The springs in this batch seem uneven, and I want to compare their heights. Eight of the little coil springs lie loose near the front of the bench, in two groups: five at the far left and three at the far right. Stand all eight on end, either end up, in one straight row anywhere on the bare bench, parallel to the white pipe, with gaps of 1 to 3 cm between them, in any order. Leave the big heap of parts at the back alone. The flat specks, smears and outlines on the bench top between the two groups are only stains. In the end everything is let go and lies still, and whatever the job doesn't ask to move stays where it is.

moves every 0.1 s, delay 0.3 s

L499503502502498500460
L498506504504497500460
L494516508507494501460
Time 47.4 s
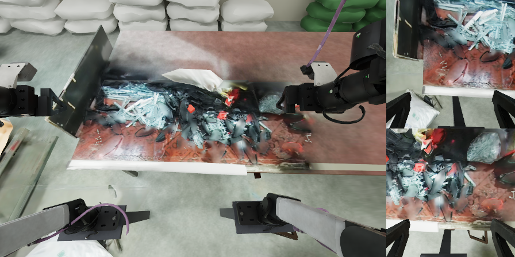C560 R575588318499589546600501501090 L394588312498589546600499506090

L491521512511491502463
L489527517513490503473
L487529522515489503491
L487522523514491503500
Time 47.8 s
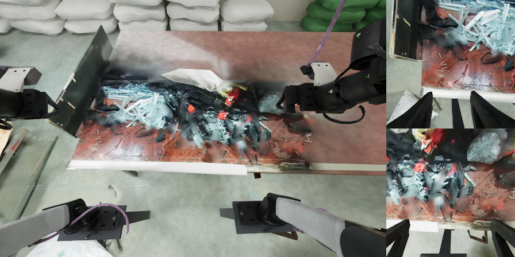C560 R575588318499589546600501501090 L394593313498588547600498508032

L487521524515491504500
L486521525516491505500
L487521522515491505500
L488523522515491504500
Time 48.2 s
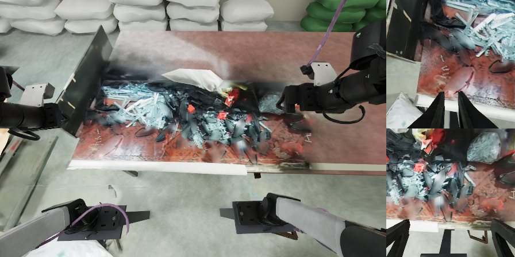C560 R575588318499589546600501501090 L391606316492585552599498517014

L487522524516491505500
L488522522516492505500
L488522522516491505500
L488524523516491505500
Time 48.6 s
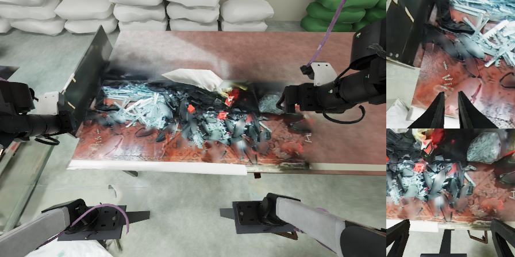C560 R575588318499589546600501501090 L389619320486580558597499524014

L488525522515491505500
L488525521515491506500
L489518520515491506500
L489513519515491506500
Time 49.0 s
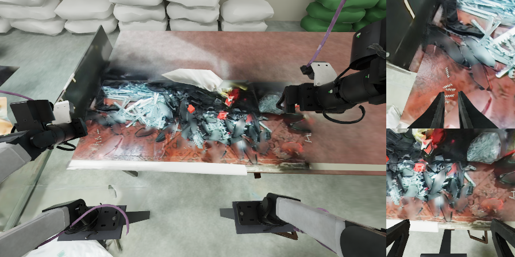C560 R575588318499589546600501501090 L387632323480574564595500531014

L490504517514493505500
L491501515514493505500
L492499513513493505500
L494501511511493505500
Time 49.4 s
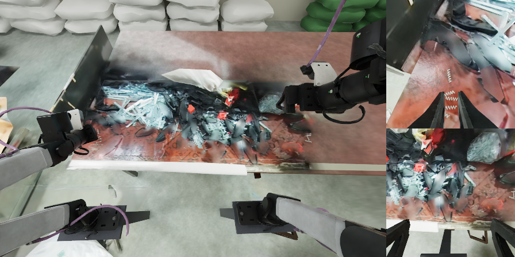C560 R575588318499589546600501501090 L386643325473570567593501537014

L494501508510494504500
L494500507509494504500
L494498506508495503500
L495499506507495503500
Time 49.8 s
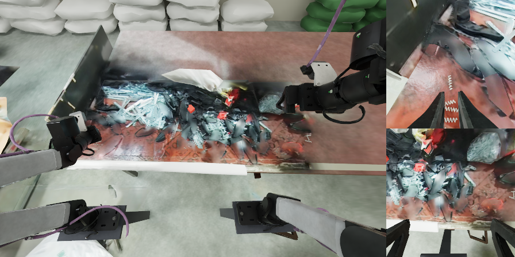C560 R575588318499589546600501501090 L385647327468563571591501541014

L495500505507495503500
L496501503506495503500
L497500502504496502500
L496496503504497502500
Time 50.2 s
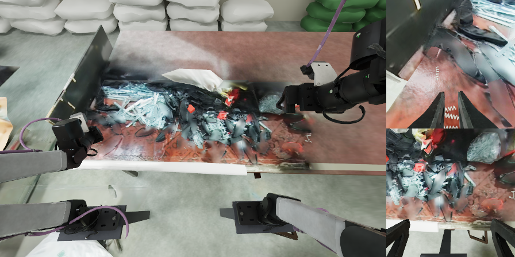C560 R575588318499589546600501501090 L384648328464559572590501544014

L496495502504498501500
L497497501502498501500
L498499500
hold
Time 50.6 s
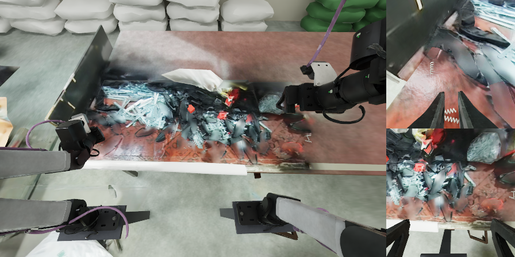C560 R575588318499589546600501501090 L384649329462556573589501546014

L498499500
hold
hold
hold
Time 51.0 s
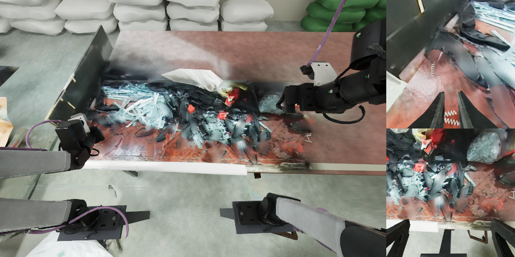C560 R575588318499589546600501501090 L383648329461555574589501547014

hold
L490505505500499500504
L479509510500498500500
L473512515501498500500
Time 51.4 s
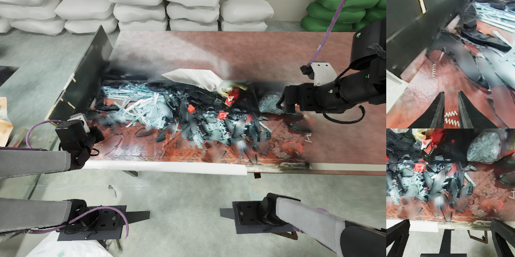C560 R575588318499589546600501501090 L383648329460555573588501547014

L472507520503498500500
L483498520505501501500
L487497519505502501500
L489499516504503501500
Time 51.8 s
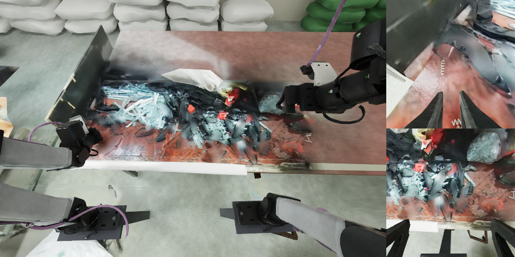C560 R575588318499589546600501501090 L377654329457558569586502552018

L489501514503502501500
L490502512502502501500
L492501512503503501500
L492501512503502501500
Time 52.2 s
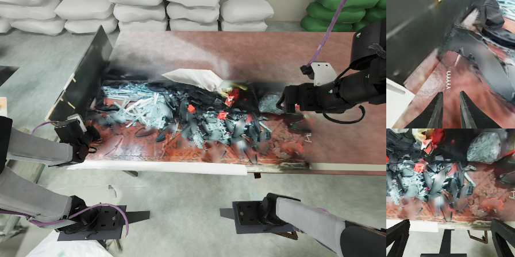C560 R575588318499589546600501501090 L373656333456557570585500553018

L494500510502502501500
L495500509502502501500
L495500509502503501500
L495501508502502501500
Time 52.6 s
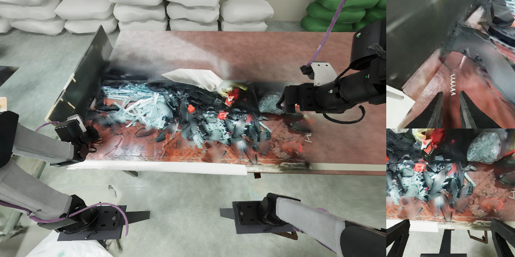C560 R575588318499589546600501501090 L370659334456557569584500554018

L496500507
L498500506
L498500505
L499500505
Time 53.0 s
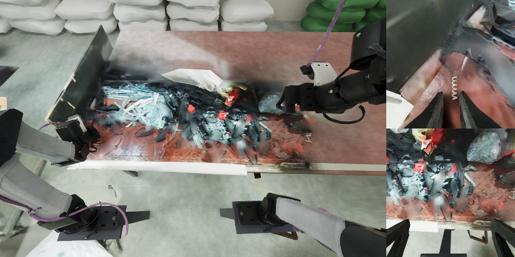C560 R575588318499589546600501501090 L369660335455556570584500554018

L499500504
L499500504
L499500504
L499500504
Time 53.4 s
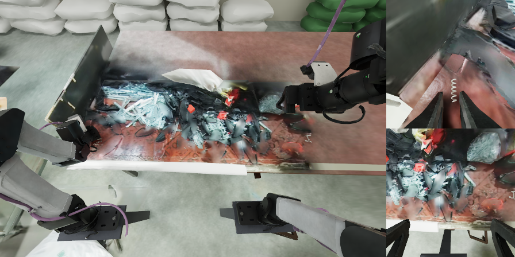C560 R575588318499589546600501501090 L369660335455555571584500554018

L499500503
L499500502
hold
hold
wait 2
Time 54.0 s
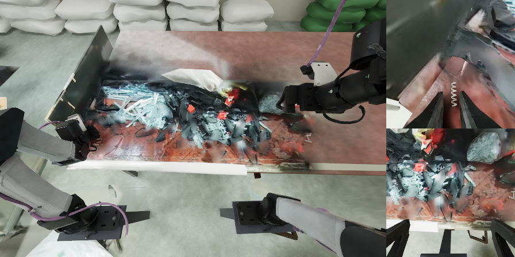C560 R575588318499589546600501501090 L369660336456554571585500553018

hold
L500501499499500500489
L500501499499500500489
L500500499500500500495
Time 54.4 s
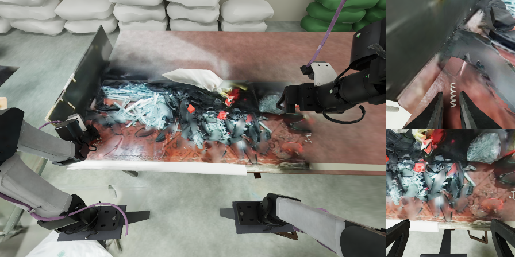C560 R575588318499589546600501501090 L369660337456554572585500552018

hold
hold
hold
R503501500501503500460 L500493500497500498496
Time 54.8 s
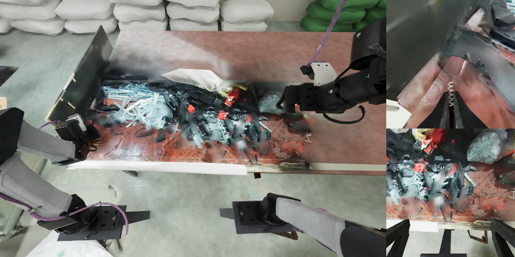C560 R575588318499589546600501501090 L369660336456555571585500552005

R506502501502506500460 L500486500495500497500
R513506502504513500460 L503481499494500496500
R520508503506518499467 L506477498495499496497
R528510505508522498477 L513482495492498494497
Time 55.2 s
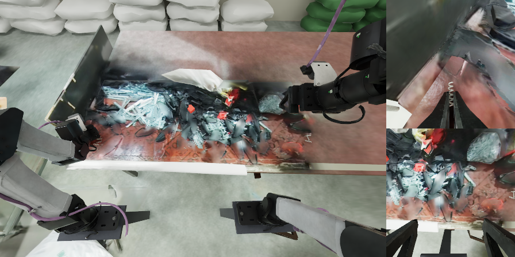C560 R575589318499589546600501501061 L369660336456556570585501552004

R534511508510523497492 L520486492489496492497
R536513510510523497500 L529488490486494490497
R537514511511524497500 L533490487484492489497
R537513512511524496500 L537494481482490489497
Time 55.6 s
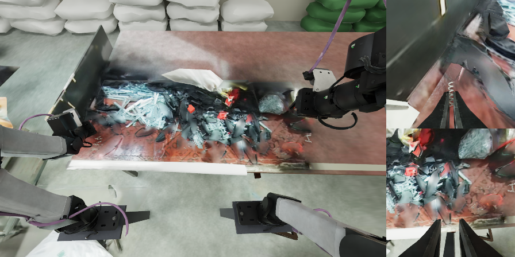C560 R579594317506588547599501486019 L370653337458561568585500552004

R537512512512524495500 L539498476481489488497
R537511511512524494500 L540502473480488488497
R537511511512524494500 L540502473481487489497
R538511511512524493500 L539501473482487489497
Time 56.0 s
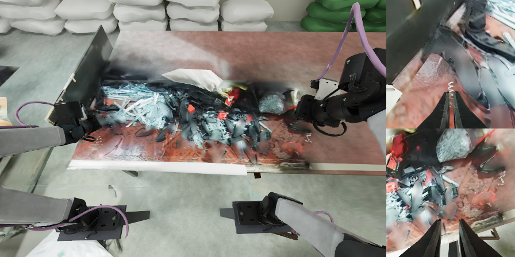C560 R589602319518585549593500464019 L382648337464573559584498554004

R538512511512525493500 L539502473482487489497
R538513510511525492500 L538504472481487489497
R538515510510525492500 L539506472480487488497
R538517509509525492500 L542507472480488487497
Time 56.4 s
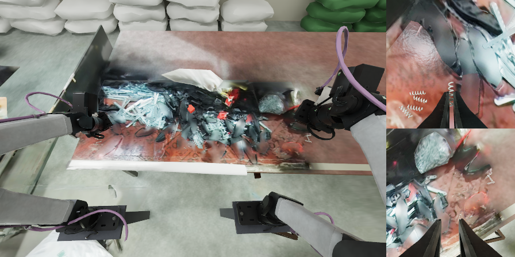C560 R598609320532581548584499445019 L396648333471585544581497559004

R537517508509526492500 L543505473481489487497
R537517507509526491500 L544504473481489487497
R536516507509526490500 L544503472481489487497
R536517506509526490500 L544503472481489486497
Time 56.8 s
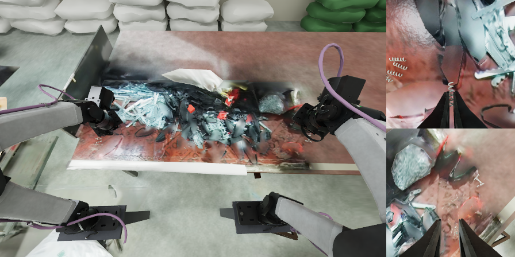C560 R607617321546577544570498429019 L409648330479593529575496566004

R535517505508527490500 L545502472481489486497
R533517504508527490500 L545501473481490486497
R532517503508527489500 L545501473481490486497
R530518501507526489500 L545501473482490486497
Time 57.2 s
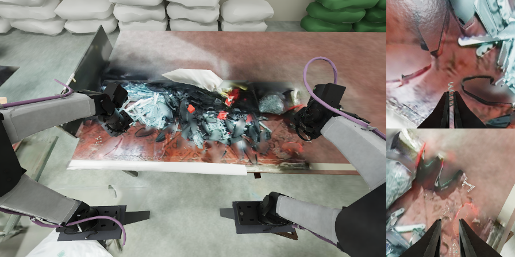C560 R616626323560573534553496415019 L424649326491599514570496571004

R529519500506526489500 L545501473482490486497
R528520500505526489500 L546501474482490485497
R527517501506526488500 L547501475482490485497
R526512503506526487500 L546502475482491485497
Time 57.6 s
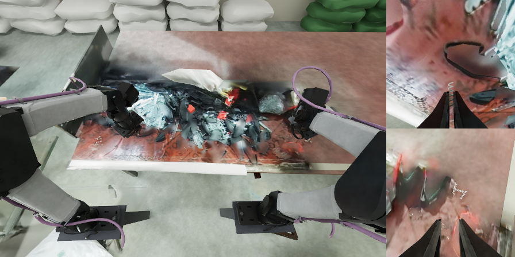C560 R623634323571567521532496405019 L438649322506600501565495576004

R523508503506524487500 L542502476483491486497
R518504502505520489500 L533501479486492489497
R514505498503518490500 L528500482487493490497
R511505496501517491500 L525500486489493491497
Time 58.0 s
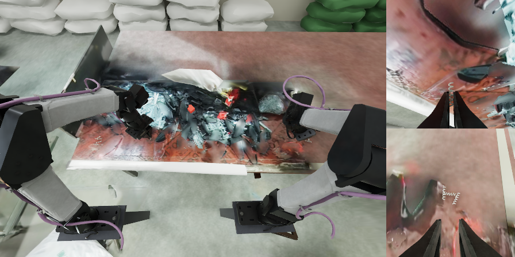C560 R629644323578562504509494401019 L452650318522597490559495581004

R509507495500516491500 L523501487489494491497
R506505493499513492500 L519500489491495493497
R505503492498512493500 L516500490491496493497
R504502492497512493500 L514500490492496494497
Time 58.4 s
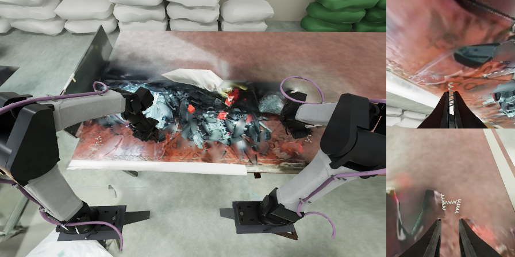C560 R633648325582557494493499400019 L460651315533593483554496584004

R504502494497513493500 L514501489492496494497
R503503493496513493500 L513501489492496494497
R502501491495510494500 L510501489492497496497
R501500489494509495500 L509503487492498497497
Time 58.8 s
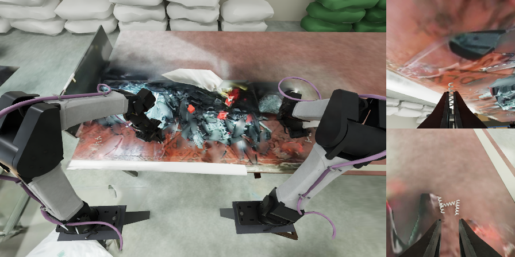C560 R635650325583554485482501402019 L464651314540590480551496586004

R501500489494508495500 L508504486491498497497
R501499491494506495500 L506503487492498498497
R500498491494504496500 L504503487493498499497
R500497491494503496500 L502502487493499500497
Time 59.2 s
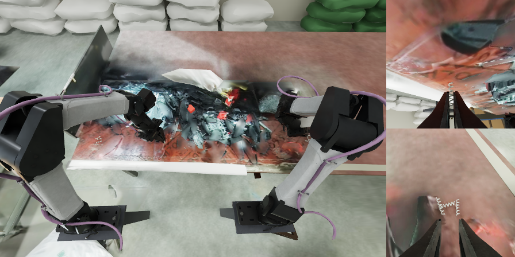C560 R635652325582552478473502404019 L467651315545587480549495587004

R501496493495502496500 L502502486493499501497
R501496495495501496500 L501503486493499501497
R501497495495501497500 L501503486493499501497
R500498497497500498500 L500503487494499501497
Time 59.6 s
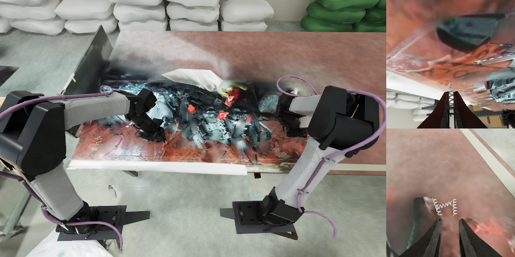C560 R635652324582551475469502405019 L468651315547586479549494587004

L499503489494499502497
L498502492496500502497
L498500496
L499499498
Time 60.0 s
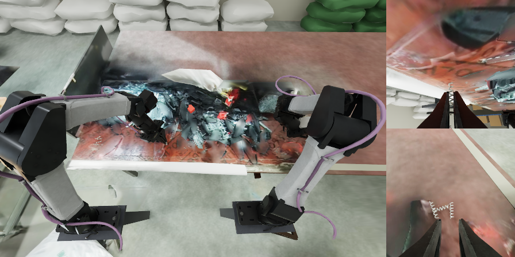C560 R635651323583548472469499405019 L469651313547585477548497588004

hold
hold
hold
hold
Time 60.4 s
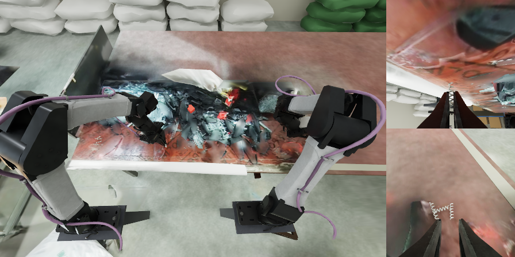C560 R635651323583547472469499405019 L468652311546585474548501588004

hold
hold
hold
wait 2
R507507498 L501505499
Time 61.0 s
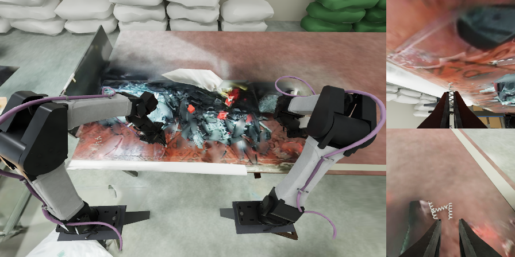C560 R635651323583547472469499405019 L468652311546585474548501588004

R513512496 L502509496501500499497
R516515494 L503512494
R517515495 L503512496
R515515497 L504508501502499498497
R512515498 L504507503503499498497
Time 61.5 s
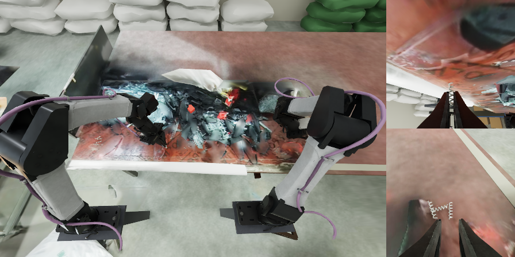C560 R636653322584547473470499405019 L468653310546585473549501587004

R510515498500499502500 L503507502
R507512498 L502505502
R506513499 L502504503
R506514499 L502504503
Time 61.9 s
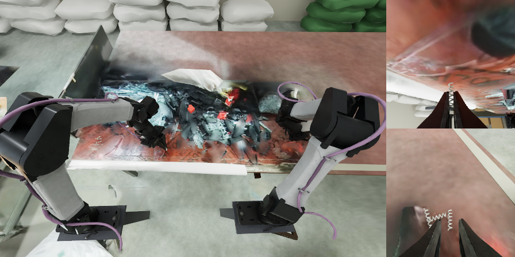C560 R640655321584547473469499405019 L469656308546585474549501587004

R505516498 L502504502
R504515497 L501504502
R503514498 L501504501
R502512499 L501504501
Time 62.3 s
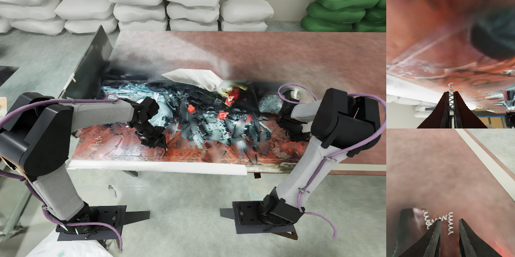C560 R641657320584546473470499405019 L469656308546585475549499587004

R502511498 L501504501
R502510498 L501503501
R502510498 L501503501
R502510498 L500502500
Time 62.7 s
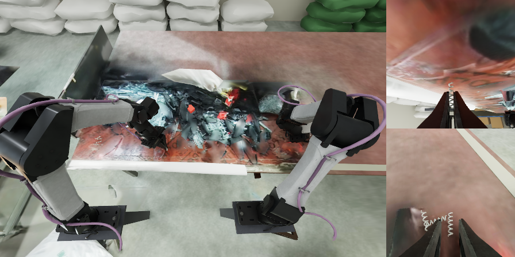C560 R642658320584546473470499405019 L469657309547585475549499587004

R501510498 L500502499
R501508498
R501505499
hold
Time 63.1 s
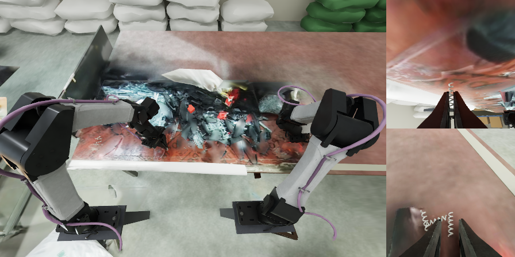C560 R642659320584547473470499405019 L469657309547585476548498588004

hold
hold
hold
R499501500500500500487 L499501500499500501515
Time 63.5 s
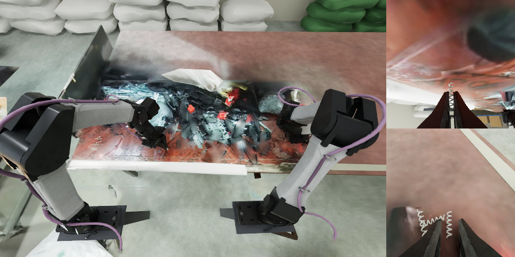C560 R642660320584548473470499405019 L470657309548584475548498588004

R499501500500500500487 L499501500499500501515
L499501500499500500512
L500497501
L500496501
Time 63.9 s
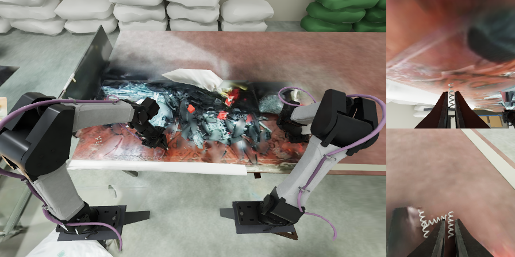C560 R643660320584548473470500405007 L469658309547584475548499588012

L501496501
R499494499500500503496 L499491502502500502500
R499487499501500506500 L498485502503500503500
R495479498501499507500 L493476506507500509500
R492472497502498508497 L489467512511500514500
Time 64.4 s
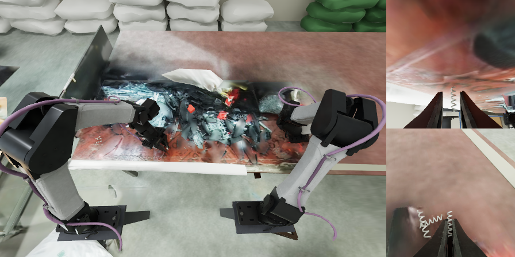C560 R643660320584548474470500405004 L469658308547584474548500588018

R482465496504496509497 L489466513511500513495
R474462495505495509497 L489471510509499511495
R465467493505494511497 L486481504506498510500
R458473494505493512497 L484486501505497511500
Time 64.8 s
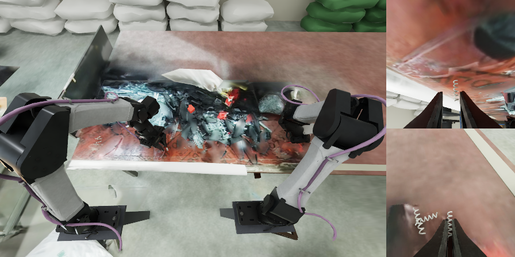C560 R641659319580554474471497404004 L468654309540589477549501587018

R460479493505494511497 L486486503506497510500
R459483492505495511497 L485485504508497510500
R458485492505495511497 L482486505509497511500
R455485491505495511497 L480487505509497511500
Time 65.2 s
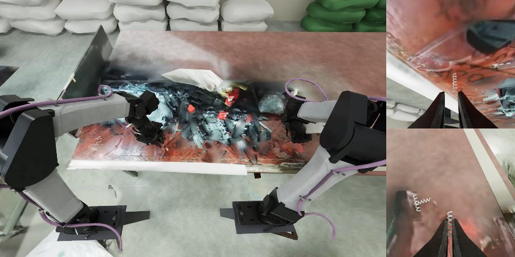C560 R631651316574564480477496403004 L464650310532593481547502588014

R467486494505497507497 L483491503507498509500
R467488494505498507497 L481494501506498510500
R464491493505498508497 L477495501506497511500
R457491491505496510497 L474494501507497512500
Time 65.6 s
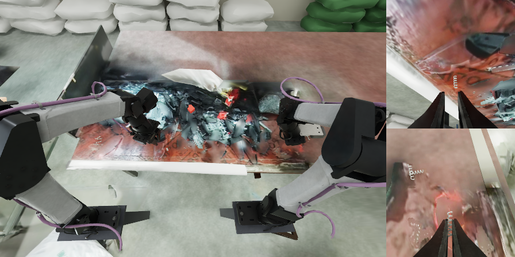C560 R618649313567572486484495401004 L460647311525596488545500589014

R453490492505495511497 L472492503507496513500
R453490492505496512497 L472493503508497513500
R453491491504497512497 L471494504508496513500
R453493490503497512497 L469495503508496514500
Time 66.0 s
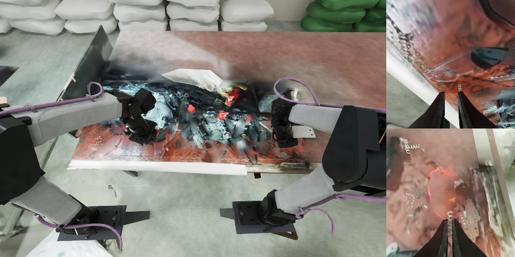C560 R606649311561579490489496401004 L455647311516598491544501590014

R452493490503497512497 L468495505508496514500
R453493490502497512497 L469495505508496514500
R453493490502497512497 L468495505508496514500
R453493490502497513497 L468494505508496514500
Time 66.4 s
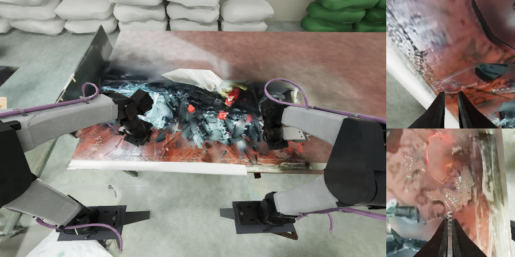C560 R592649309551586495496497400004 L449646311506600496542501591014

R454493490502497513497 L468493505508496514500
R454493491501497513497 L468493505508496514500
R453493491501497513497 L468493505508496515500
R453492492501497513497 L468494505508496515500
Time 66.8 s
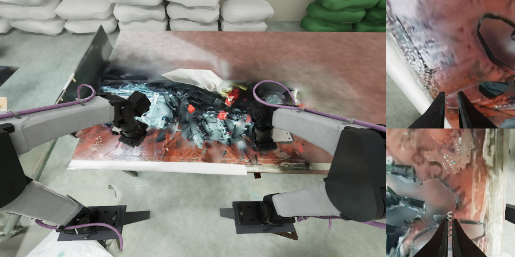C560 R577649308541591499503497400004 L442647311494600500539502592014

R452491495501498513497 L468493505508496515500
R452490498502498513497 L467493505508496515500
R452489500502498513497 L468492506509496515500
R451490501501497514497 L468492506509496515500
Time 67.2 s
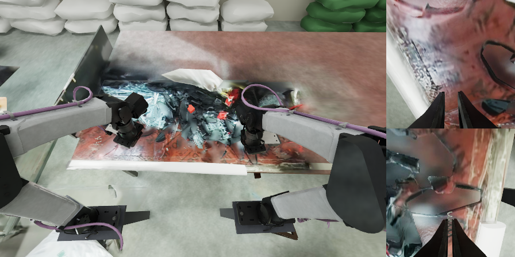C560 R562650305530596499510496401004 L435647311483598504536503593014

R451491500500497514497 L468492507509496515500
R452492500499497513497 L469491508509496515500
R451493501499497513497 L469491509509496515500
R450492502499496514497 L469491508510496515500
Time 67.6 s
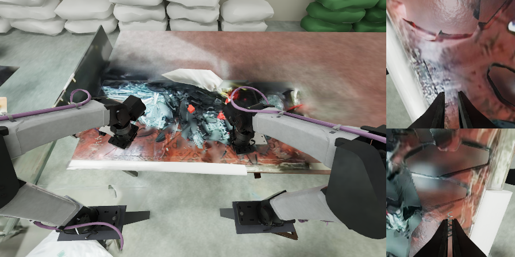C560 R547649305517598500516497401004 L427647311471595506533504594014

R450492503499496514497 L469492508509497515500
R448492505500496514497 L469492508509497515500
R447493506500496515497 L469492509510497516500
R447494507500496515497 L469493509509497516500
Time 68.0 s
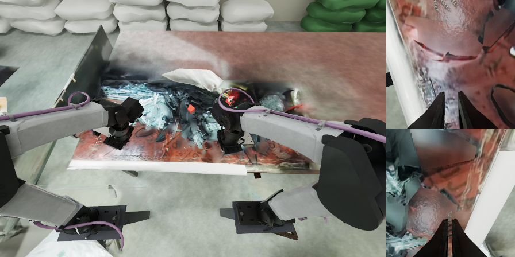C560 R533650304506600497521496402004 L420647311460591508529505596014

R447495508499496515497 L469496508509497516500
R446495508499496515497 L469498508509497516500
R445495508499496515497 L469500507508497516500
R445495508499495515497 L470502508507497517500
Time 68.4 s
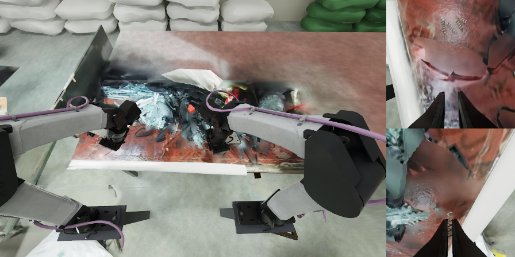C560 R519650304495600494527495404004 L413647312449585510526504596014

R445495509499495515497 L470503508507497517500
R445496509498495516497 L470504508507497517500
R448496509498495516497 L471504507507497517500
R453495508498495516497 L474503508507497517500
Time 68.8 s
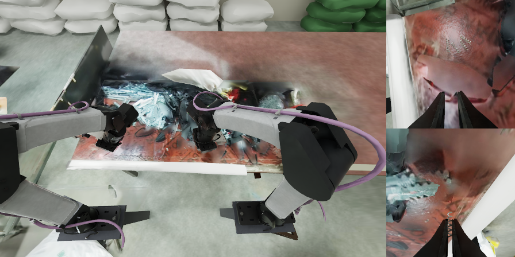C560 R505652306485598490533495406004 L405649312439579512523503597014

R459494507498495514497 L477502507507498516500
R467492505499496512497 L481499506506499514500
R471491504499495511497 L483498506506499513500
R474491503500495511497 L485497506505499512500
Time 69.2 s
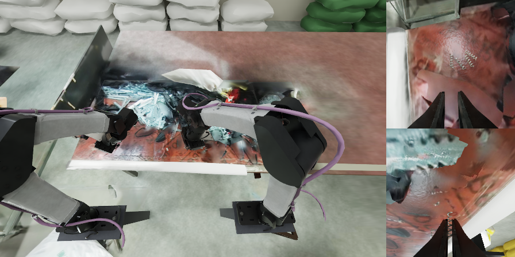C560 R492655308474595485537495407004 L399652313430571511519504598014

R475492504500495510497 L486498505505498511500
R477492503500495510497 L487498503504498511500
R478491503500495509497 L487497503504499510500
R481490503501496508497 L489497503504499509500
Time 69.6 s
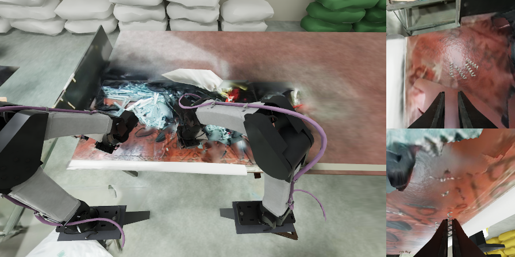C560 R486656309468593481540495408004 L396654313425565512518503598014

R481490503501496508497 L489496503504499509500
R481491503501496508497 L489498503503499509500
R482491503501496507497 L490497503503500509500
R485491503502497506497 L491496503503500507500
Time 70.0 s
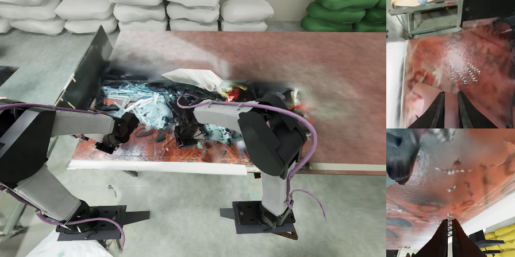C560 R483656309464591478542495409004 L394654313422561512516502599014

R487490502502497506497 L492494503503500506500
R488489502502498505497 L493494503503500506500
R489490502502498505497 L493495502502500506500
R489490502502498504497 L493495502502500506500
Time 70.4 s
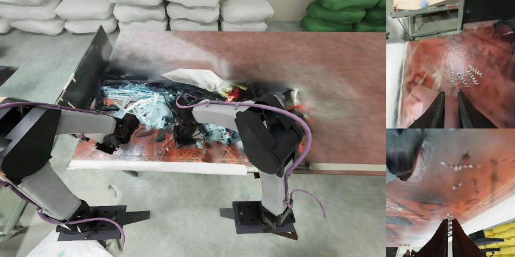C560 R482657309463590477543495410004 L393655314420559511516502599014

R490491502502498504497 L494496501502500505500
R493493501502499503497 L496497501501500503500
R497496501 L498498500
R500497500
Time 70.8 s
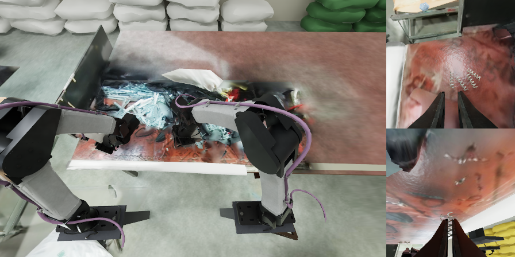C560 R480656310461589477544496410004 L392654314418556512515501599014

R501498500
R501498500
R501498500
R501498500
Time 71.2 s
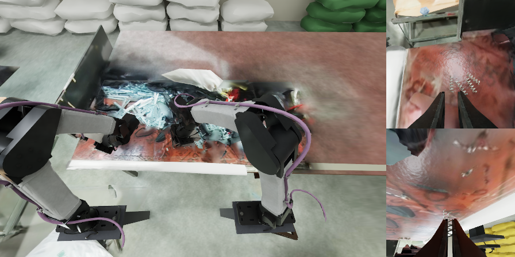C560 R478655310459589478545498411004 L391654314417554513515501599014

R501498500
R501498500
R501498499
R501498500
R501498500
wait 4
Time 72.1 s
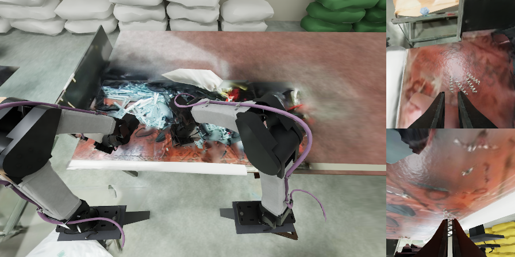C560 R478654310459589478545499411004 L391654314417554513515501599014

hold
R500504499 L495505500500499500500
R499506498 L492509500500497500500
R498508498500500501497 L489512500500497500500
R497508498 L491512501500498500500
R496506499 L495508502
R495506499 L497507503501500500500
R495506499 L497508503
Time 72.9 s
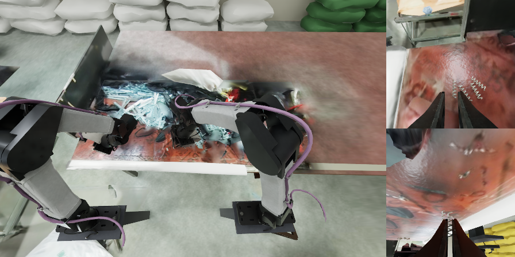C560 R479656309459589478545498411004 L389656313417554509512501599014

R496508499 L496509502500499500500
R497508498 L496508501
R497509498 L498507502
R498509498 L500506502
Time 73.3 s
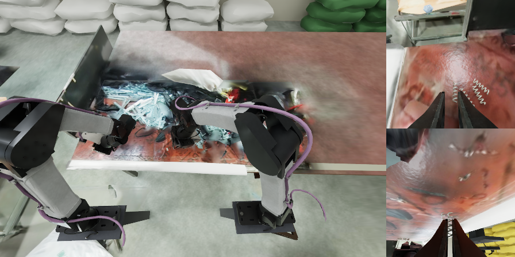C560 R479656309459588478545499411004 L387658314417554509510500599014

R498509498 L500505502
R498509498 L500503501
R498508498 L500502501
R498508498
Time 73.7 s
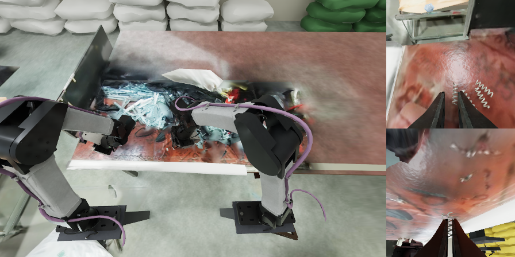C560 R478657309458588479545500411004 L387660314417554508509500600014

R498508497
R499508498
R500508498
R500507499
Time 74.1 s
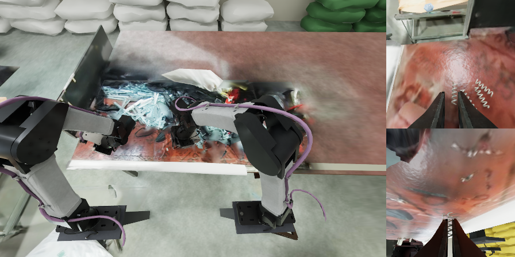C560 R478657309458588479545500411004 L387660314417555508510500600014

R500504499
hold
hold
hold
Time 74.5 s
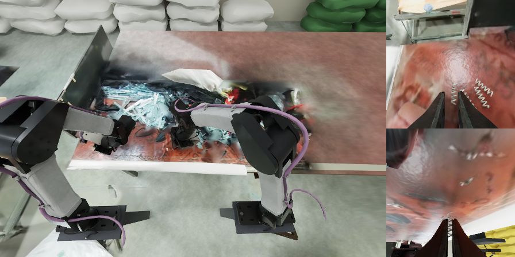C560 R478659309459588478545499411004 L387660314417554508510500599014

R500499500500499500515 L500501500500500500492
R500499500500499500515 L500501500500500500492
R499499501500499500512
R499499502
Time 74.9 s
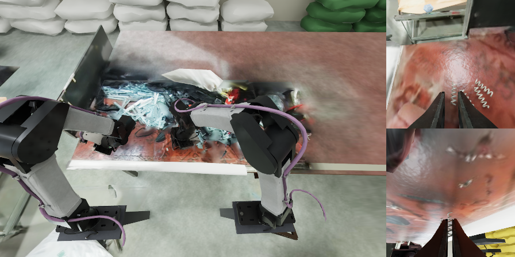C560 R478659309459588478545498411005 L386660314416554509510500599011

R499499502
hold
R501494501501500499500 L501494500500500496496
R503489502502500497500 L501487500500500493500
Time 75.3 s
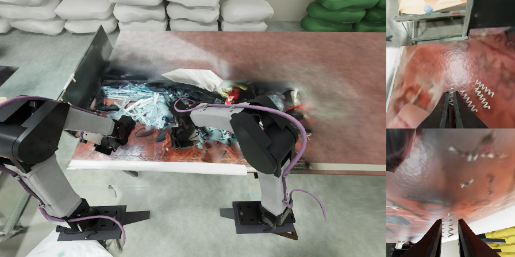C560 R478659309459588478545498411017 L386660314416554509510500599005

R509480504505500490500 L503480500500500492500
R515473506508500484500 L505474500500500492497
R518473505508500485500 L510473500499501492497
R522476501507501488500 L513473499498501490497
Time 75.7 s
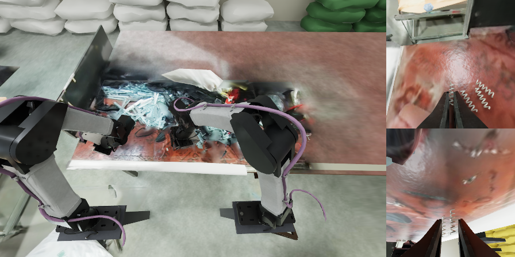C560 R477658309459589478545498411017 L386660314418556508510500599005

R531479498506503488500 L519475500498501487497
R537480497507503487500 L523475499498501484497
R547482495508504485500 L527479498498501484497
R554486494508505484500 L530483497497502484497
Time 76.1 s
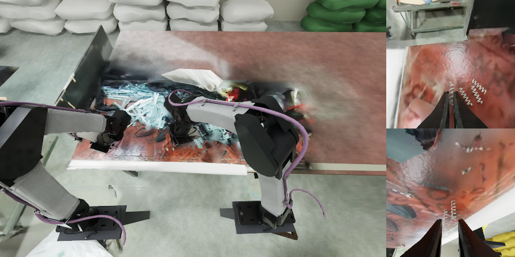C560 R480653310469593482546498411017 L388654314423563508509499600005

R548489495507505486500 L525487496498501487497
R550491498507505486500 L523489496498501488497
R553492500508505486500 L523489497499500488497
R555493499507505486500 L524488499500500488497
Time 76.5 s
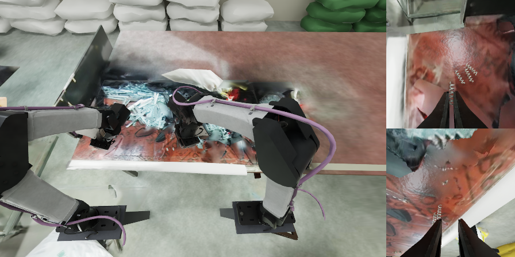C560 R490648308479597487544498410017 L395651314433574507511500599005

R557493499508504486500 L525487500501499487497
R557493500508503486500 L525487499502499486497
R556495499507503486500 L524487499502499487497
R557495500507503485500 L525487499502499487497
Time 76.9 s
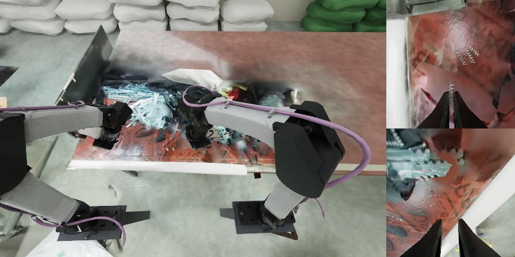C560 R502647307489599492540497408017 L401651313442581505512503599004

R558495500507503485500 L526488500501500487497
R557495500507503485500 L526488500501499487497
R558495500507502484500 L526487500501499487497
R558495500507502484500 L526487500501499486497
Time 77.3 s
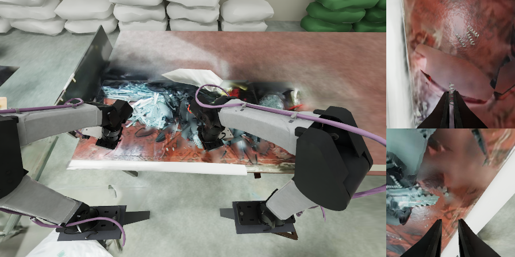C560 R516647307498600497537498407017 L407651312452587504512502599004

R557495500506502484500 L526486500502499487497
R558495501506502484500 L526486499502499487497
R558494501506502483500 L527486499501500486497
R556495500506502484500 L526486500501500486497
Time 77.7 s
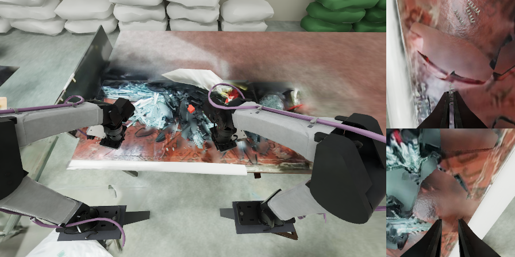C560 R531647307509600501533498406017 L414652312462592502512503599004

R557494502506501483500 L526486501501499486497
R558494503506501483500 L527486500501500486497
R555494505507501484500 L527486500501500487497
R555494506507501484500 L528485500502500486497
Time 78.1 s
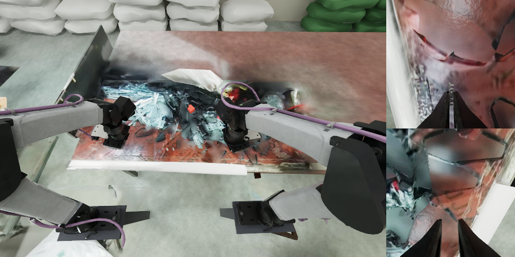C560 R545647307520598504530497405017 L420652311473596501513503599004

R555493507507501483500 L528485501502499486497
R554493508507501483500 L527485502502499486497
R555493508507501483500 L528485503502499486497
R555493509507501483500 L529485503502499485497
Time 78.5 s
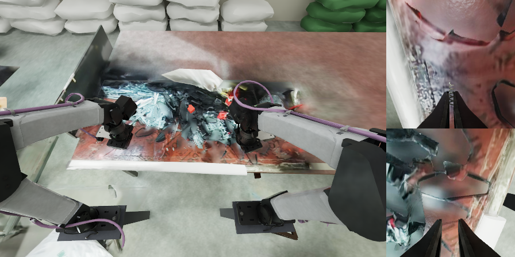C560 R560647308531595505526497404017 L426652310484599499514503599004

R554492509506501483500 L529485504503499486497
R554491510506501482500 L530485504503499485497
R554491511506500482500 L530485505503499485497
R553492510505501482500 L530485505503499485497
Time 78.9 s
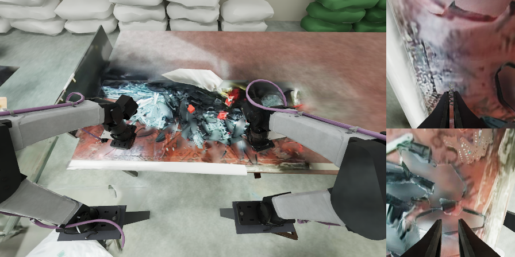C560 R574647310542591507523497403017 L432652309495600496514504599004

R554493510504501481500 L530485506503499485497
R554495511504501481500 L531486506503499485497
R554497510503502481500 L530487505503499485497
R554498511503502481500 L530489505502499485497
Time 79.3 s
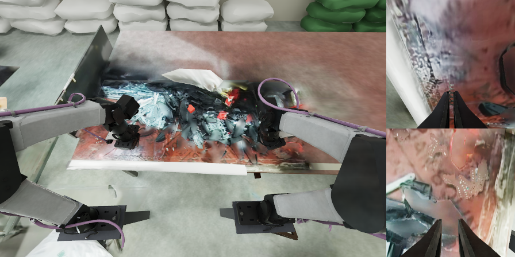C560 R589646313552585510520499402017 L438652309506600495514504599004

R553498513503502481500 L530491504501499485497
R553498513504502481500 L530493502501499485497
R553498513504503481500 L530495500500500485497
R553498513504503481500 L529498499499500485497
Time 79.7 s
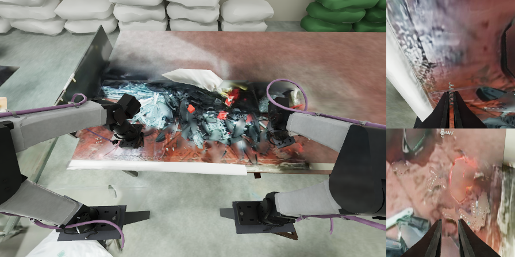C560 R603648316562578510518498402017 L445651310518598495515502599004

R553498514504504481500 L528500497498500486497
R550496515504504481500 L527501497498499485497
R546493515505504481500 L525500497498499485497
R541489516506504481500 L523499498498499486497
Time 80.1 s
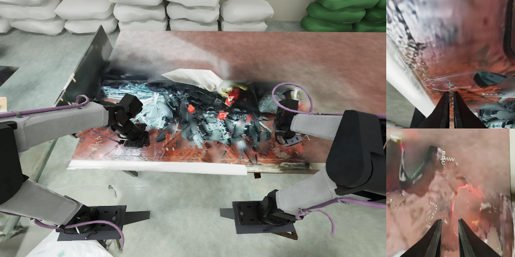C560 R617651320570571509516496401017 L452651310529595496515500599004

R533485514507504483500 L519497500499500489497
R529485511506505484500 L517497500499500490497
R526485508506505486500 L515497499499500490497
R525487506505505487500 L514497498499500491497
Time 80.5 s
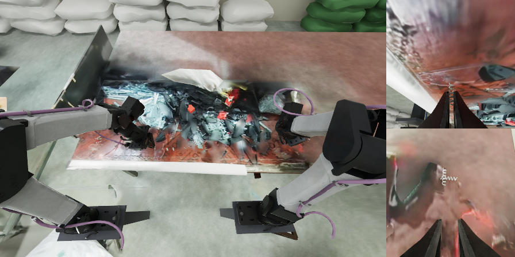C560 R628655323577563508515495401017 L457653309539592494515500599004

R522487503505505488500 L512497498498499492497
R520487502504506488500 L512496499499500492497
R517487502504505489500 L511495499499499493497
R518488501504506490500 L510496498499500493497
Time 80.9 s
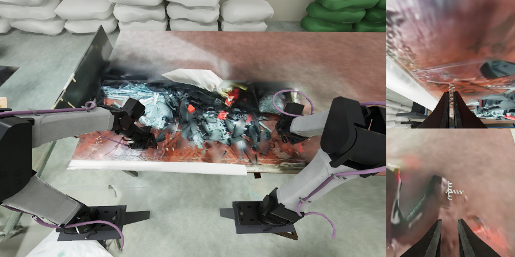C560 R633655326582557510515496401017 L459654309545589493516500599004

R518489500504506490500 L510496498499500493497
R517488499504506491500 L509496498498500494497
R514488498504505492500 L508495499499499495497
R511487498504505492500 L507495499499499496497
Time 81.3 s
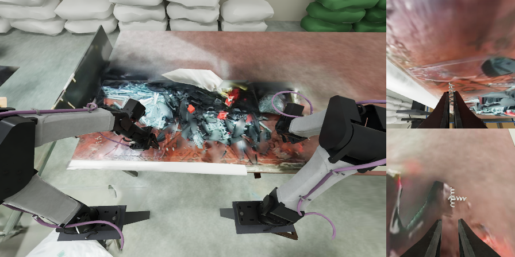C560 R635656327584553510514496401017 L461655309549587493516499599004

R510487497504505493500 L506494499499499496497
R510488496503505494500 L506494499499499497497
R509489496502505494500 L505494498499499497497
R508490496502504495500 L504495499
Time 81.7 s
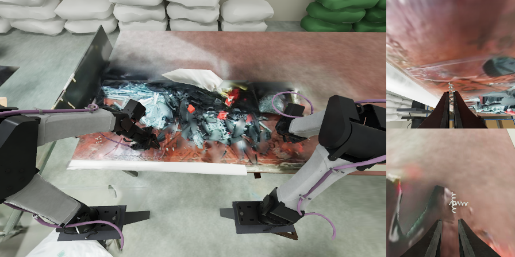C560 R637656328585551510514496401017 L462655309550586492516499599004

R505493498502503496500 L503495499
R503495499501502498500 L502496500
R501498499 L501496500
L501496501
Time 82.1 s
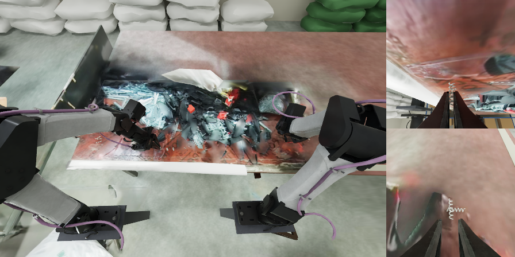C560 R639654327588547508510497401017 L462654309552585492515500599004

L501497501
L500497501
L500497501
hold
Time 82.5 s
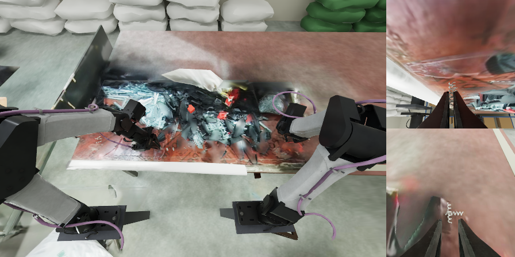C560 R639653327589546507509498400017 L463654309552585491515501599004

hold
hold
hold
R504505501500498500500 L501504499
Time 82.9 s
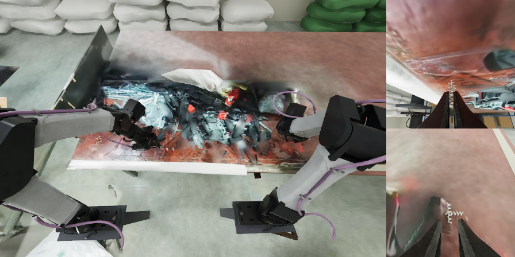C560 R639653327589546507509498400017 L463653309553585492515500599004

R508508502 L503506499
R510511503501497500500 L503508499
R508513504501496500500 L504508499500501500497
R505510506502495500500 L503508499
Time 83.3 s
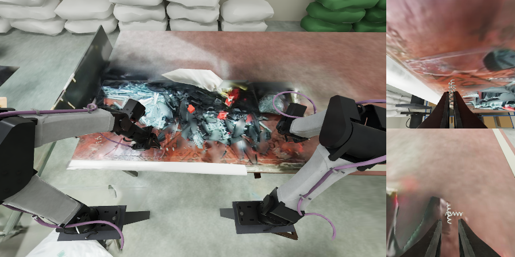C560 R640653327589546506508498400017 L463653309553585492515500599004

R503509507502495500500 L502510498
R502510506502495501500 L502511498
R502513504501496501500 L501513497
R500512503500496501500 L501512498
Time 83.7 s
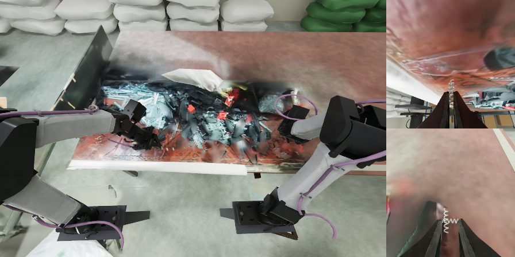C560 R643655327589545507509498400017 L464654309553584493515498599004

R499511503500497501500 L501513497
R498509503501497501500 L500513497
R498508503501497501500 L500512497
R498507503501497501500 L500511497
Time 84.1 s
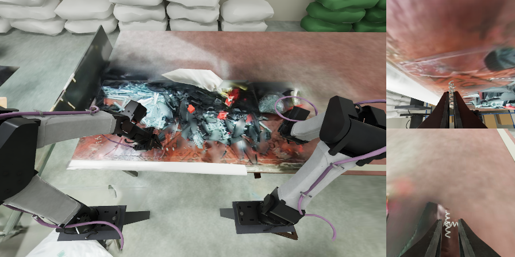C560 R645657327589545508510498401017 L464655309554584494515497599004

R497507502500497501500 L500510497
R497507501500497501500 L500510497
R497508501500497502500 L500510497
R497507500 L499508497
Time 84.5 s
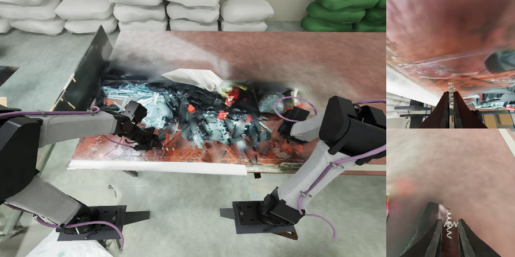C560 R645657328589544509511499401017 L464655309554584494515497599004

R498505500 L499504499
R499503500 L500501500
hold
hold
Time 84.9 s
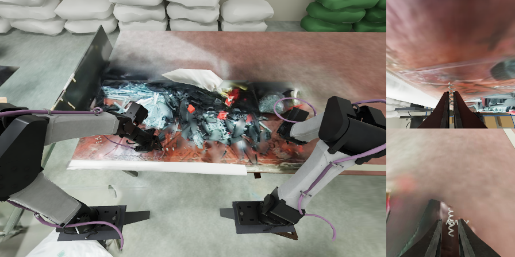C560 R644658328588545511513499401017 L464657308553584492516499599004

hold
hold
R500500499500501499488 L500501500500500500515
R500500499500501499488 L500501500500500500515
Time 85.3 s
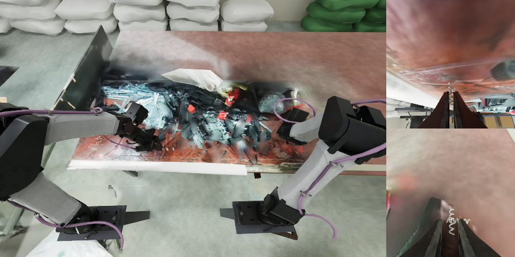C560 R644659328588546512513499401017 L464657308553584492516499599004

R500500499500501500495 L500501500500500500512
hold
hold
hold
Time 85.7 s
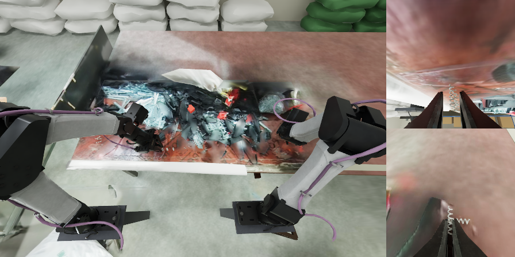C560 R644659328588546512513500401004 L464658308553584492516500599018

R499493499499500503496 L498493500501500501500
R499486499498500506500 L496488501501500503500
R496474497498500507500 L491479501502500510500
R494462499500499506497 L486469504504500517500
R486455499501499508497 L487466506505504514495
R478455497502498510497 L487471505504507509495
R468464493500497513497 L483481499501513506500
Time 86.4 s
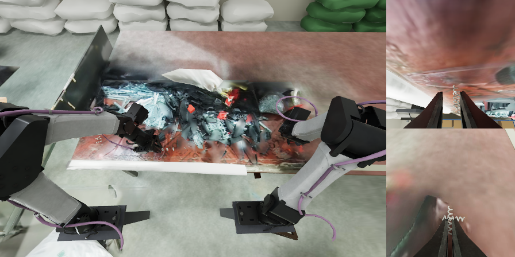C560 R643657326586550509513496401004 L463657308549587491516502599018

R460472490499496515497 L482486496500519504500
R463483491498496514497 L483488498500518503500
R460489489498497514497 L482491499500520502500
R458491487498497514497 L480494497499521502500
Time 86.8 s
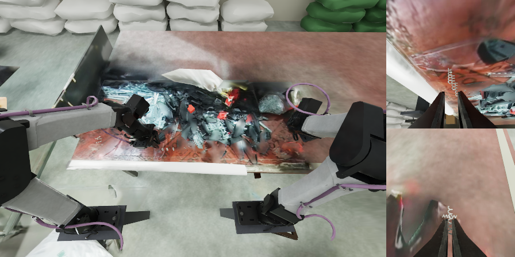C560 R638644324582556511513499401004 L462649309542590491523499597014

R458489488499498513497 L479494497499521502500
R456491486499498513497 L477493498499522501500
R454495484498498513497 L476493497499523501500
R457498484498498513497 L477495497499521501500
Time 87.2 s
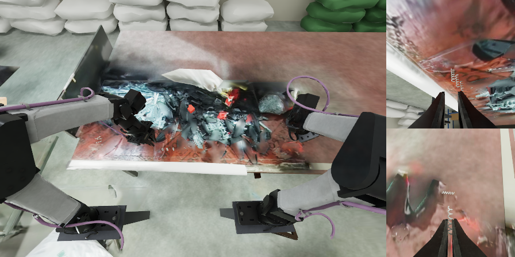C560 R626641322575565512517498402004 L457647310539591485539498592014

R455499483497499513497 L475496496499522501500
R454500481497499514497 L474497496499523501500
R457500482497499513497 L475497497499522501500
R456498482497499514497 L475497498499523501500
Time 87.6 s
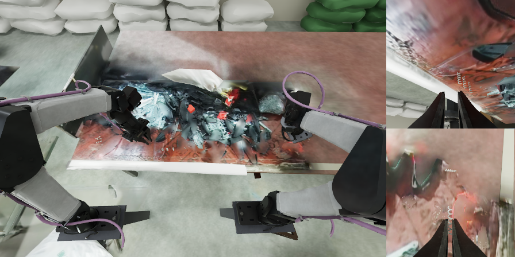C560 R614639319567573513521499402004 L452646311536591479555498583014

R455498482497500514497 L474496497498524502500
R458498483497500513497 L476496497498522502500
R456496485497500513497 L474496496498522502500
R455494485498500513497 L472496495498523501500
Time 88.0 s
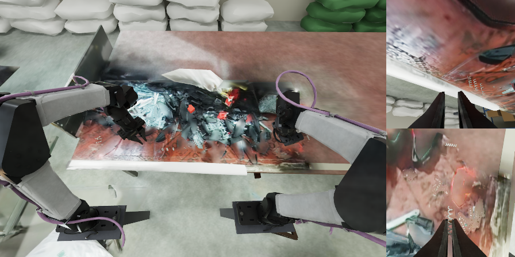C560 R601640316558580513523498403004 L446646312532591472570497571014

R458492488499500512497 L474495496498521501500
R457492488498500513497 L473495497497522501500
R456491489498500514497 L472495497497524502500
R460492490498500513497 L474496496497522502500
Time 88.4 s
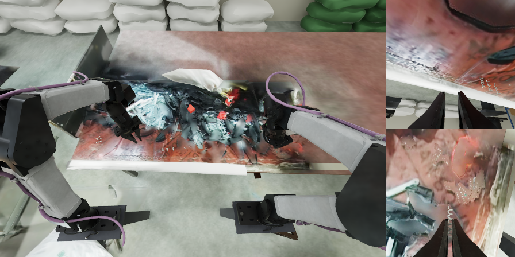C560 R588642313549587511526498404004 L440646313526591467582497557014

R458492489497500513497 L473496495497522502500
R456492488496501514497 L472495495497523501500
R459492490497500512497 L474494497497521501500
R457493489496500513497 L473495497497522501500
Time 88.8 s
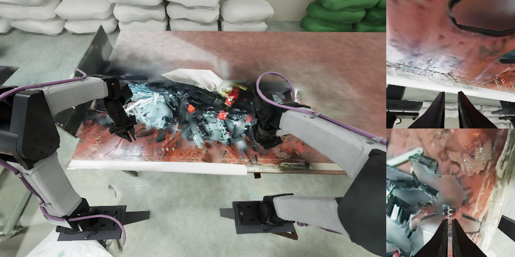C560 R575642311539592510529499404004 L433646314519591463592497540014

R456495488494500513497 L472495497496524502500
R459495489494500512497 L474495496496522502500
R458496490494500512497 L472494497496522502500
R456496489493500513497 L471494497496523501500
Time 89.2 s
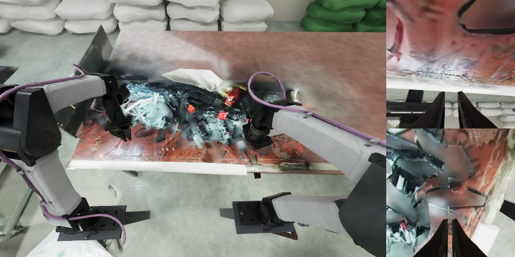C560 R563641310528595510531501405004 L428646315512591461597497522014

R460495489493500512497 L473494497496521501500
R458495490493500512497 L472494498496522502500
R456495490493500513497 L471494497496524502500
R460495490493499511497 L474494498496522502500
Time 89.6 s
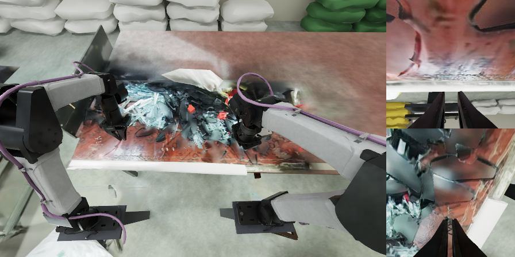C560 R549641309517598507534501406004 L421647316504591459600498503014

R458495491493499512497 L472494498496522502500
R456494492492499512497 L471494499496523502500
R460494493493499511497 L473494499496521501500
R458496493492499512497 L472495499496522501500
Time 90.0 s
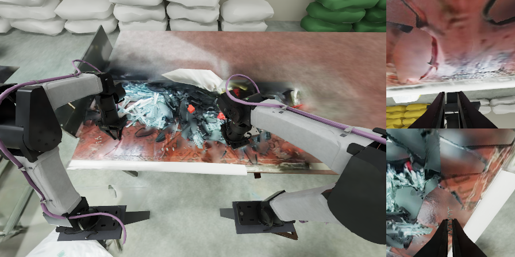C560 R537641308506600504536501407004 L415647316495591459599498484014

R456497493492499513497 L472497500497523502500
R458497495493499512497 L474497500497522502500
R456500497494499513497 L473500500497522502500
R454502498494499513497 L472501500498523502500
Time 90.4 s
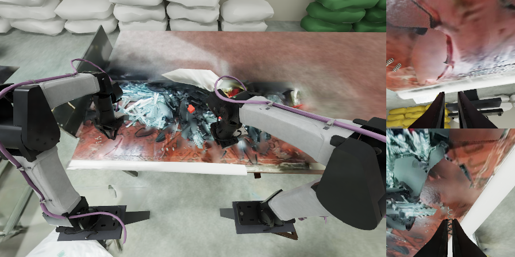C560 R525642308497600499537500407004 L409646317487591460594498466014

R457502498494498512497 L473501500498521502500
R454504499494498513497 L473501502499522502500
R453504500494498514497 L472500505501523501500
R455504501494498513497 L474499505501522501500
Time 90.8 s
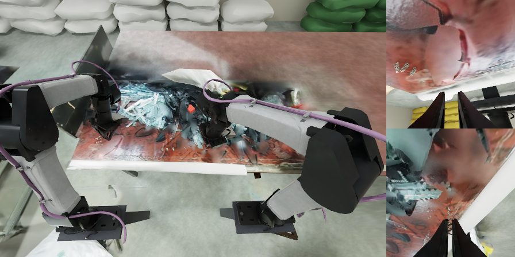C560 R513644308487599494539499408004 L403648317479590461586498449014

R457505501494498513497 L475497506502522502500
R462503500494498513497 L477495507502522502500
R466502499494498512497 L480495507502520502500
R473499498495498510497 L483494506502516502500
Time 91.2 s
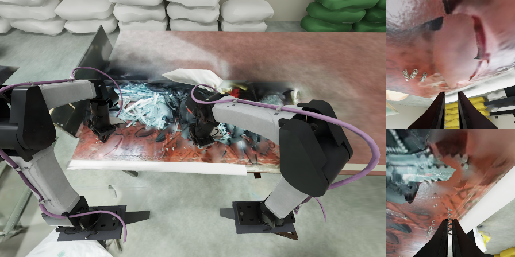C560 R501648309478597489541499409004 L397652317472589464575496434014

R476498498495498510497 L484494506502515502500
R478498497495498509497 L486493505502515502500
R480498497495498509497 L487492504502514502500
R481498497496498508497 L488492504502513502500
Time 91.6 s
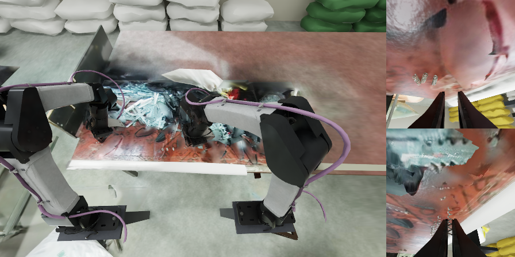C560 R493652310470594485543499410004 L394654319467589469563496422014

R483497497496498507497 L488492504502512502500
R485496497497498506497 L489491504502510502500
R485496497497498506497 L489491504502510502500
R485497496496498506497 L489491504502512502500
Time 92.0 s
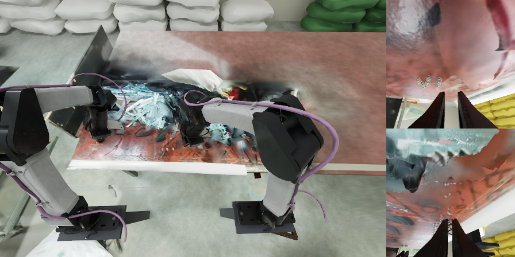C560 R490654310466592482543499410004 L392655319463589473553497415014

R486496495496498506497 L490491503502510502500
R489495495497498505497 L491490503502508502500
R491493495497498504497 L492489504502505502500
R492493495497498503497 L492489503502503502500
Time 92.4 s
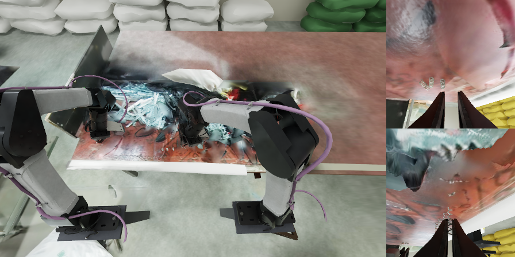C560 R488655311463591481544499410004 L391656319461589477546497411014

R492493495497498503497 L493489501501502502500
R493494494497498503497 L493489501501502502500
R495495494497498502497 L494490500
R498498494 L496494500
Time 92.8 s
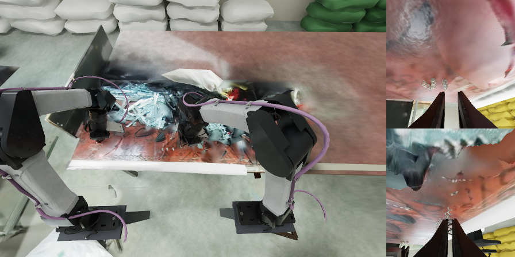C560 R486655311461590481544500410004 L391656320461590479542497409014

R500498496 L498497498
R501500498 L499500498
L500500498
L500500498
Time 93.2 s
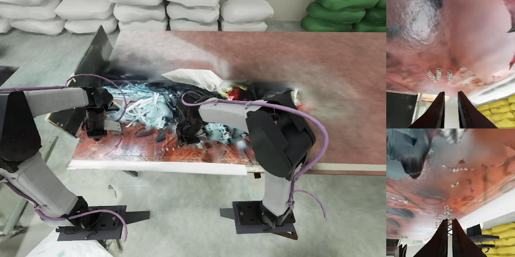C560 R485653310459589479545499411004 L389653321459589482540500409014

hold
hold
hold
hold
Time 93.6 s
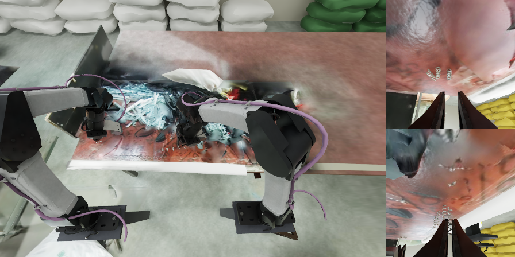C560 R485653309460589478545498411004 L389653321459589481540499408014

hold
R499503500 L499507501
R499506499 L498512501501500501500
R498508499 L497515501
R498508499 L497517501
R499508499 L497517501
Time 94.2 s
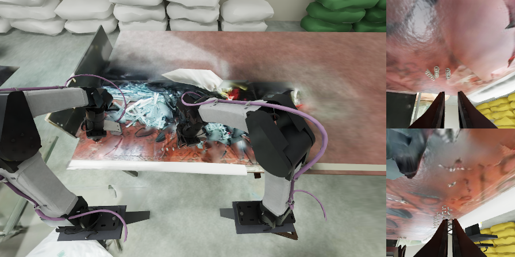C560 R485653309460589477546498411004 L389653320459589480540499409014

R500509498 L498518502500501501500
R501510498 L498520501
R501510497 L499519500
R501509497 L499517500
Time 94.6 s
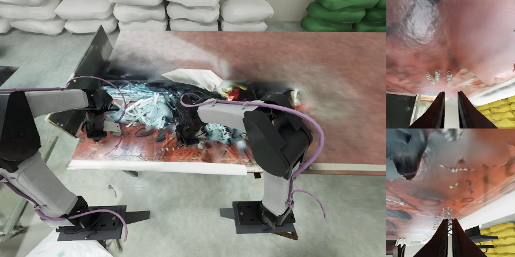C560 R484655309460589478546499411004 L388655320458589482541500409014

R502508498 L499515500
R502507498 L499513501
R503507498 L499512500
R503506498 L499511499
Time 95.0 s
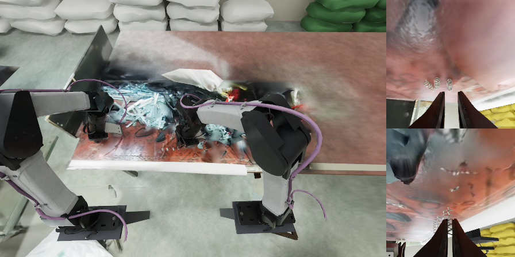C560 R484656309459589478546499411004 L388657320458589482540500408014

R503506497 L500511499
R503506497 L500511499
R503506497 L500509498
R502504498 L500505500
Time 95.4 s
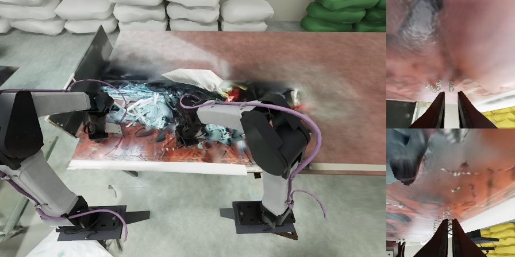C560 R484656309459589478547499411004 L387658321458589482540501408014

hold
hold
hold
hold
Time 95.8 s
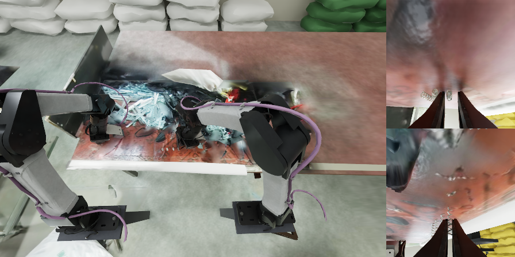C560 R484657309460589477546499411004 L387660320458589481540500408014

hold
R501501500500500500515 L500500501500501500493
R501501500500500500515 L500500501500501500493
R501501500500500500512
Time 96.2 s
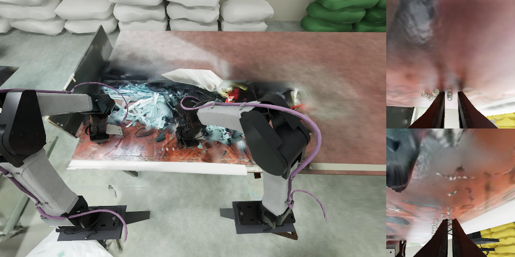C560 R484657309459589478546499411004 L387660320457588481540500408014

R500498501
R499498502
R499498502
R501492503502500499500 L501493500501500497496
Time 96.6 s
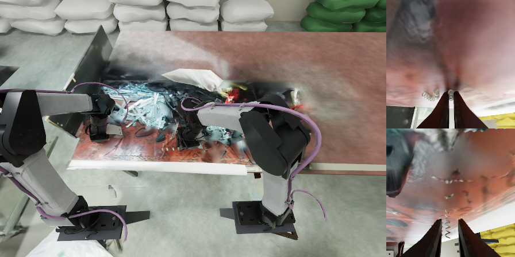C560 R484658308460589477546498411018 L387660320457588481539500408005

R502487503503500497500 L501486500503500494500
R507478506506500491500 L503480500503500493500
R511468508508500486500 L504475500504500493500
R512466507508499488500 L510472499505501491500
R515467503507498491500 L514472498505502489497
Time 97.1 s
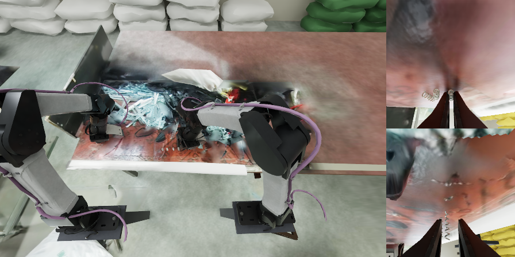C560 R485658308462590478546497411018 L387660320458589482539499408004

R525473497506495491500 L519474496505503486497
R532477495506492490500 L523478494505504483497
R540479495507490489500 L526483491504505482497
R548481493508488488500 L528487490504505482497
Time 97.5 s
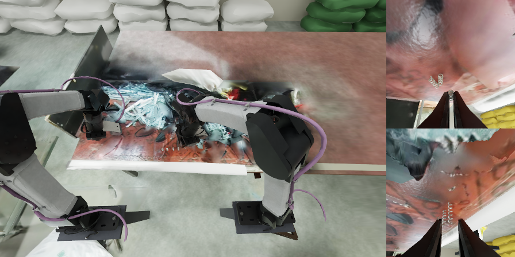C560 R488652310472594483546498411018 L389654322464593487537501407004

R546486493507489489500 L525490492503504485497
R548488494507489489500 L524491494504503486497
R548489495507489490500 L525492496504503486497
R550490495508489490500 L525493496505504486497
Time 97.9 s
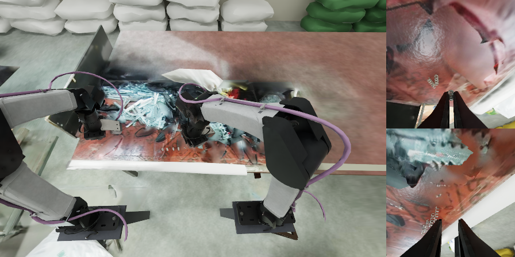C560 R497648308482598487554499416018 L395651320477597492533500406004

R552490496508489490500 L526492499506504486497
R552491498509488490500 L527492500507504485497
R550492499509488491500 L527492501507504485497
R550492499510488491500 L527492501507504485497
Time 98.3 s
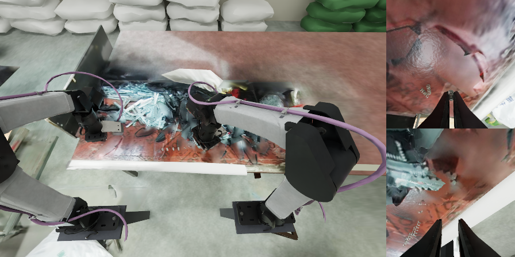C560 R511647306493599492561498421018 L400651318487599494531498405004

R549492501510488491500 L528491501507504485497
R547493503511488491500 L528491501507504485497
R547493505512487491500 L528491501507504484497
R548494505512487491500 L528491501507505484497
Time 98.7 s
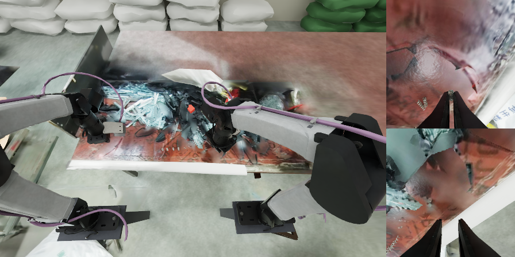C560 R527647304502600498568497427018 L405651317498600497528498404004

R546493506512487492500 L528491501507505484497
R546493508513487492500 L529491501507505484497
R546494509513486492500 L529490501507504484497
R545494509512486492500 L529490501506504484497
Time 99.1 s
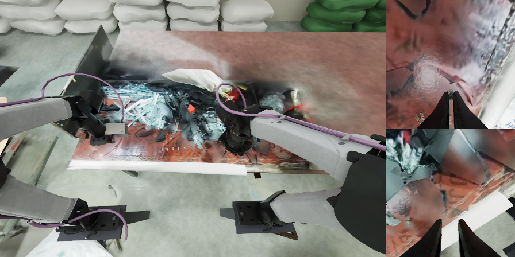C560 R542646303509599506574497433018 L411651317509600500524497403004

R546494510513486492500 L529489501506504484497
R546493511513486492500 L529489501506505483497
R544493511513486492500 L529489501506505483497
R544493513514485491500 L529488501506505483497
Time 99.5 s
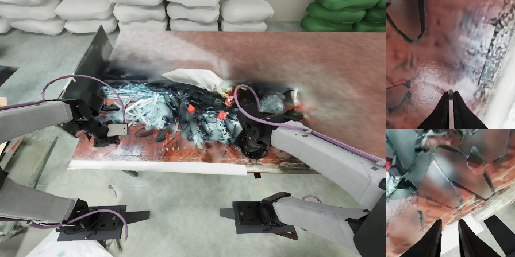C560 R556646303515598516580498440018 L417652316520598501521497402004

R544493514514484491500 L530488501506504483497
R542493514514484492500 L530488500506504483497
R541492517515483493500 L530488500506504483497
R539491519515482494500 L530487501506505483497
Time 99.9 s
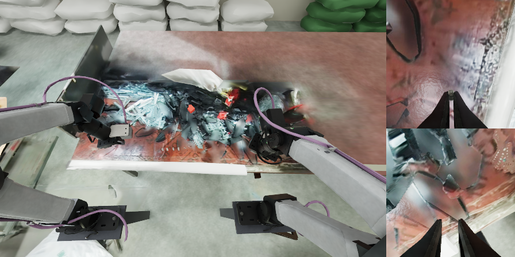C560 R571646304519595526584498446018 L423652315532595502517497401004

R538491520516482494500 L529486501506505483497
R538489522517481494500 L529486501506505482497
R538489523517481494500 L529487499505504482497
R537488523517481494500 L529488499505504482497
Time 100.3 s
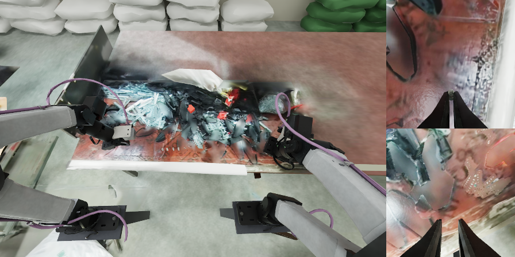C560 R587647304522591535588497452018 L429652314542591502513497401004

R538490524517481494500 L530489499505505482497
R539490525519480493500 L530489500504505482497
R540489526519481493500 L529490500504505482497
R541487529521481492500 L528493498503504482497
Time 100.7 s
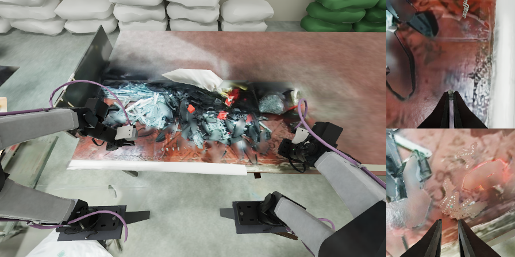C560 R600647306521587545592499460018 L435651314553585503510498400004

R544484532522481491500 L528496496502504482497
R547483532522482490500 L528496497502504482497
R548484531522483490500 L529495499502505482497
R547485530522483491500 L528495499502504482497
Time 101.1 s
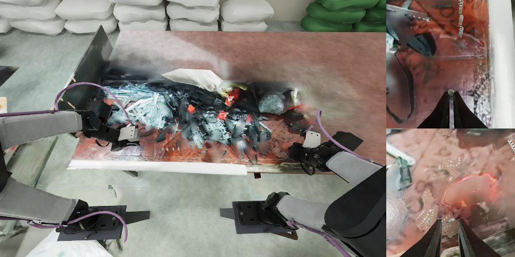C560 R612652308515582555595503470018 L441651313563578503506499400004

R547487528522483491500 L528495498502504481497
R532485523518486492500 L522493498502503485497
R529486521518487493500 L521493499501503484497
R525487519517487494500 L519492500501503484497
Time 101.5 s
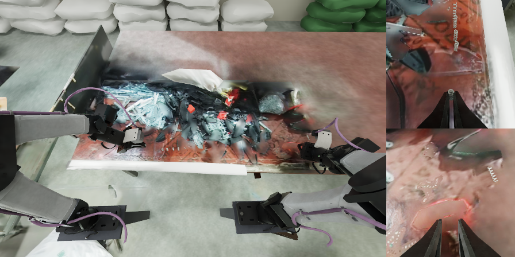C560 R626654313510574567598504481018 L447653313571570500501499400004

R528491518517487495500 L519494499500503484497
R523491513515490495500 L517493498501503486497
R518489513514490495500 L516491498501503486497
R514489512514490496500 L514491498501503487497
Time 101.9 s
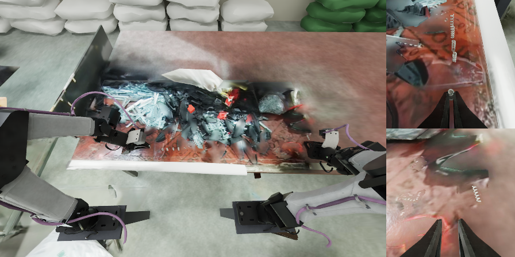C560 R635655318505566575599504490018 L451655312577563499499499400004

R515489512513491496500 L513492498501503487497
R513490509512492497500 L512492497501503488497
R511490508511493497500 L512491497501503489497
R509489507510494497500 L511491497501503490497
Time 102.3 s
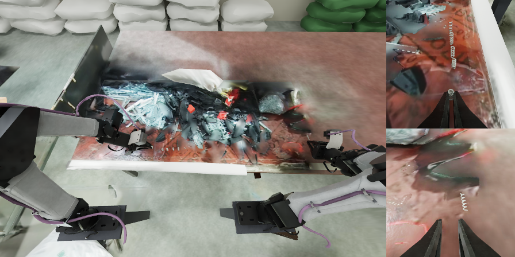C560 R641656320501560580600503497018 L454656312582558497497499400004

R508491507509494498500 L510491497501503490497
R509491507509494498500 L510492497500502490497
R509492506509495498500 L509491497500502490497
R506491504508496499500 L508490498500502491497
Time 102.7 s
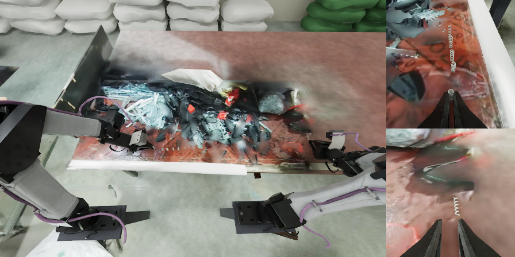C560 R643657321498556583600502501018 L455656312584554496496499400004

R502491503507497499500 L508490497500502492497
R502490504506497498500 L507490498501502493497
R503490504506497498500 L507490498501501493497
R503490503506497498500 L506491499501501494497
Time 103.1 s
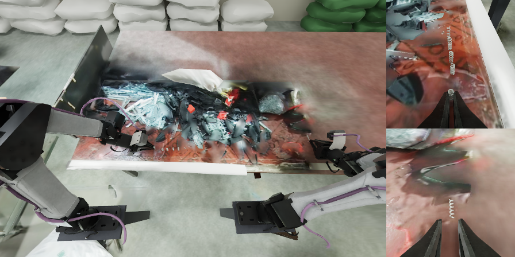C560 R645657322496553585600502503018 L456657312586551495495499400004

R503491503505498498500 L504493499500501496497
R503494502503499499500 L502495499
R501497501 L500497500
R501498501 L500499500
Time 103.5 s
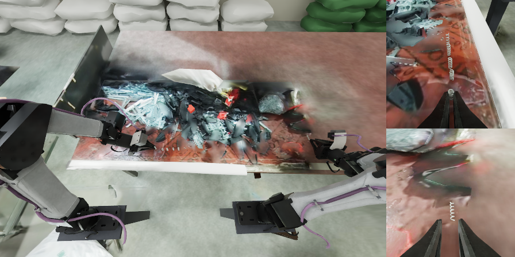C560 R645656323495551586600501505018 L457655312588547494494500400004

hold
hold
hold
hold
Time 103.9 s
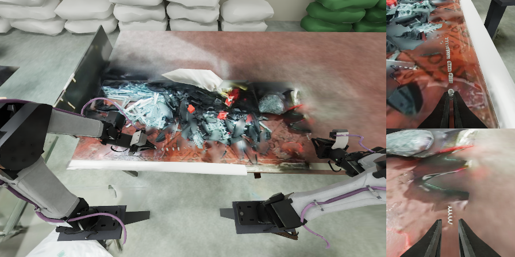C560 R645654323495548587600500506018 L458654311589546494493500400004

hold
hold
hold
hold
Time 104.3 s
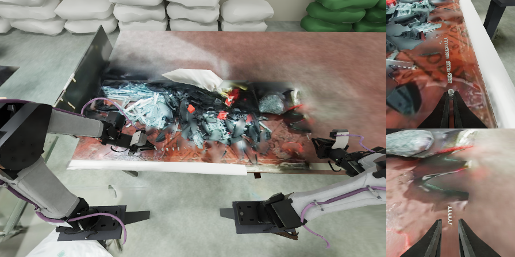C560 R646654323495548587600500506018 L458654311589546494493499400004

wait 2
R498505504500500500500 L501503501
R497509508 L502505501
R497511511501500499500 L502507502
R497511511 L502509503
R497508509 L501509502500499501497
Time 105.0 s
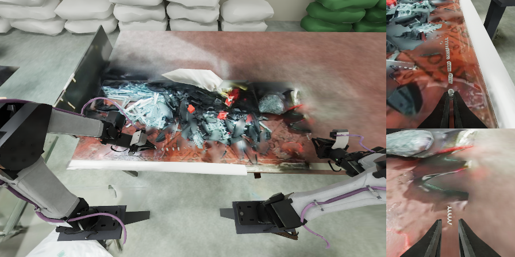C560 R646655324495548587600500506018 L458654311589546494493499400004

R498508507 L501510502
R498510505 L500510501
R496513505 L500512500
R496512504 L499512500
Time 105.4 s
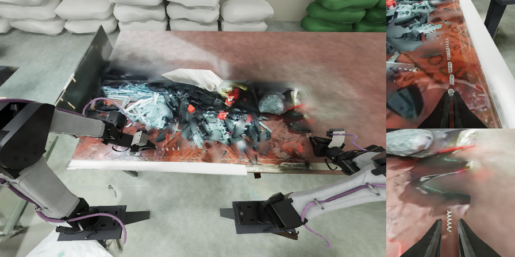C560 R645657327495547588600499506018 L459655312589546494492502400004

R497510502 L499511499
R497509501 L499511499
R497508500 L499509499
R497508500 L499509498
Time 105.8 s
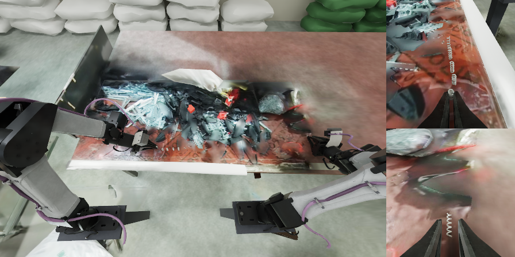C560 R645658328495546588600499506018 L459656312589546494492502400004

R496507500 L499508498
R496507499 L499508498
R496507499 L499507497
R496507499 L499506497
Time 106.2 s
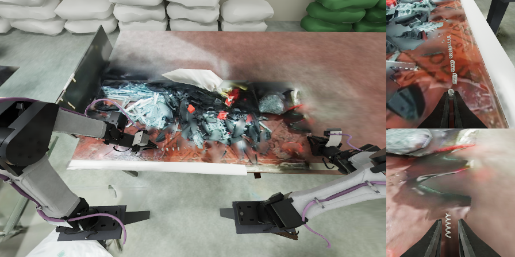C560 R646659328495546589600499506018 L459656313589545494492503400004

R496506500 L499504497
R498503500 L499502498
hold
hold
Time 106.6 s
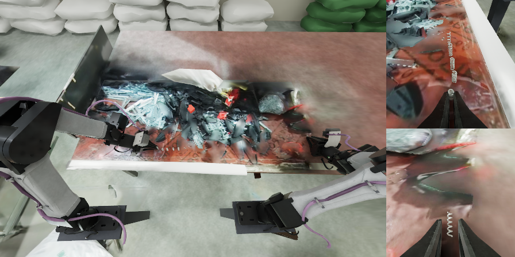C560 R645660328495547588600499506018 L459658312589546494493501400004

hold
R500501499500500500488 L500500500501500500515
R500501499500500500488 L500500500501500500515
R500501499500500500495 L500500500501500500512
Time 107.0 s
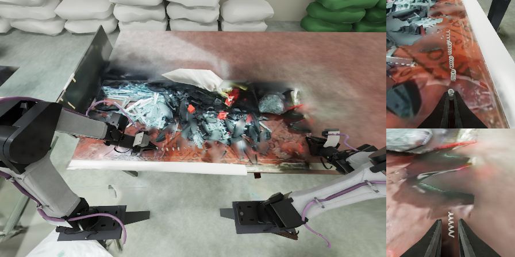C560 R645660328496547588600499506018 L459658312588546494493500400004

hold
hold
hold
R500494499497500499496 L498494501500500502500
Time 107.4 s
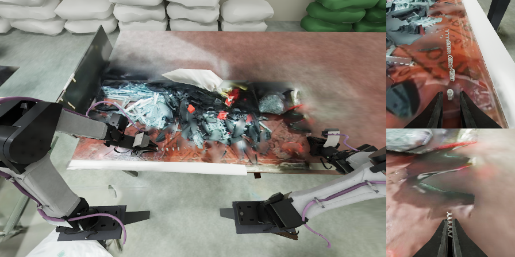C560 R645660328496547588600499506005 L459659312588547494493501400018

R500488499494500499500 L497488501500500504500
R497475498492500499500 L491479501501500511500
R494463497492501499496 L487470504503500516500
R486455495492501498497 L487470505503500515495
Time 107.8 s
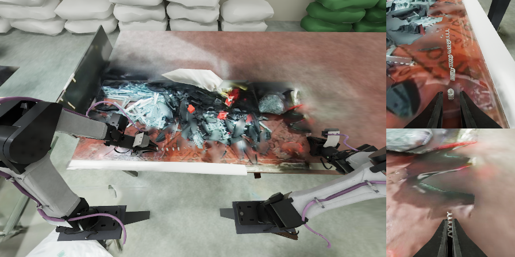C560 R645660328496547588600499506004 L459659312588547494493500400018

R480451494491501497497 L490477503501500511495
R469460489489502498497 L489487498499500510500
R461470486487503500497 L488491497498499511500
R464480486488503501497 L489489501501499510500
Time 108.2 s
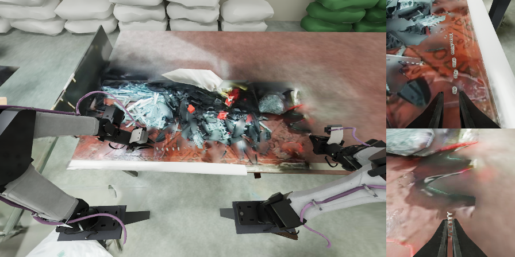C560 R642653327497555583600499504004 L456651313582557497495503400015

R464484486488504501497 L487486506502499510500
R464486485488504500497 L485487507502498511500
R463486485489504500497 L484488506502498511500
R462488486489505500497 L481489505502498512500
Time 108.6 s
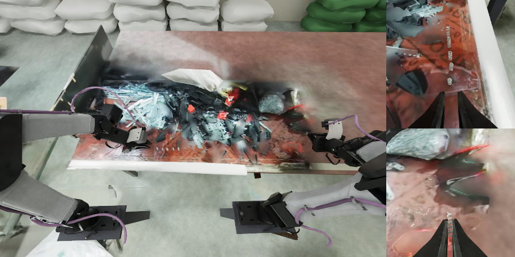C560 R631644323499565576600497504004 L453650312576565496495499400014

R461491486489505500497 L478489506502498512500
R463494486489506501497 L477490508502497512500
R463494486489506500497 L477491507502498512500
R463494486488507500497 L477492507502498513500
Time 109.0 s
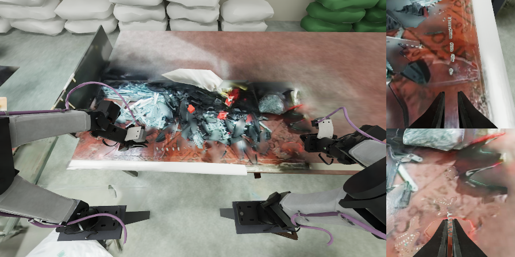C560 R618642319501573568600497502004 L449649312568573497497499400014

R464494487489507500497 L478492506502498512500
R464495487489507501497 L477491507502498513500
R464496486488508501497 L475491507502498513500
R466496486489508501497 L477491508503498512500
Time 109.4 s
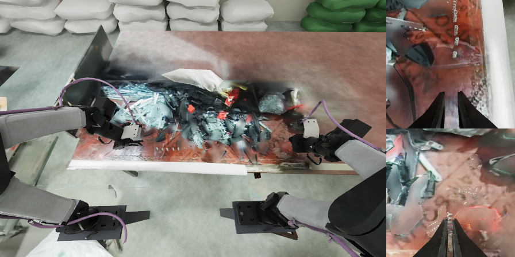C560 R605642316502581558600497501004 L443649314560580499500498400014

R464496486489508500497 L476491507502498512500
R464496486488509500497 L475491506502498513500
R466496487489509500497 L477490507502498512500
R467495487489510501497 L476490507502498513500
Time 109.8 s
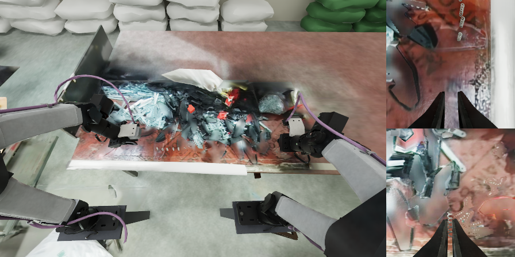C560 R592642314503587548600497499004 L437649315550587500503498400014

R467492489490511500497 L475490507502498513500
R469489493492510500497 L476490507502498512500
R468487497492511500497 L475490507501498513500
R467489497491511500497 L474491506501497513500
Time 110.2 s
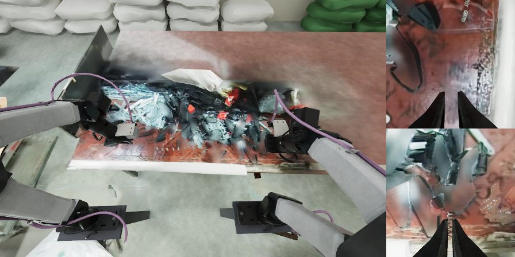C560 R578644309503594535600497498004 L431649316539592500505498400014

R469490498491510500497 L476491506501497513500
R467491497491510501497 L475492505500497513500
R466490497491511501497 L474492506499497513500
R467490498492510501497 L476492506499496512500
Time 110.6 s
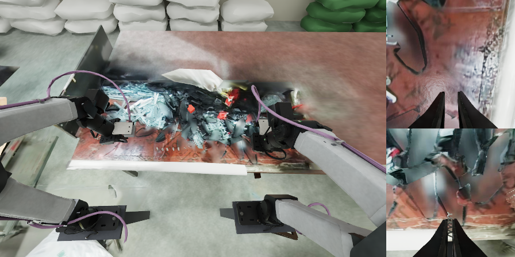C560 R565644308504597524600497495004 L425649318529596502507499400014

R465490498491510501497 L474494505499496513500
R464490498490510501497 L474497503497496514500
R465491498491509501497 L475497503497496513500
R463491498490508502497 L474497504497496513500
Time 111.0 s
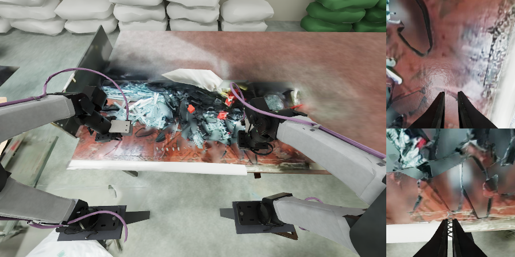C560 R553644307504599514600498491004 L419647319517598503509501400014

R460491497489509503497 L473496504497495514500
R462490497489508503497 L475496503497496513500
R460492497489508504497 L474497503497496513500
R460493495488508504497 L473497503497495513500
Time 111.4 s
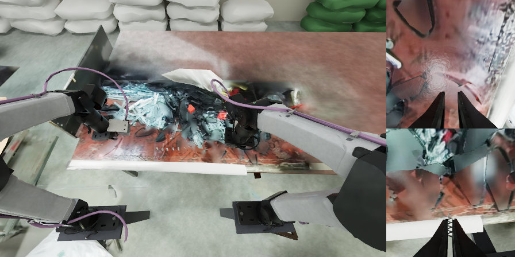C560 R542644307505600504599496487004 L413648320506600501512501401014

R462494496488507504497 L474497503497495513500
R460497496488506504497 L474498504497495513500
R459499496487506504497 L474499503497496514500
R461499496487506504497 L474500503497496513500
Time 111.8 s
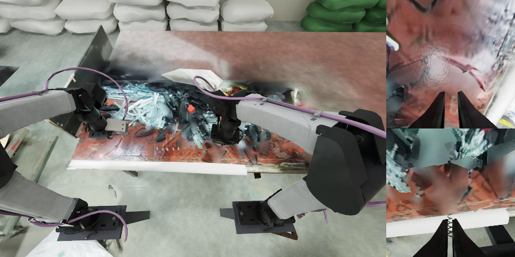C560 R528644308502600493598496482004 L407648322494600499514500401014

R459501497487506504497 L473501503497496513500
R459501497486506504497 L473501504497496514500
R460501497487506504497 L474500504497496513500
R464502496486506504497 L475500505498496514500
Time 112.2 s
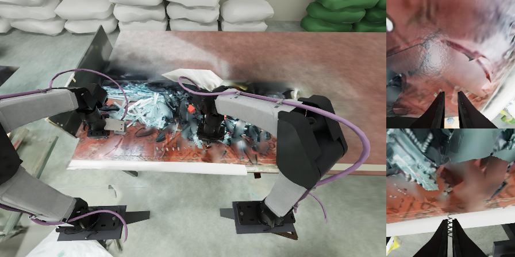C560 R516648309499598483598497479004 L402649322484599497517499402014

R470501494486506503497 L477500504498495513500
R474500495487505503497 L479500504498496513500
R481497493489504502497 L483499504499496511500
R484495492489503502497 L484498504499497510500
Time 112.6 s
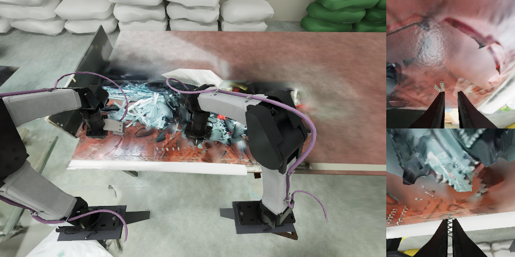C560 R503652311494596473597499476004 L396651323473596493520498402014

R487494492490503502497 L486497505499497509500
R488495494491503502497 L488497505499498508500
R490495493491503502497 L489497504499498508500
R490494493492502502497 L490497502499498507500
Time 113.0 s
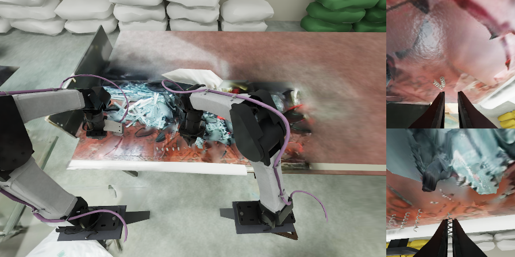C560 R497655312491593465596499473004 L392653323466593490523498403014

R492493493493502501497 L491496502499498506500
R492493493493502501497 L491496503499498506500
R492494493493502501497 L491497503499498506500
R493494494493502501497 L492497502499499506500
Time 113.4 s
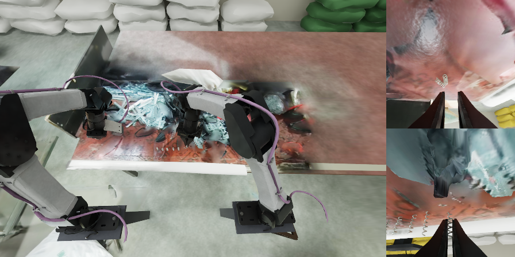C560 R494656312489591461596499471004 L390654324461592489524499403014

R495492493494501501497 L493497501498499505500
R497491493495501500497 L494496501499499504500
R498489493496501500497 L495496501499499503500
R498490494496501500497 L495495501499499503500
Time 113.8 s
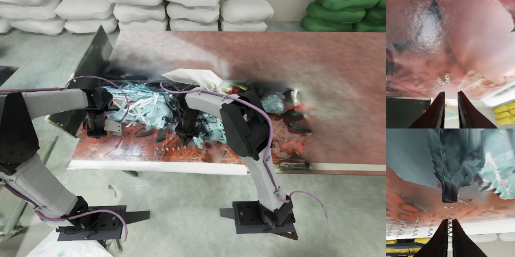C560 R492658312488590459595499470004 L389654324459590488526499403014

R498490494496501500497 L495495501499500503500
R498491494497500500497 L496496500
R499495495 L497498498
R501498496 L498499498
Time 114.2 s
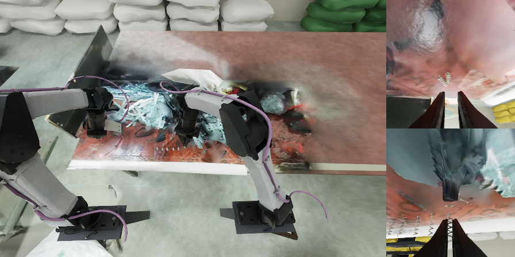C560 R492657312487590457595499470004 L389654324458590488526500403014

hold
hold
hold
hold
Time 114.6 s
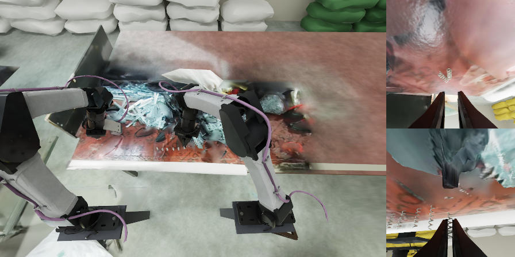C560 R491655310488588455595498470004 L388653324456589488526499403014

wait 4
R499503500 L499506500
R498506499 L497511500
R498508499500501501497 L497515500500499500500
R498509498 L497515500
R498509498 L497514499
R498508498 L496513498
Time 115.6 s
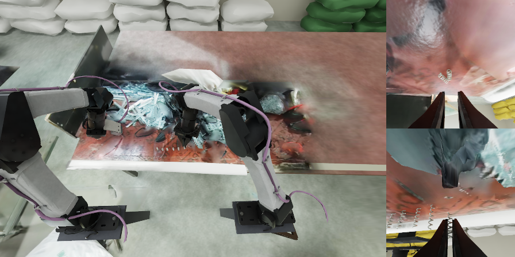C560 R491655310487588455595498470004 L388654325456589487526499403014

R498509499 L496513497
R498509498 L497513496
R498508498 L498512497
R499509498 L498511497
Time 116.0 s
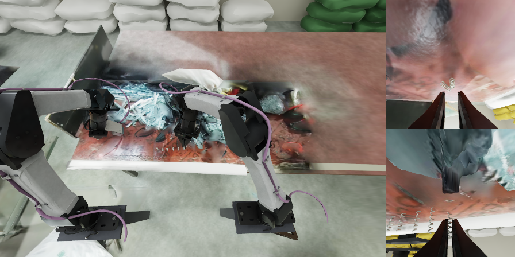C560 R491657310487588455595499469004 L388657325456589487526499404014

R499508497 L498509497
R499508497 L498507497
R499507497 L498505497
R499507497 L498505497
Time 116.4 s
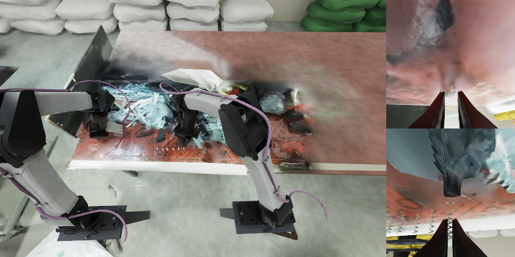C560 R491657310486589456595499469004 L387659325456589487527499404014

R499506497 L498505496
R499504498 L498505496
L498504496
L499502498
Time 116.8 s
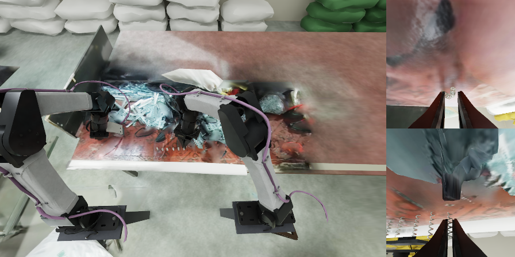C560 R491658309486588455595499469004 L387659325456589487527500404014

hold
hold
hold
R501500500500500500515 L500500500500501501493
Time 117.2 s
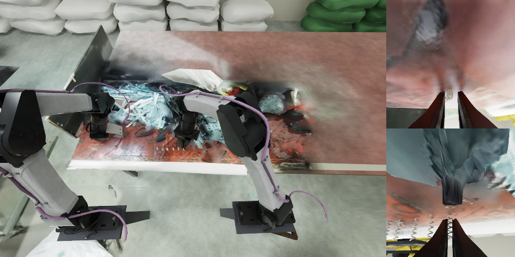C560 R491659309486588455595499469004 L387660324456589487527499404014

R501500500500500500515 L500500500500501501493
R501500500500500500512
hold
hold
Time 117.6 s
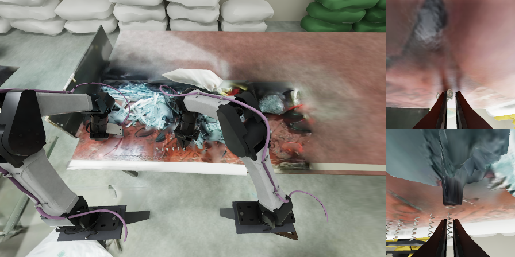C560 R491659309486588455595499469012 L387660324455589487527499404007

hold
R500494503502500500500 L501494500501500497496
R501488504504500499500 L501487500502500494500
R503479510511500497500 L504481500503501490500
R505470516517499495500 L507475500504501487500
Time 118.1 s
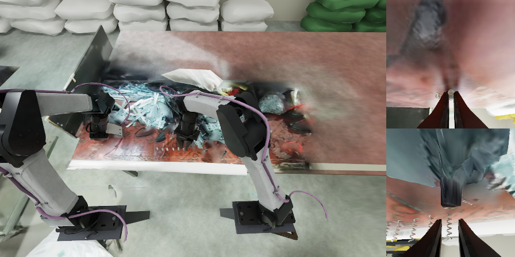C560 R491659309486588455595499469018 L386660324455588487526499404005

R507456515517499495500 L513473499505503483500
R509445512514499497500 L518476497505505481497
R511446509509499498500 L520481495504505481497
R519448506507499498500 L525484493503505480497
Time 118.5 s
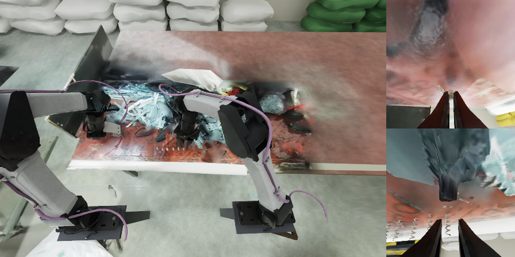C560 R492657310489591460595497469018 L387658325461592490525500403004

R527450503506499497500 L529485494503505479497
R533451502506498497500 L531485494503505479497
R540453504507497497532 L532485494504505479497
R543457504507496497532 L534486493504505479497
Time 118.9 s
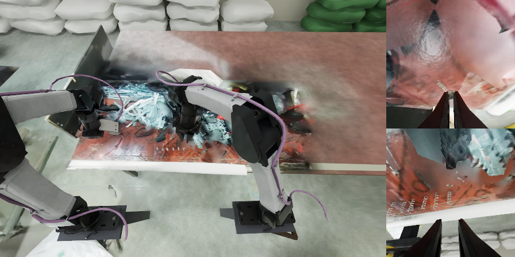C560 R493645312490594467595499469018 L391653324475597495521500402004

R546460502507496497517 L535487493504505479497
R538470500506496497500 L529488495503504483497
R539474499506496496500 L531489496503504482497
R541475499507495496500 L534490495503504481497
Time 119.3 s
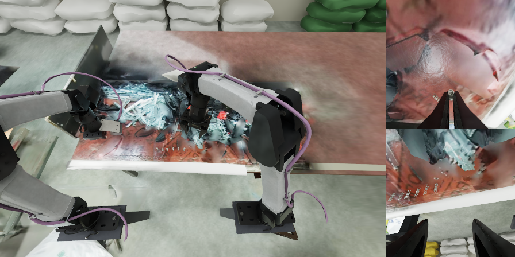C560 R502633314491595471595500469049 L399652322492600498516499401004

R546474500507495496500 L537490494504505479497
R551475501508495497500 L541489495505505477497
R553478502509495497500 L543488498505506476497
R548483500508494496500 L541487500506505477497
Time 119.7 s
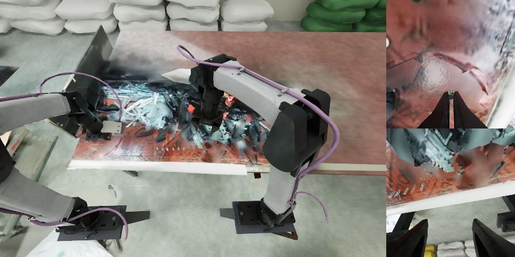C560 R513628314493596474596499471049 L406652320506600498513498401004

R546488501508494496500 L545488500506506475497
R545492501509493496500 L550489498506507472497
R538495502508494497500 L555490498505507469497
R529494505509494498500 L557491498505507467497
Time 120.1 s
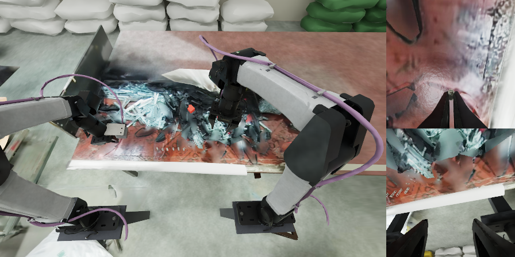C560 R527623315495598479596499472049 L416652317524597498508496400004

R516493507508495499500 L557493498504507467497
R509493506507496499500 L554495498503507468497
R506493506506497499500 L544495499503505474497
R506492505506498499500 L537494501503505475497
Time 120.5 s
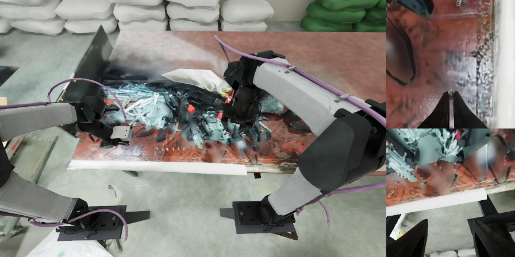C560 R537623314497598481597498475049 L429653314547588498501497400004

R506492504506498498500 L532493502502504476497
R506492504506499498500 L529494502502504477497
R505493503505499499500 L525492500501504480497
R504496502 L523490500501504481497
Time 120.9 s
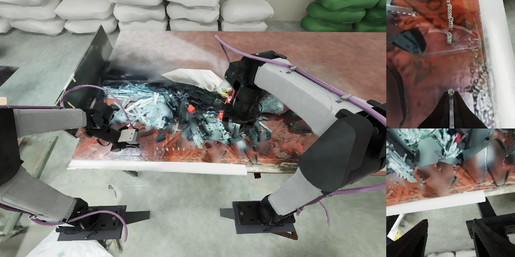C560 R538624314497598482597499477049 L440655313564577494494497400004

R502499501 L521490501501503481497
L519491501501503481497
L518490502501503481497
L516489503501503483497
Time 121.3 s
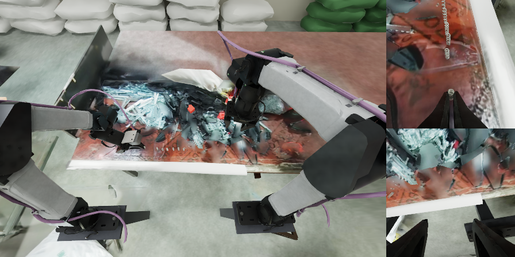C560 R539621315498599487597499477049 L445657312574567491491497400004

L514488504501503483497
L514487506501503482497
L512486505501502484497
L509486503500501488497
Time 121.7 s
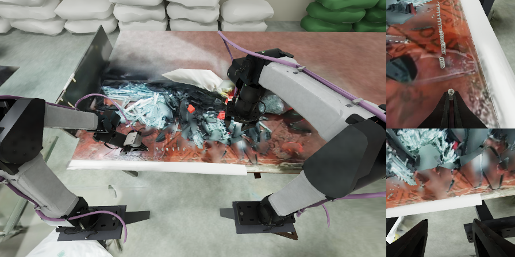C560 R539622315498599487597499478049 L448658310580558488487497401004

L507484503500500491497
L506485503499499492497
L506486504499499493497
L506486504499499493497
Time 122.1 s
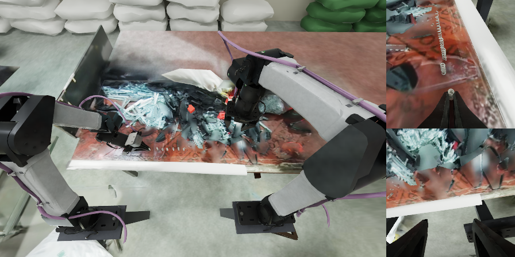C560 R539622315498599487597499478049 L450658311584552486484500401004

L505488503499499494497
L503492501499499496497
L502496500
L501498500
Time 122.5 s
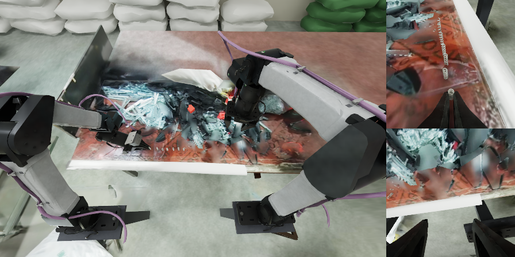C560 R539622315498599487597499478049 L451656311586548486484500401004

hold
hold
hold
L501503500
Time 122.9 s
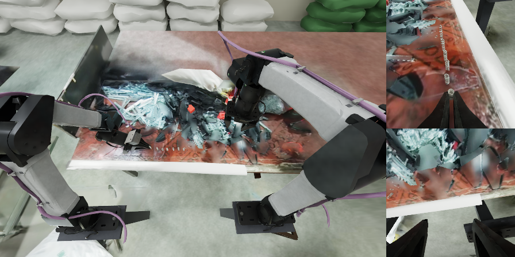C560 R539622315498599487597499478049 L452655311588545486484500401004

L502506500
L503509500
L503509500
L503511499
L503513497
L502513497
L502512497
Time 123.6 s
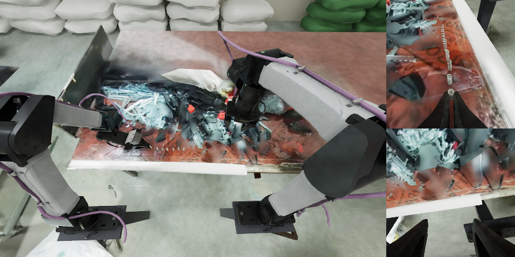C560 R539622315498599487597499478049 L452655312588546487485501401004

L501509497
L501508497
L501507497
L501507496
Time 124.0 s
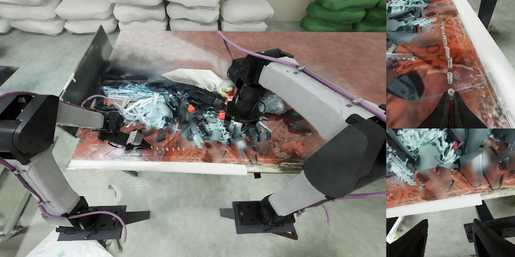C560 R539622315498599487597499478049 L453657312588546487485501401004

L501506496
L501505496
L500503499
hold
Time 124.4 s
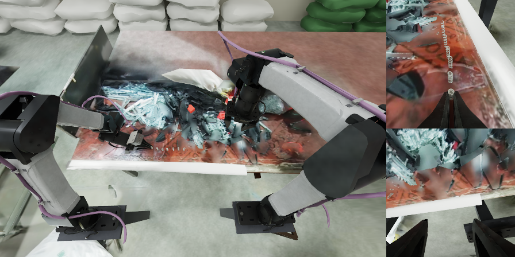C560 R539622315498599487597499478049 L453658312588546487485501401004

hold
hold
hold
L500500500501500500515
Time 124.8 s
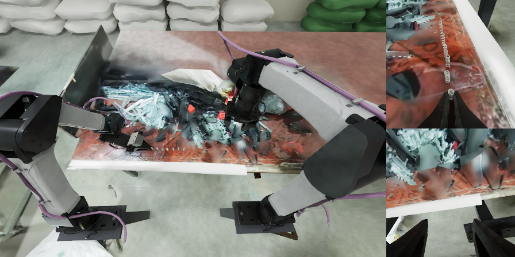C560 R539622315498599487597499478049 L453659312588546487485500401004

L500500500501500500515
L500500500500500500512
hold
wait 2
L498494500500500502500
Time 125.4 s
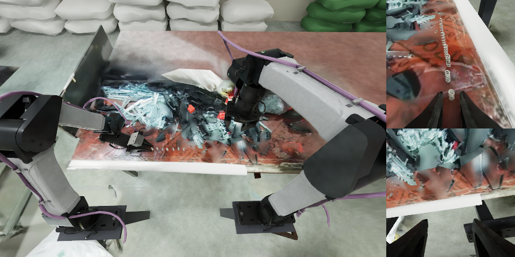C560 R539622315498599487597499478049 L453659312588546487485501401018

L496489500501500504500
L491480501502500511500
L485472503503500518500
L484473503503498519500
L485479503502496518500
L481488503500492520500
L477492503499489523500
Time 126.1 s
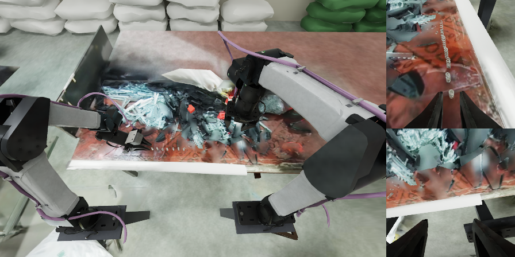C560 R539622315498599487597499478049 L451654312584553488485502401018

L469493505499487525500
L462494506499486526500
L455497508498485527500
L449497510498484527500
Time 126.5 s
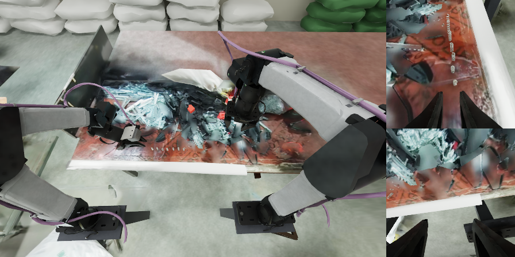C560 R539622315498599487597499478049 L447648314575566495492502400018

L446497513498484527500
L445495515499485527500
L445495515499486528500
L445495514498486528500
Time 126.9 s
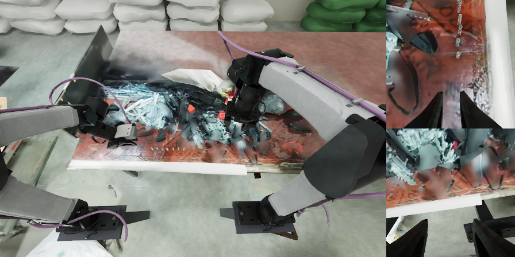C560 R539622315498599487597499478049 L436648315558581501505498400018

L444495514497486528500
L443496513496485527500
L442500512494485527500
L442505510492485526500
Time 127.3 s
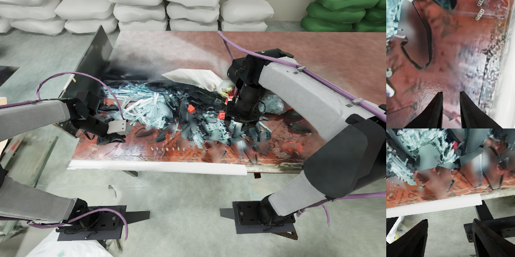C560 R539622315498599487597499478049 L422648319538592505519498402018

L443507509491485526500
L447505508492486524500
L457502506494489520500
L462500505494490519500
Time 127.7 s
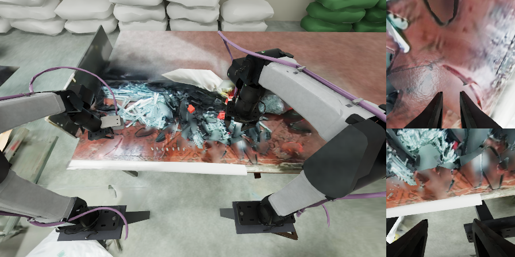C560 R539622315498599487597499478049 L407649323516599503533498406018

L466499504494491518500
L468499505494491517500
L473499503495492515500
L476498501495492514500
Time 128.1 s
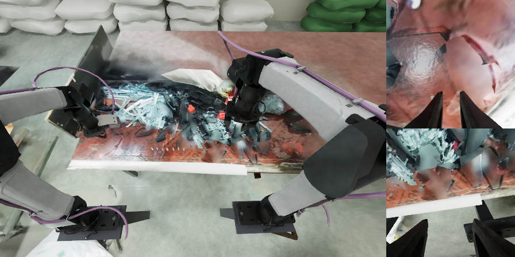C560 R539622315498599487597499478049 L397652325500600497543497410018

L478497501495492514500
L478497502494492514500
L479497502494493514500
L483496501495494512500
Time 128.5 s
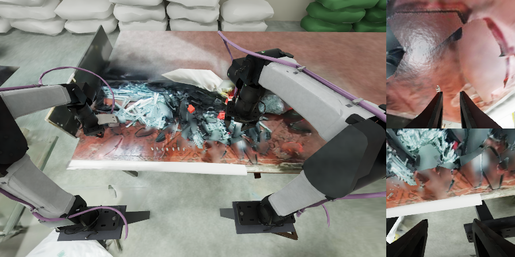C560 R539622315498599487597499478049 L392653326491599491550497413018

L484496499495494512500
L484495500494494513500
L486495501495496511500
L489495500497498509500
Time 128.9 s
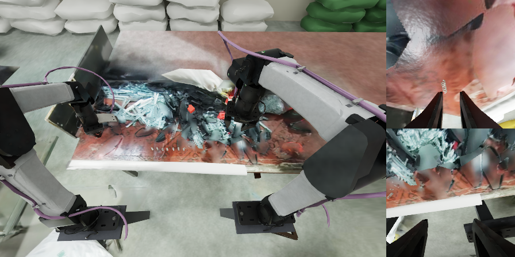C560 R539622315498599487597499478049 L388654326484597485556497417018

L491494498498499507500
L492493499499500506500
L492493500499500506500
L492494500499500506500
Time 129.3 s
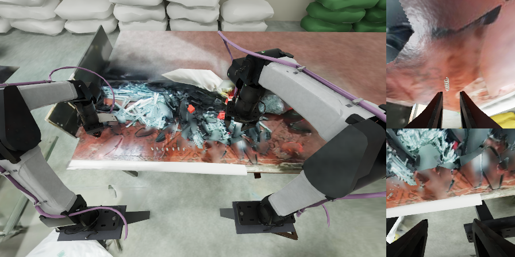C560 R539622315498599487597499478049 L387655326479596480560497420018

L493494501500500505500
L495496501500501503500
L498497501
L499498501
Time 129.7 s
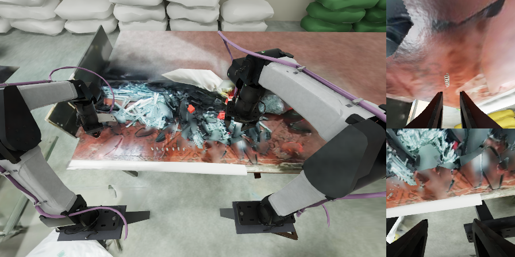C560 R539622315498599487597499478049 L385654326476595479561498421018

hold
hold
hold
L499506500
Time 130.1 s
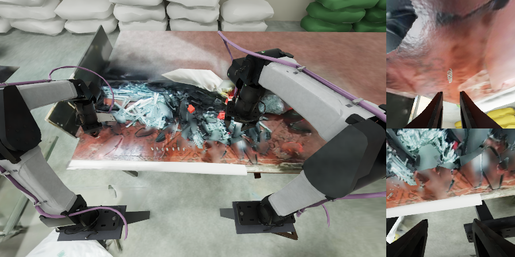C560 R539622315498599487597499478049 L384653326474594479560499420018

L498511500
L497514500
L497516499
L497518497
L497519497499500500500
L497519497
L497517497
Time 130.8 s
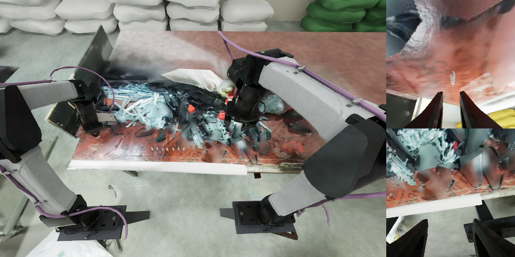C560 R539622315498599487597499478049 L384655327474594480560500420018

L497516497
L497514497
L497512497
L497511496
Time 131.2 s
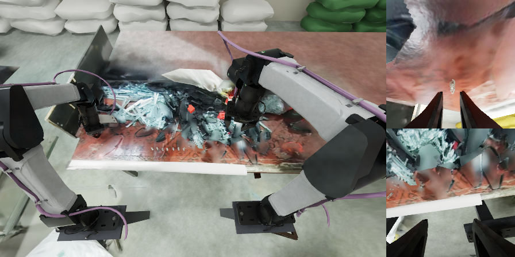C560 R539622315498599487597499478049 L384658327474594480560500420018

L497510496
L497510495
L497509495
L498508496
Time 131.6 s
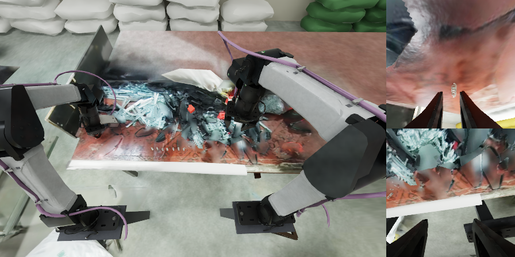C560 R539622315498599487597499478049 L384658327474595481560500420018

L498504499
L499502500
hold
hold
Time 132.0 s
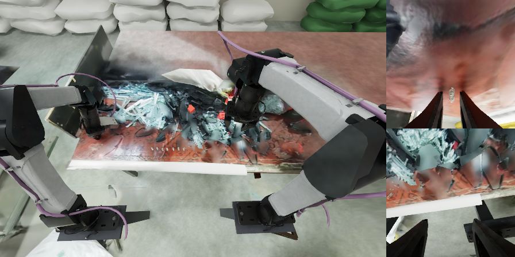C560 R539622315498599487597499478049 L383661326474594479560499420018

L500501500500500500488
L500501500500500500488
L500501500500500500495
hold
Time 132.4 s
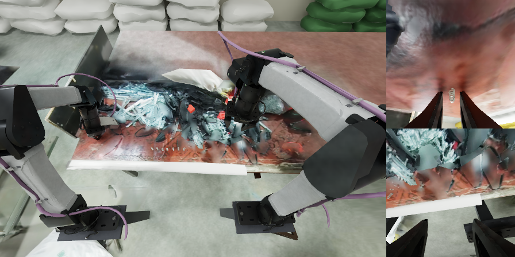C560 R539622315498599487597499478049 L383661326474594479560499420015

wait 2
L500494501502500498496
L501487501504500495500
L503481501506501493500
L506475501508503490497
L514470501512507486497
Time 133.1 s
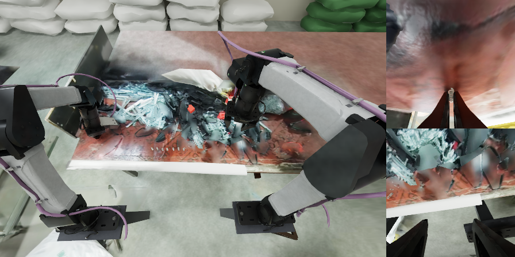C560 R539622315498599487597499478049 L383661326474594479560499420004

L521468503515510482497
L530471501516511479497
L536474502516512477497
L542479500515513476497
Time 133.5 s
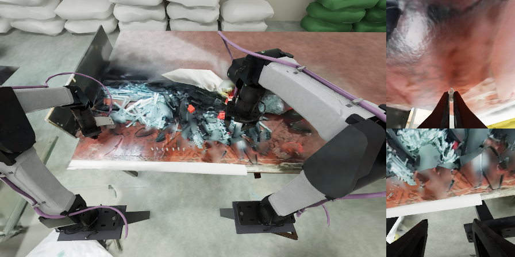C560 R539622315498599487597499478049 L383657324481597485558498418004

L546481500515514475497
L548483500515513474497
L549484500515513474497
L550484501515513473497
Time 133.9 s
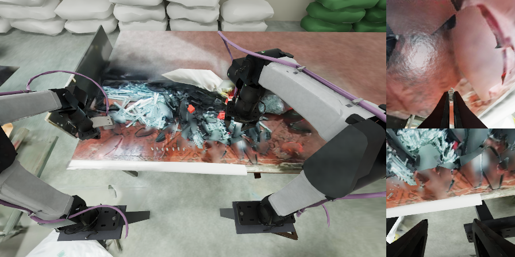C560 R539622315498599487597499478049 L392653322500600497549498413004

L551484501515513473497
L552483501515513472497
L552482501514513472497
L553482501514514471497
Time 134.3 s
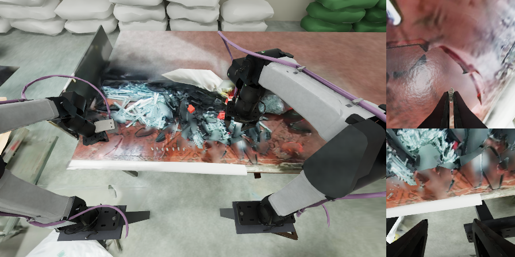C560 R539622315498599487597499478049 L404653319522597505539496408004

L553483500513514471497
L553485499512514470497
L553487498511513470497
L552491497510513470497
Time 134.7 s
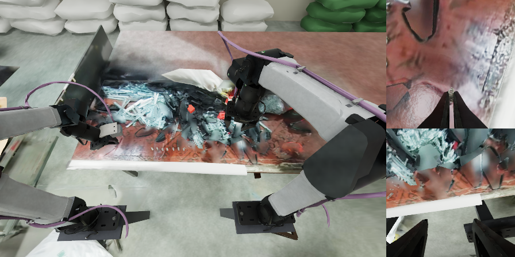C560 R539622315498599487597499478049 L416653316545589509528496404004

L549493496508512471497
L539491499507509476497
L533489501506508477497
L529488501506508478497
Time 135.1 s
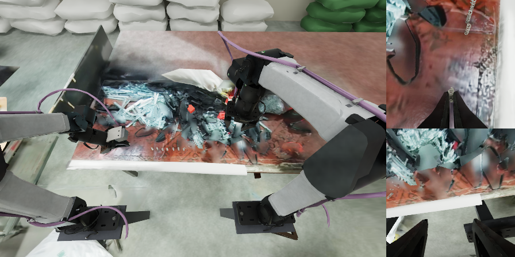C560 R539622315498599487597499478049 L429655314566575508515497401004

L527490499505508479497
L523488500504507482497
L521486501504506482497
L519486502504506482497
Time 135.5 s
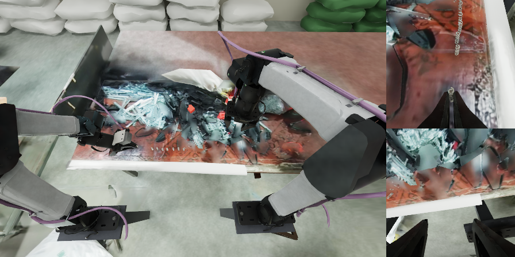C560 R539622315498599487597499478049 L437657312578562504508497400004

L518486503504506481497
L517486503503506481497
L516484502502506481497
L516484500501506481497
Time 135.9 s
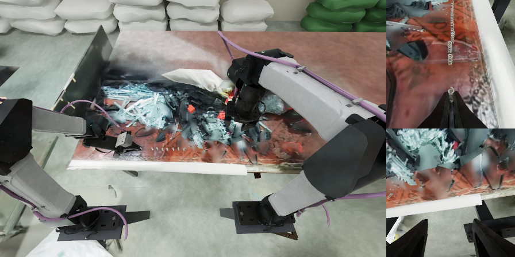C560 R539622315498599487597499478049 L441658311585553500502498400004

L513482500500505485497
L511482499500503488497
L509482500499501491497
L508483500499500493497
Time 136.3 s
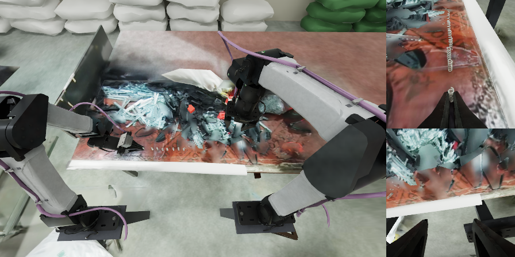C560 R539622315498599487597499478049 L443659312591542496495500400004

L507484501498500493497
L507485501498500494497
L506487501498500495497
L504491500498499497497
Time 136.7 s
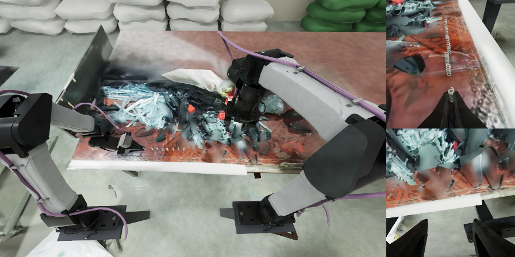C560 R539622315498599487597499478049 L444658311592538494493502400004

L502494500
L500496501
L500498500
hold
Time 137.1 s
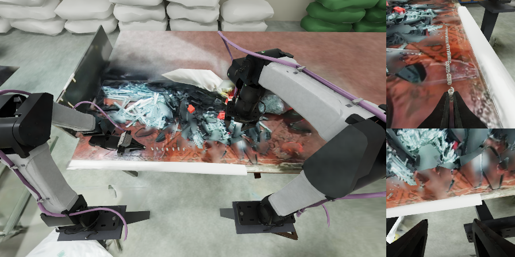C560 R539622315498599487597499478049 L446655312594534494493501400004

hold
hold
hold
hold
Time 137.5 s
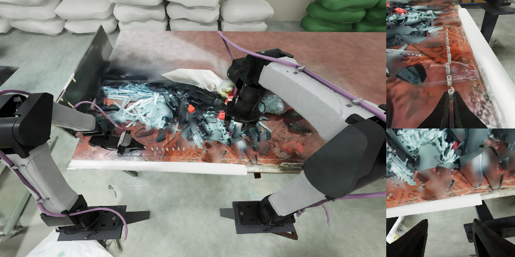C560 R539622315498599487597499478049 L446655311594533494494500400004

hold
hold
hold
hold
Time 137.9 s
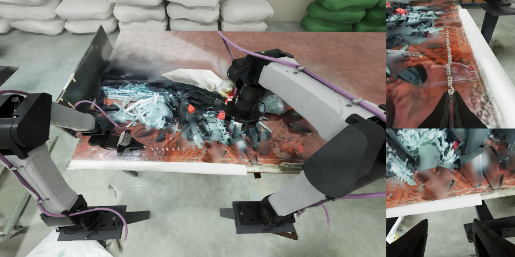C560 R539622315498599487597499478049 L446654311594533494494500400004

L501504501
L502507501
L503509501
L502508500
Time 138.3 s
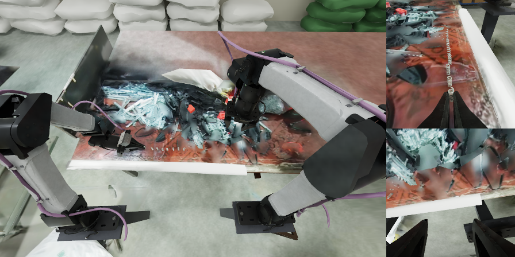C560 R539622315498599487597499478049 L446655312594533494494500400004

L501510500
L501512499
L501512499
L501513497
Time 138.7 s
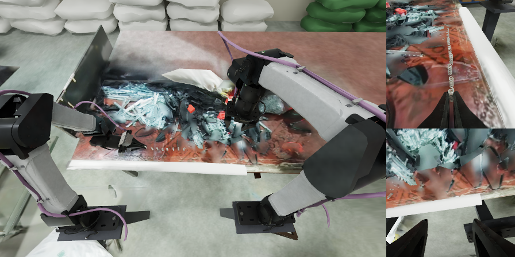C560 R539622315498599487597499478049 L447655312594534495494502400004

L500511497497500499497
L500510497497500499497
L500508497497500499497
L500507497
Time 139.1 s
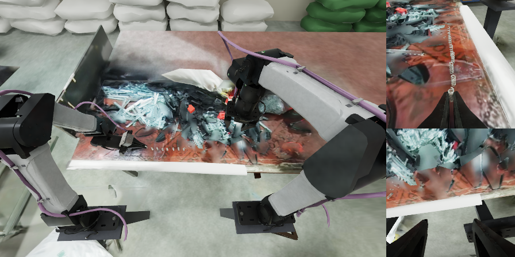C560 R539622315498599487597499478049 L447656313594534495494503400004

L500507498
L500507498
L500505498
L500502500
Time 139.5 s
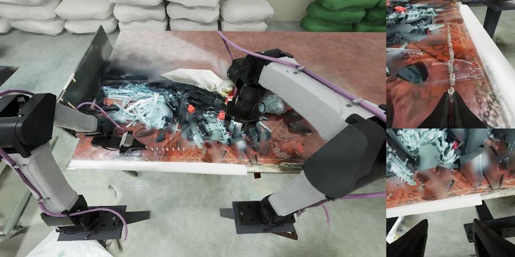C560 R539622315498599487597499478049 L447657312594534495494502400004

hold
hold
hold
L500500501500500500515
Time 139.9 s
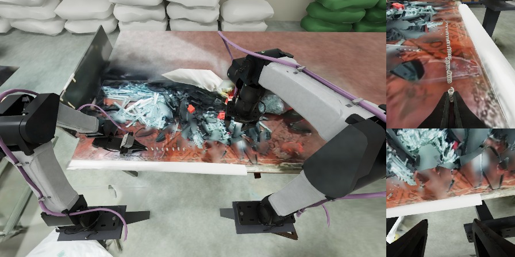C560 R539622315498599487597499478049 L447659312594534494494500400004

L500500501500500500515
L500500501500500500512
hold
hold
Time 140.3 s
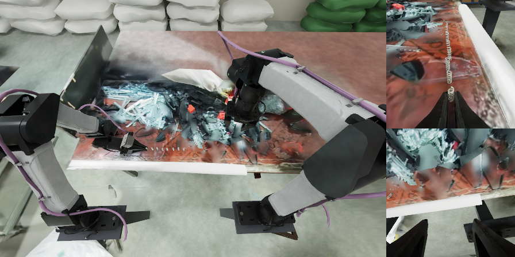C560 R539622315498599487597499478049 L447659311594534494494500400012

hold
L498494500500500502500
L497489500500500504500
L491480501501500511500
L486472501501501518500
L485455499500501518500
L484445496497500515500
L479446493495499513500
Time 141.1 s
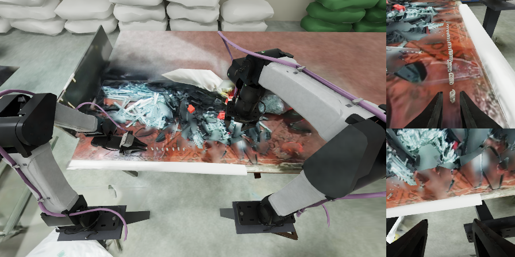C560 R539622315498599487597499478049 L447656313593537495493502400018

L474449490493499514500
L471464487492500515532
L470474485493501515532
L476488483494502513517
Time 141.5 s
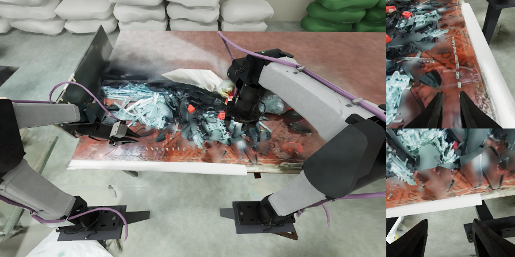C560 R539622315498599487597499478049 L442639315588548497493507400018

L481495484495502511500
L488497487497503508500
L492496491499502507500
L494496494500502505500
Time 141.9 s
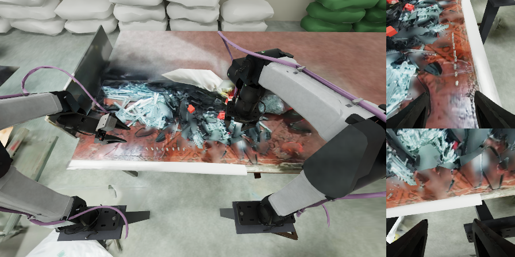C560 R539622315498599487597499478049 L435632315583556496494502400050

L495496495500501505500
L495496495501501504500
L495496496501501504500
L496496497501501504500
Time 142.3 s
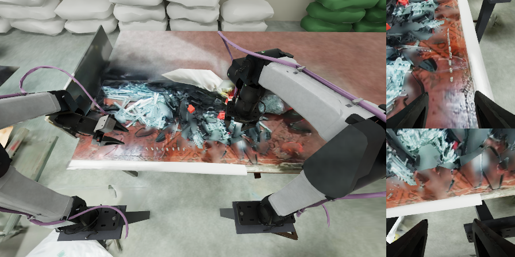C560 R539622315498599487597499478049 L433632313581558494493500400050

L497497498
L498499499
hold
hold
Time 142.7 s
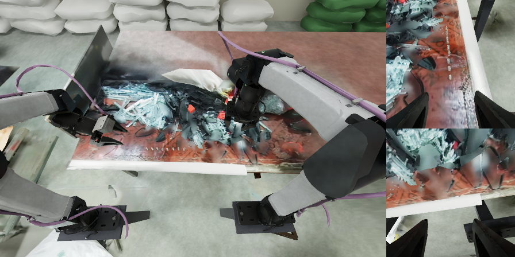C560 R539622315498599487597499478049 L432631312579561494492500400050

hold
hold
hold
hold
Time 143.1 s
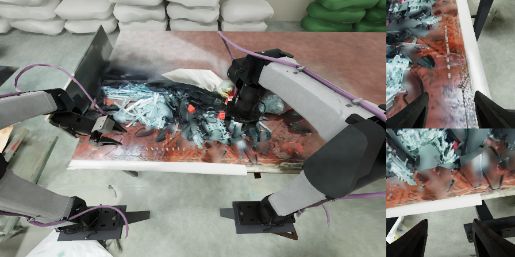C560 R539622315498599487597499478049 L432631312578562493491500400050

hold
hold
hold
hold
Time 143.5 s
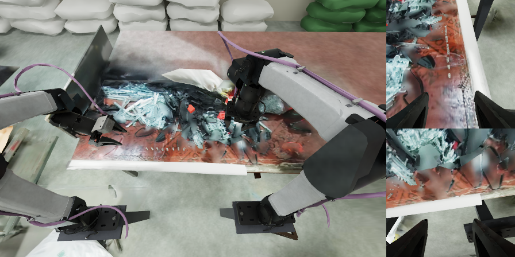C560 R539622315498599487597499478049 L432631312578562493491500400050

hold
hold
hold
hold
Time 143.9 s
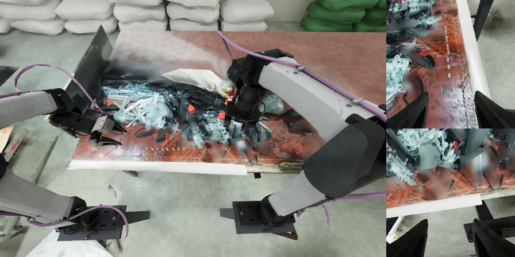C560 R539622315498599487597499478049 L432631312578562493491500400050

done
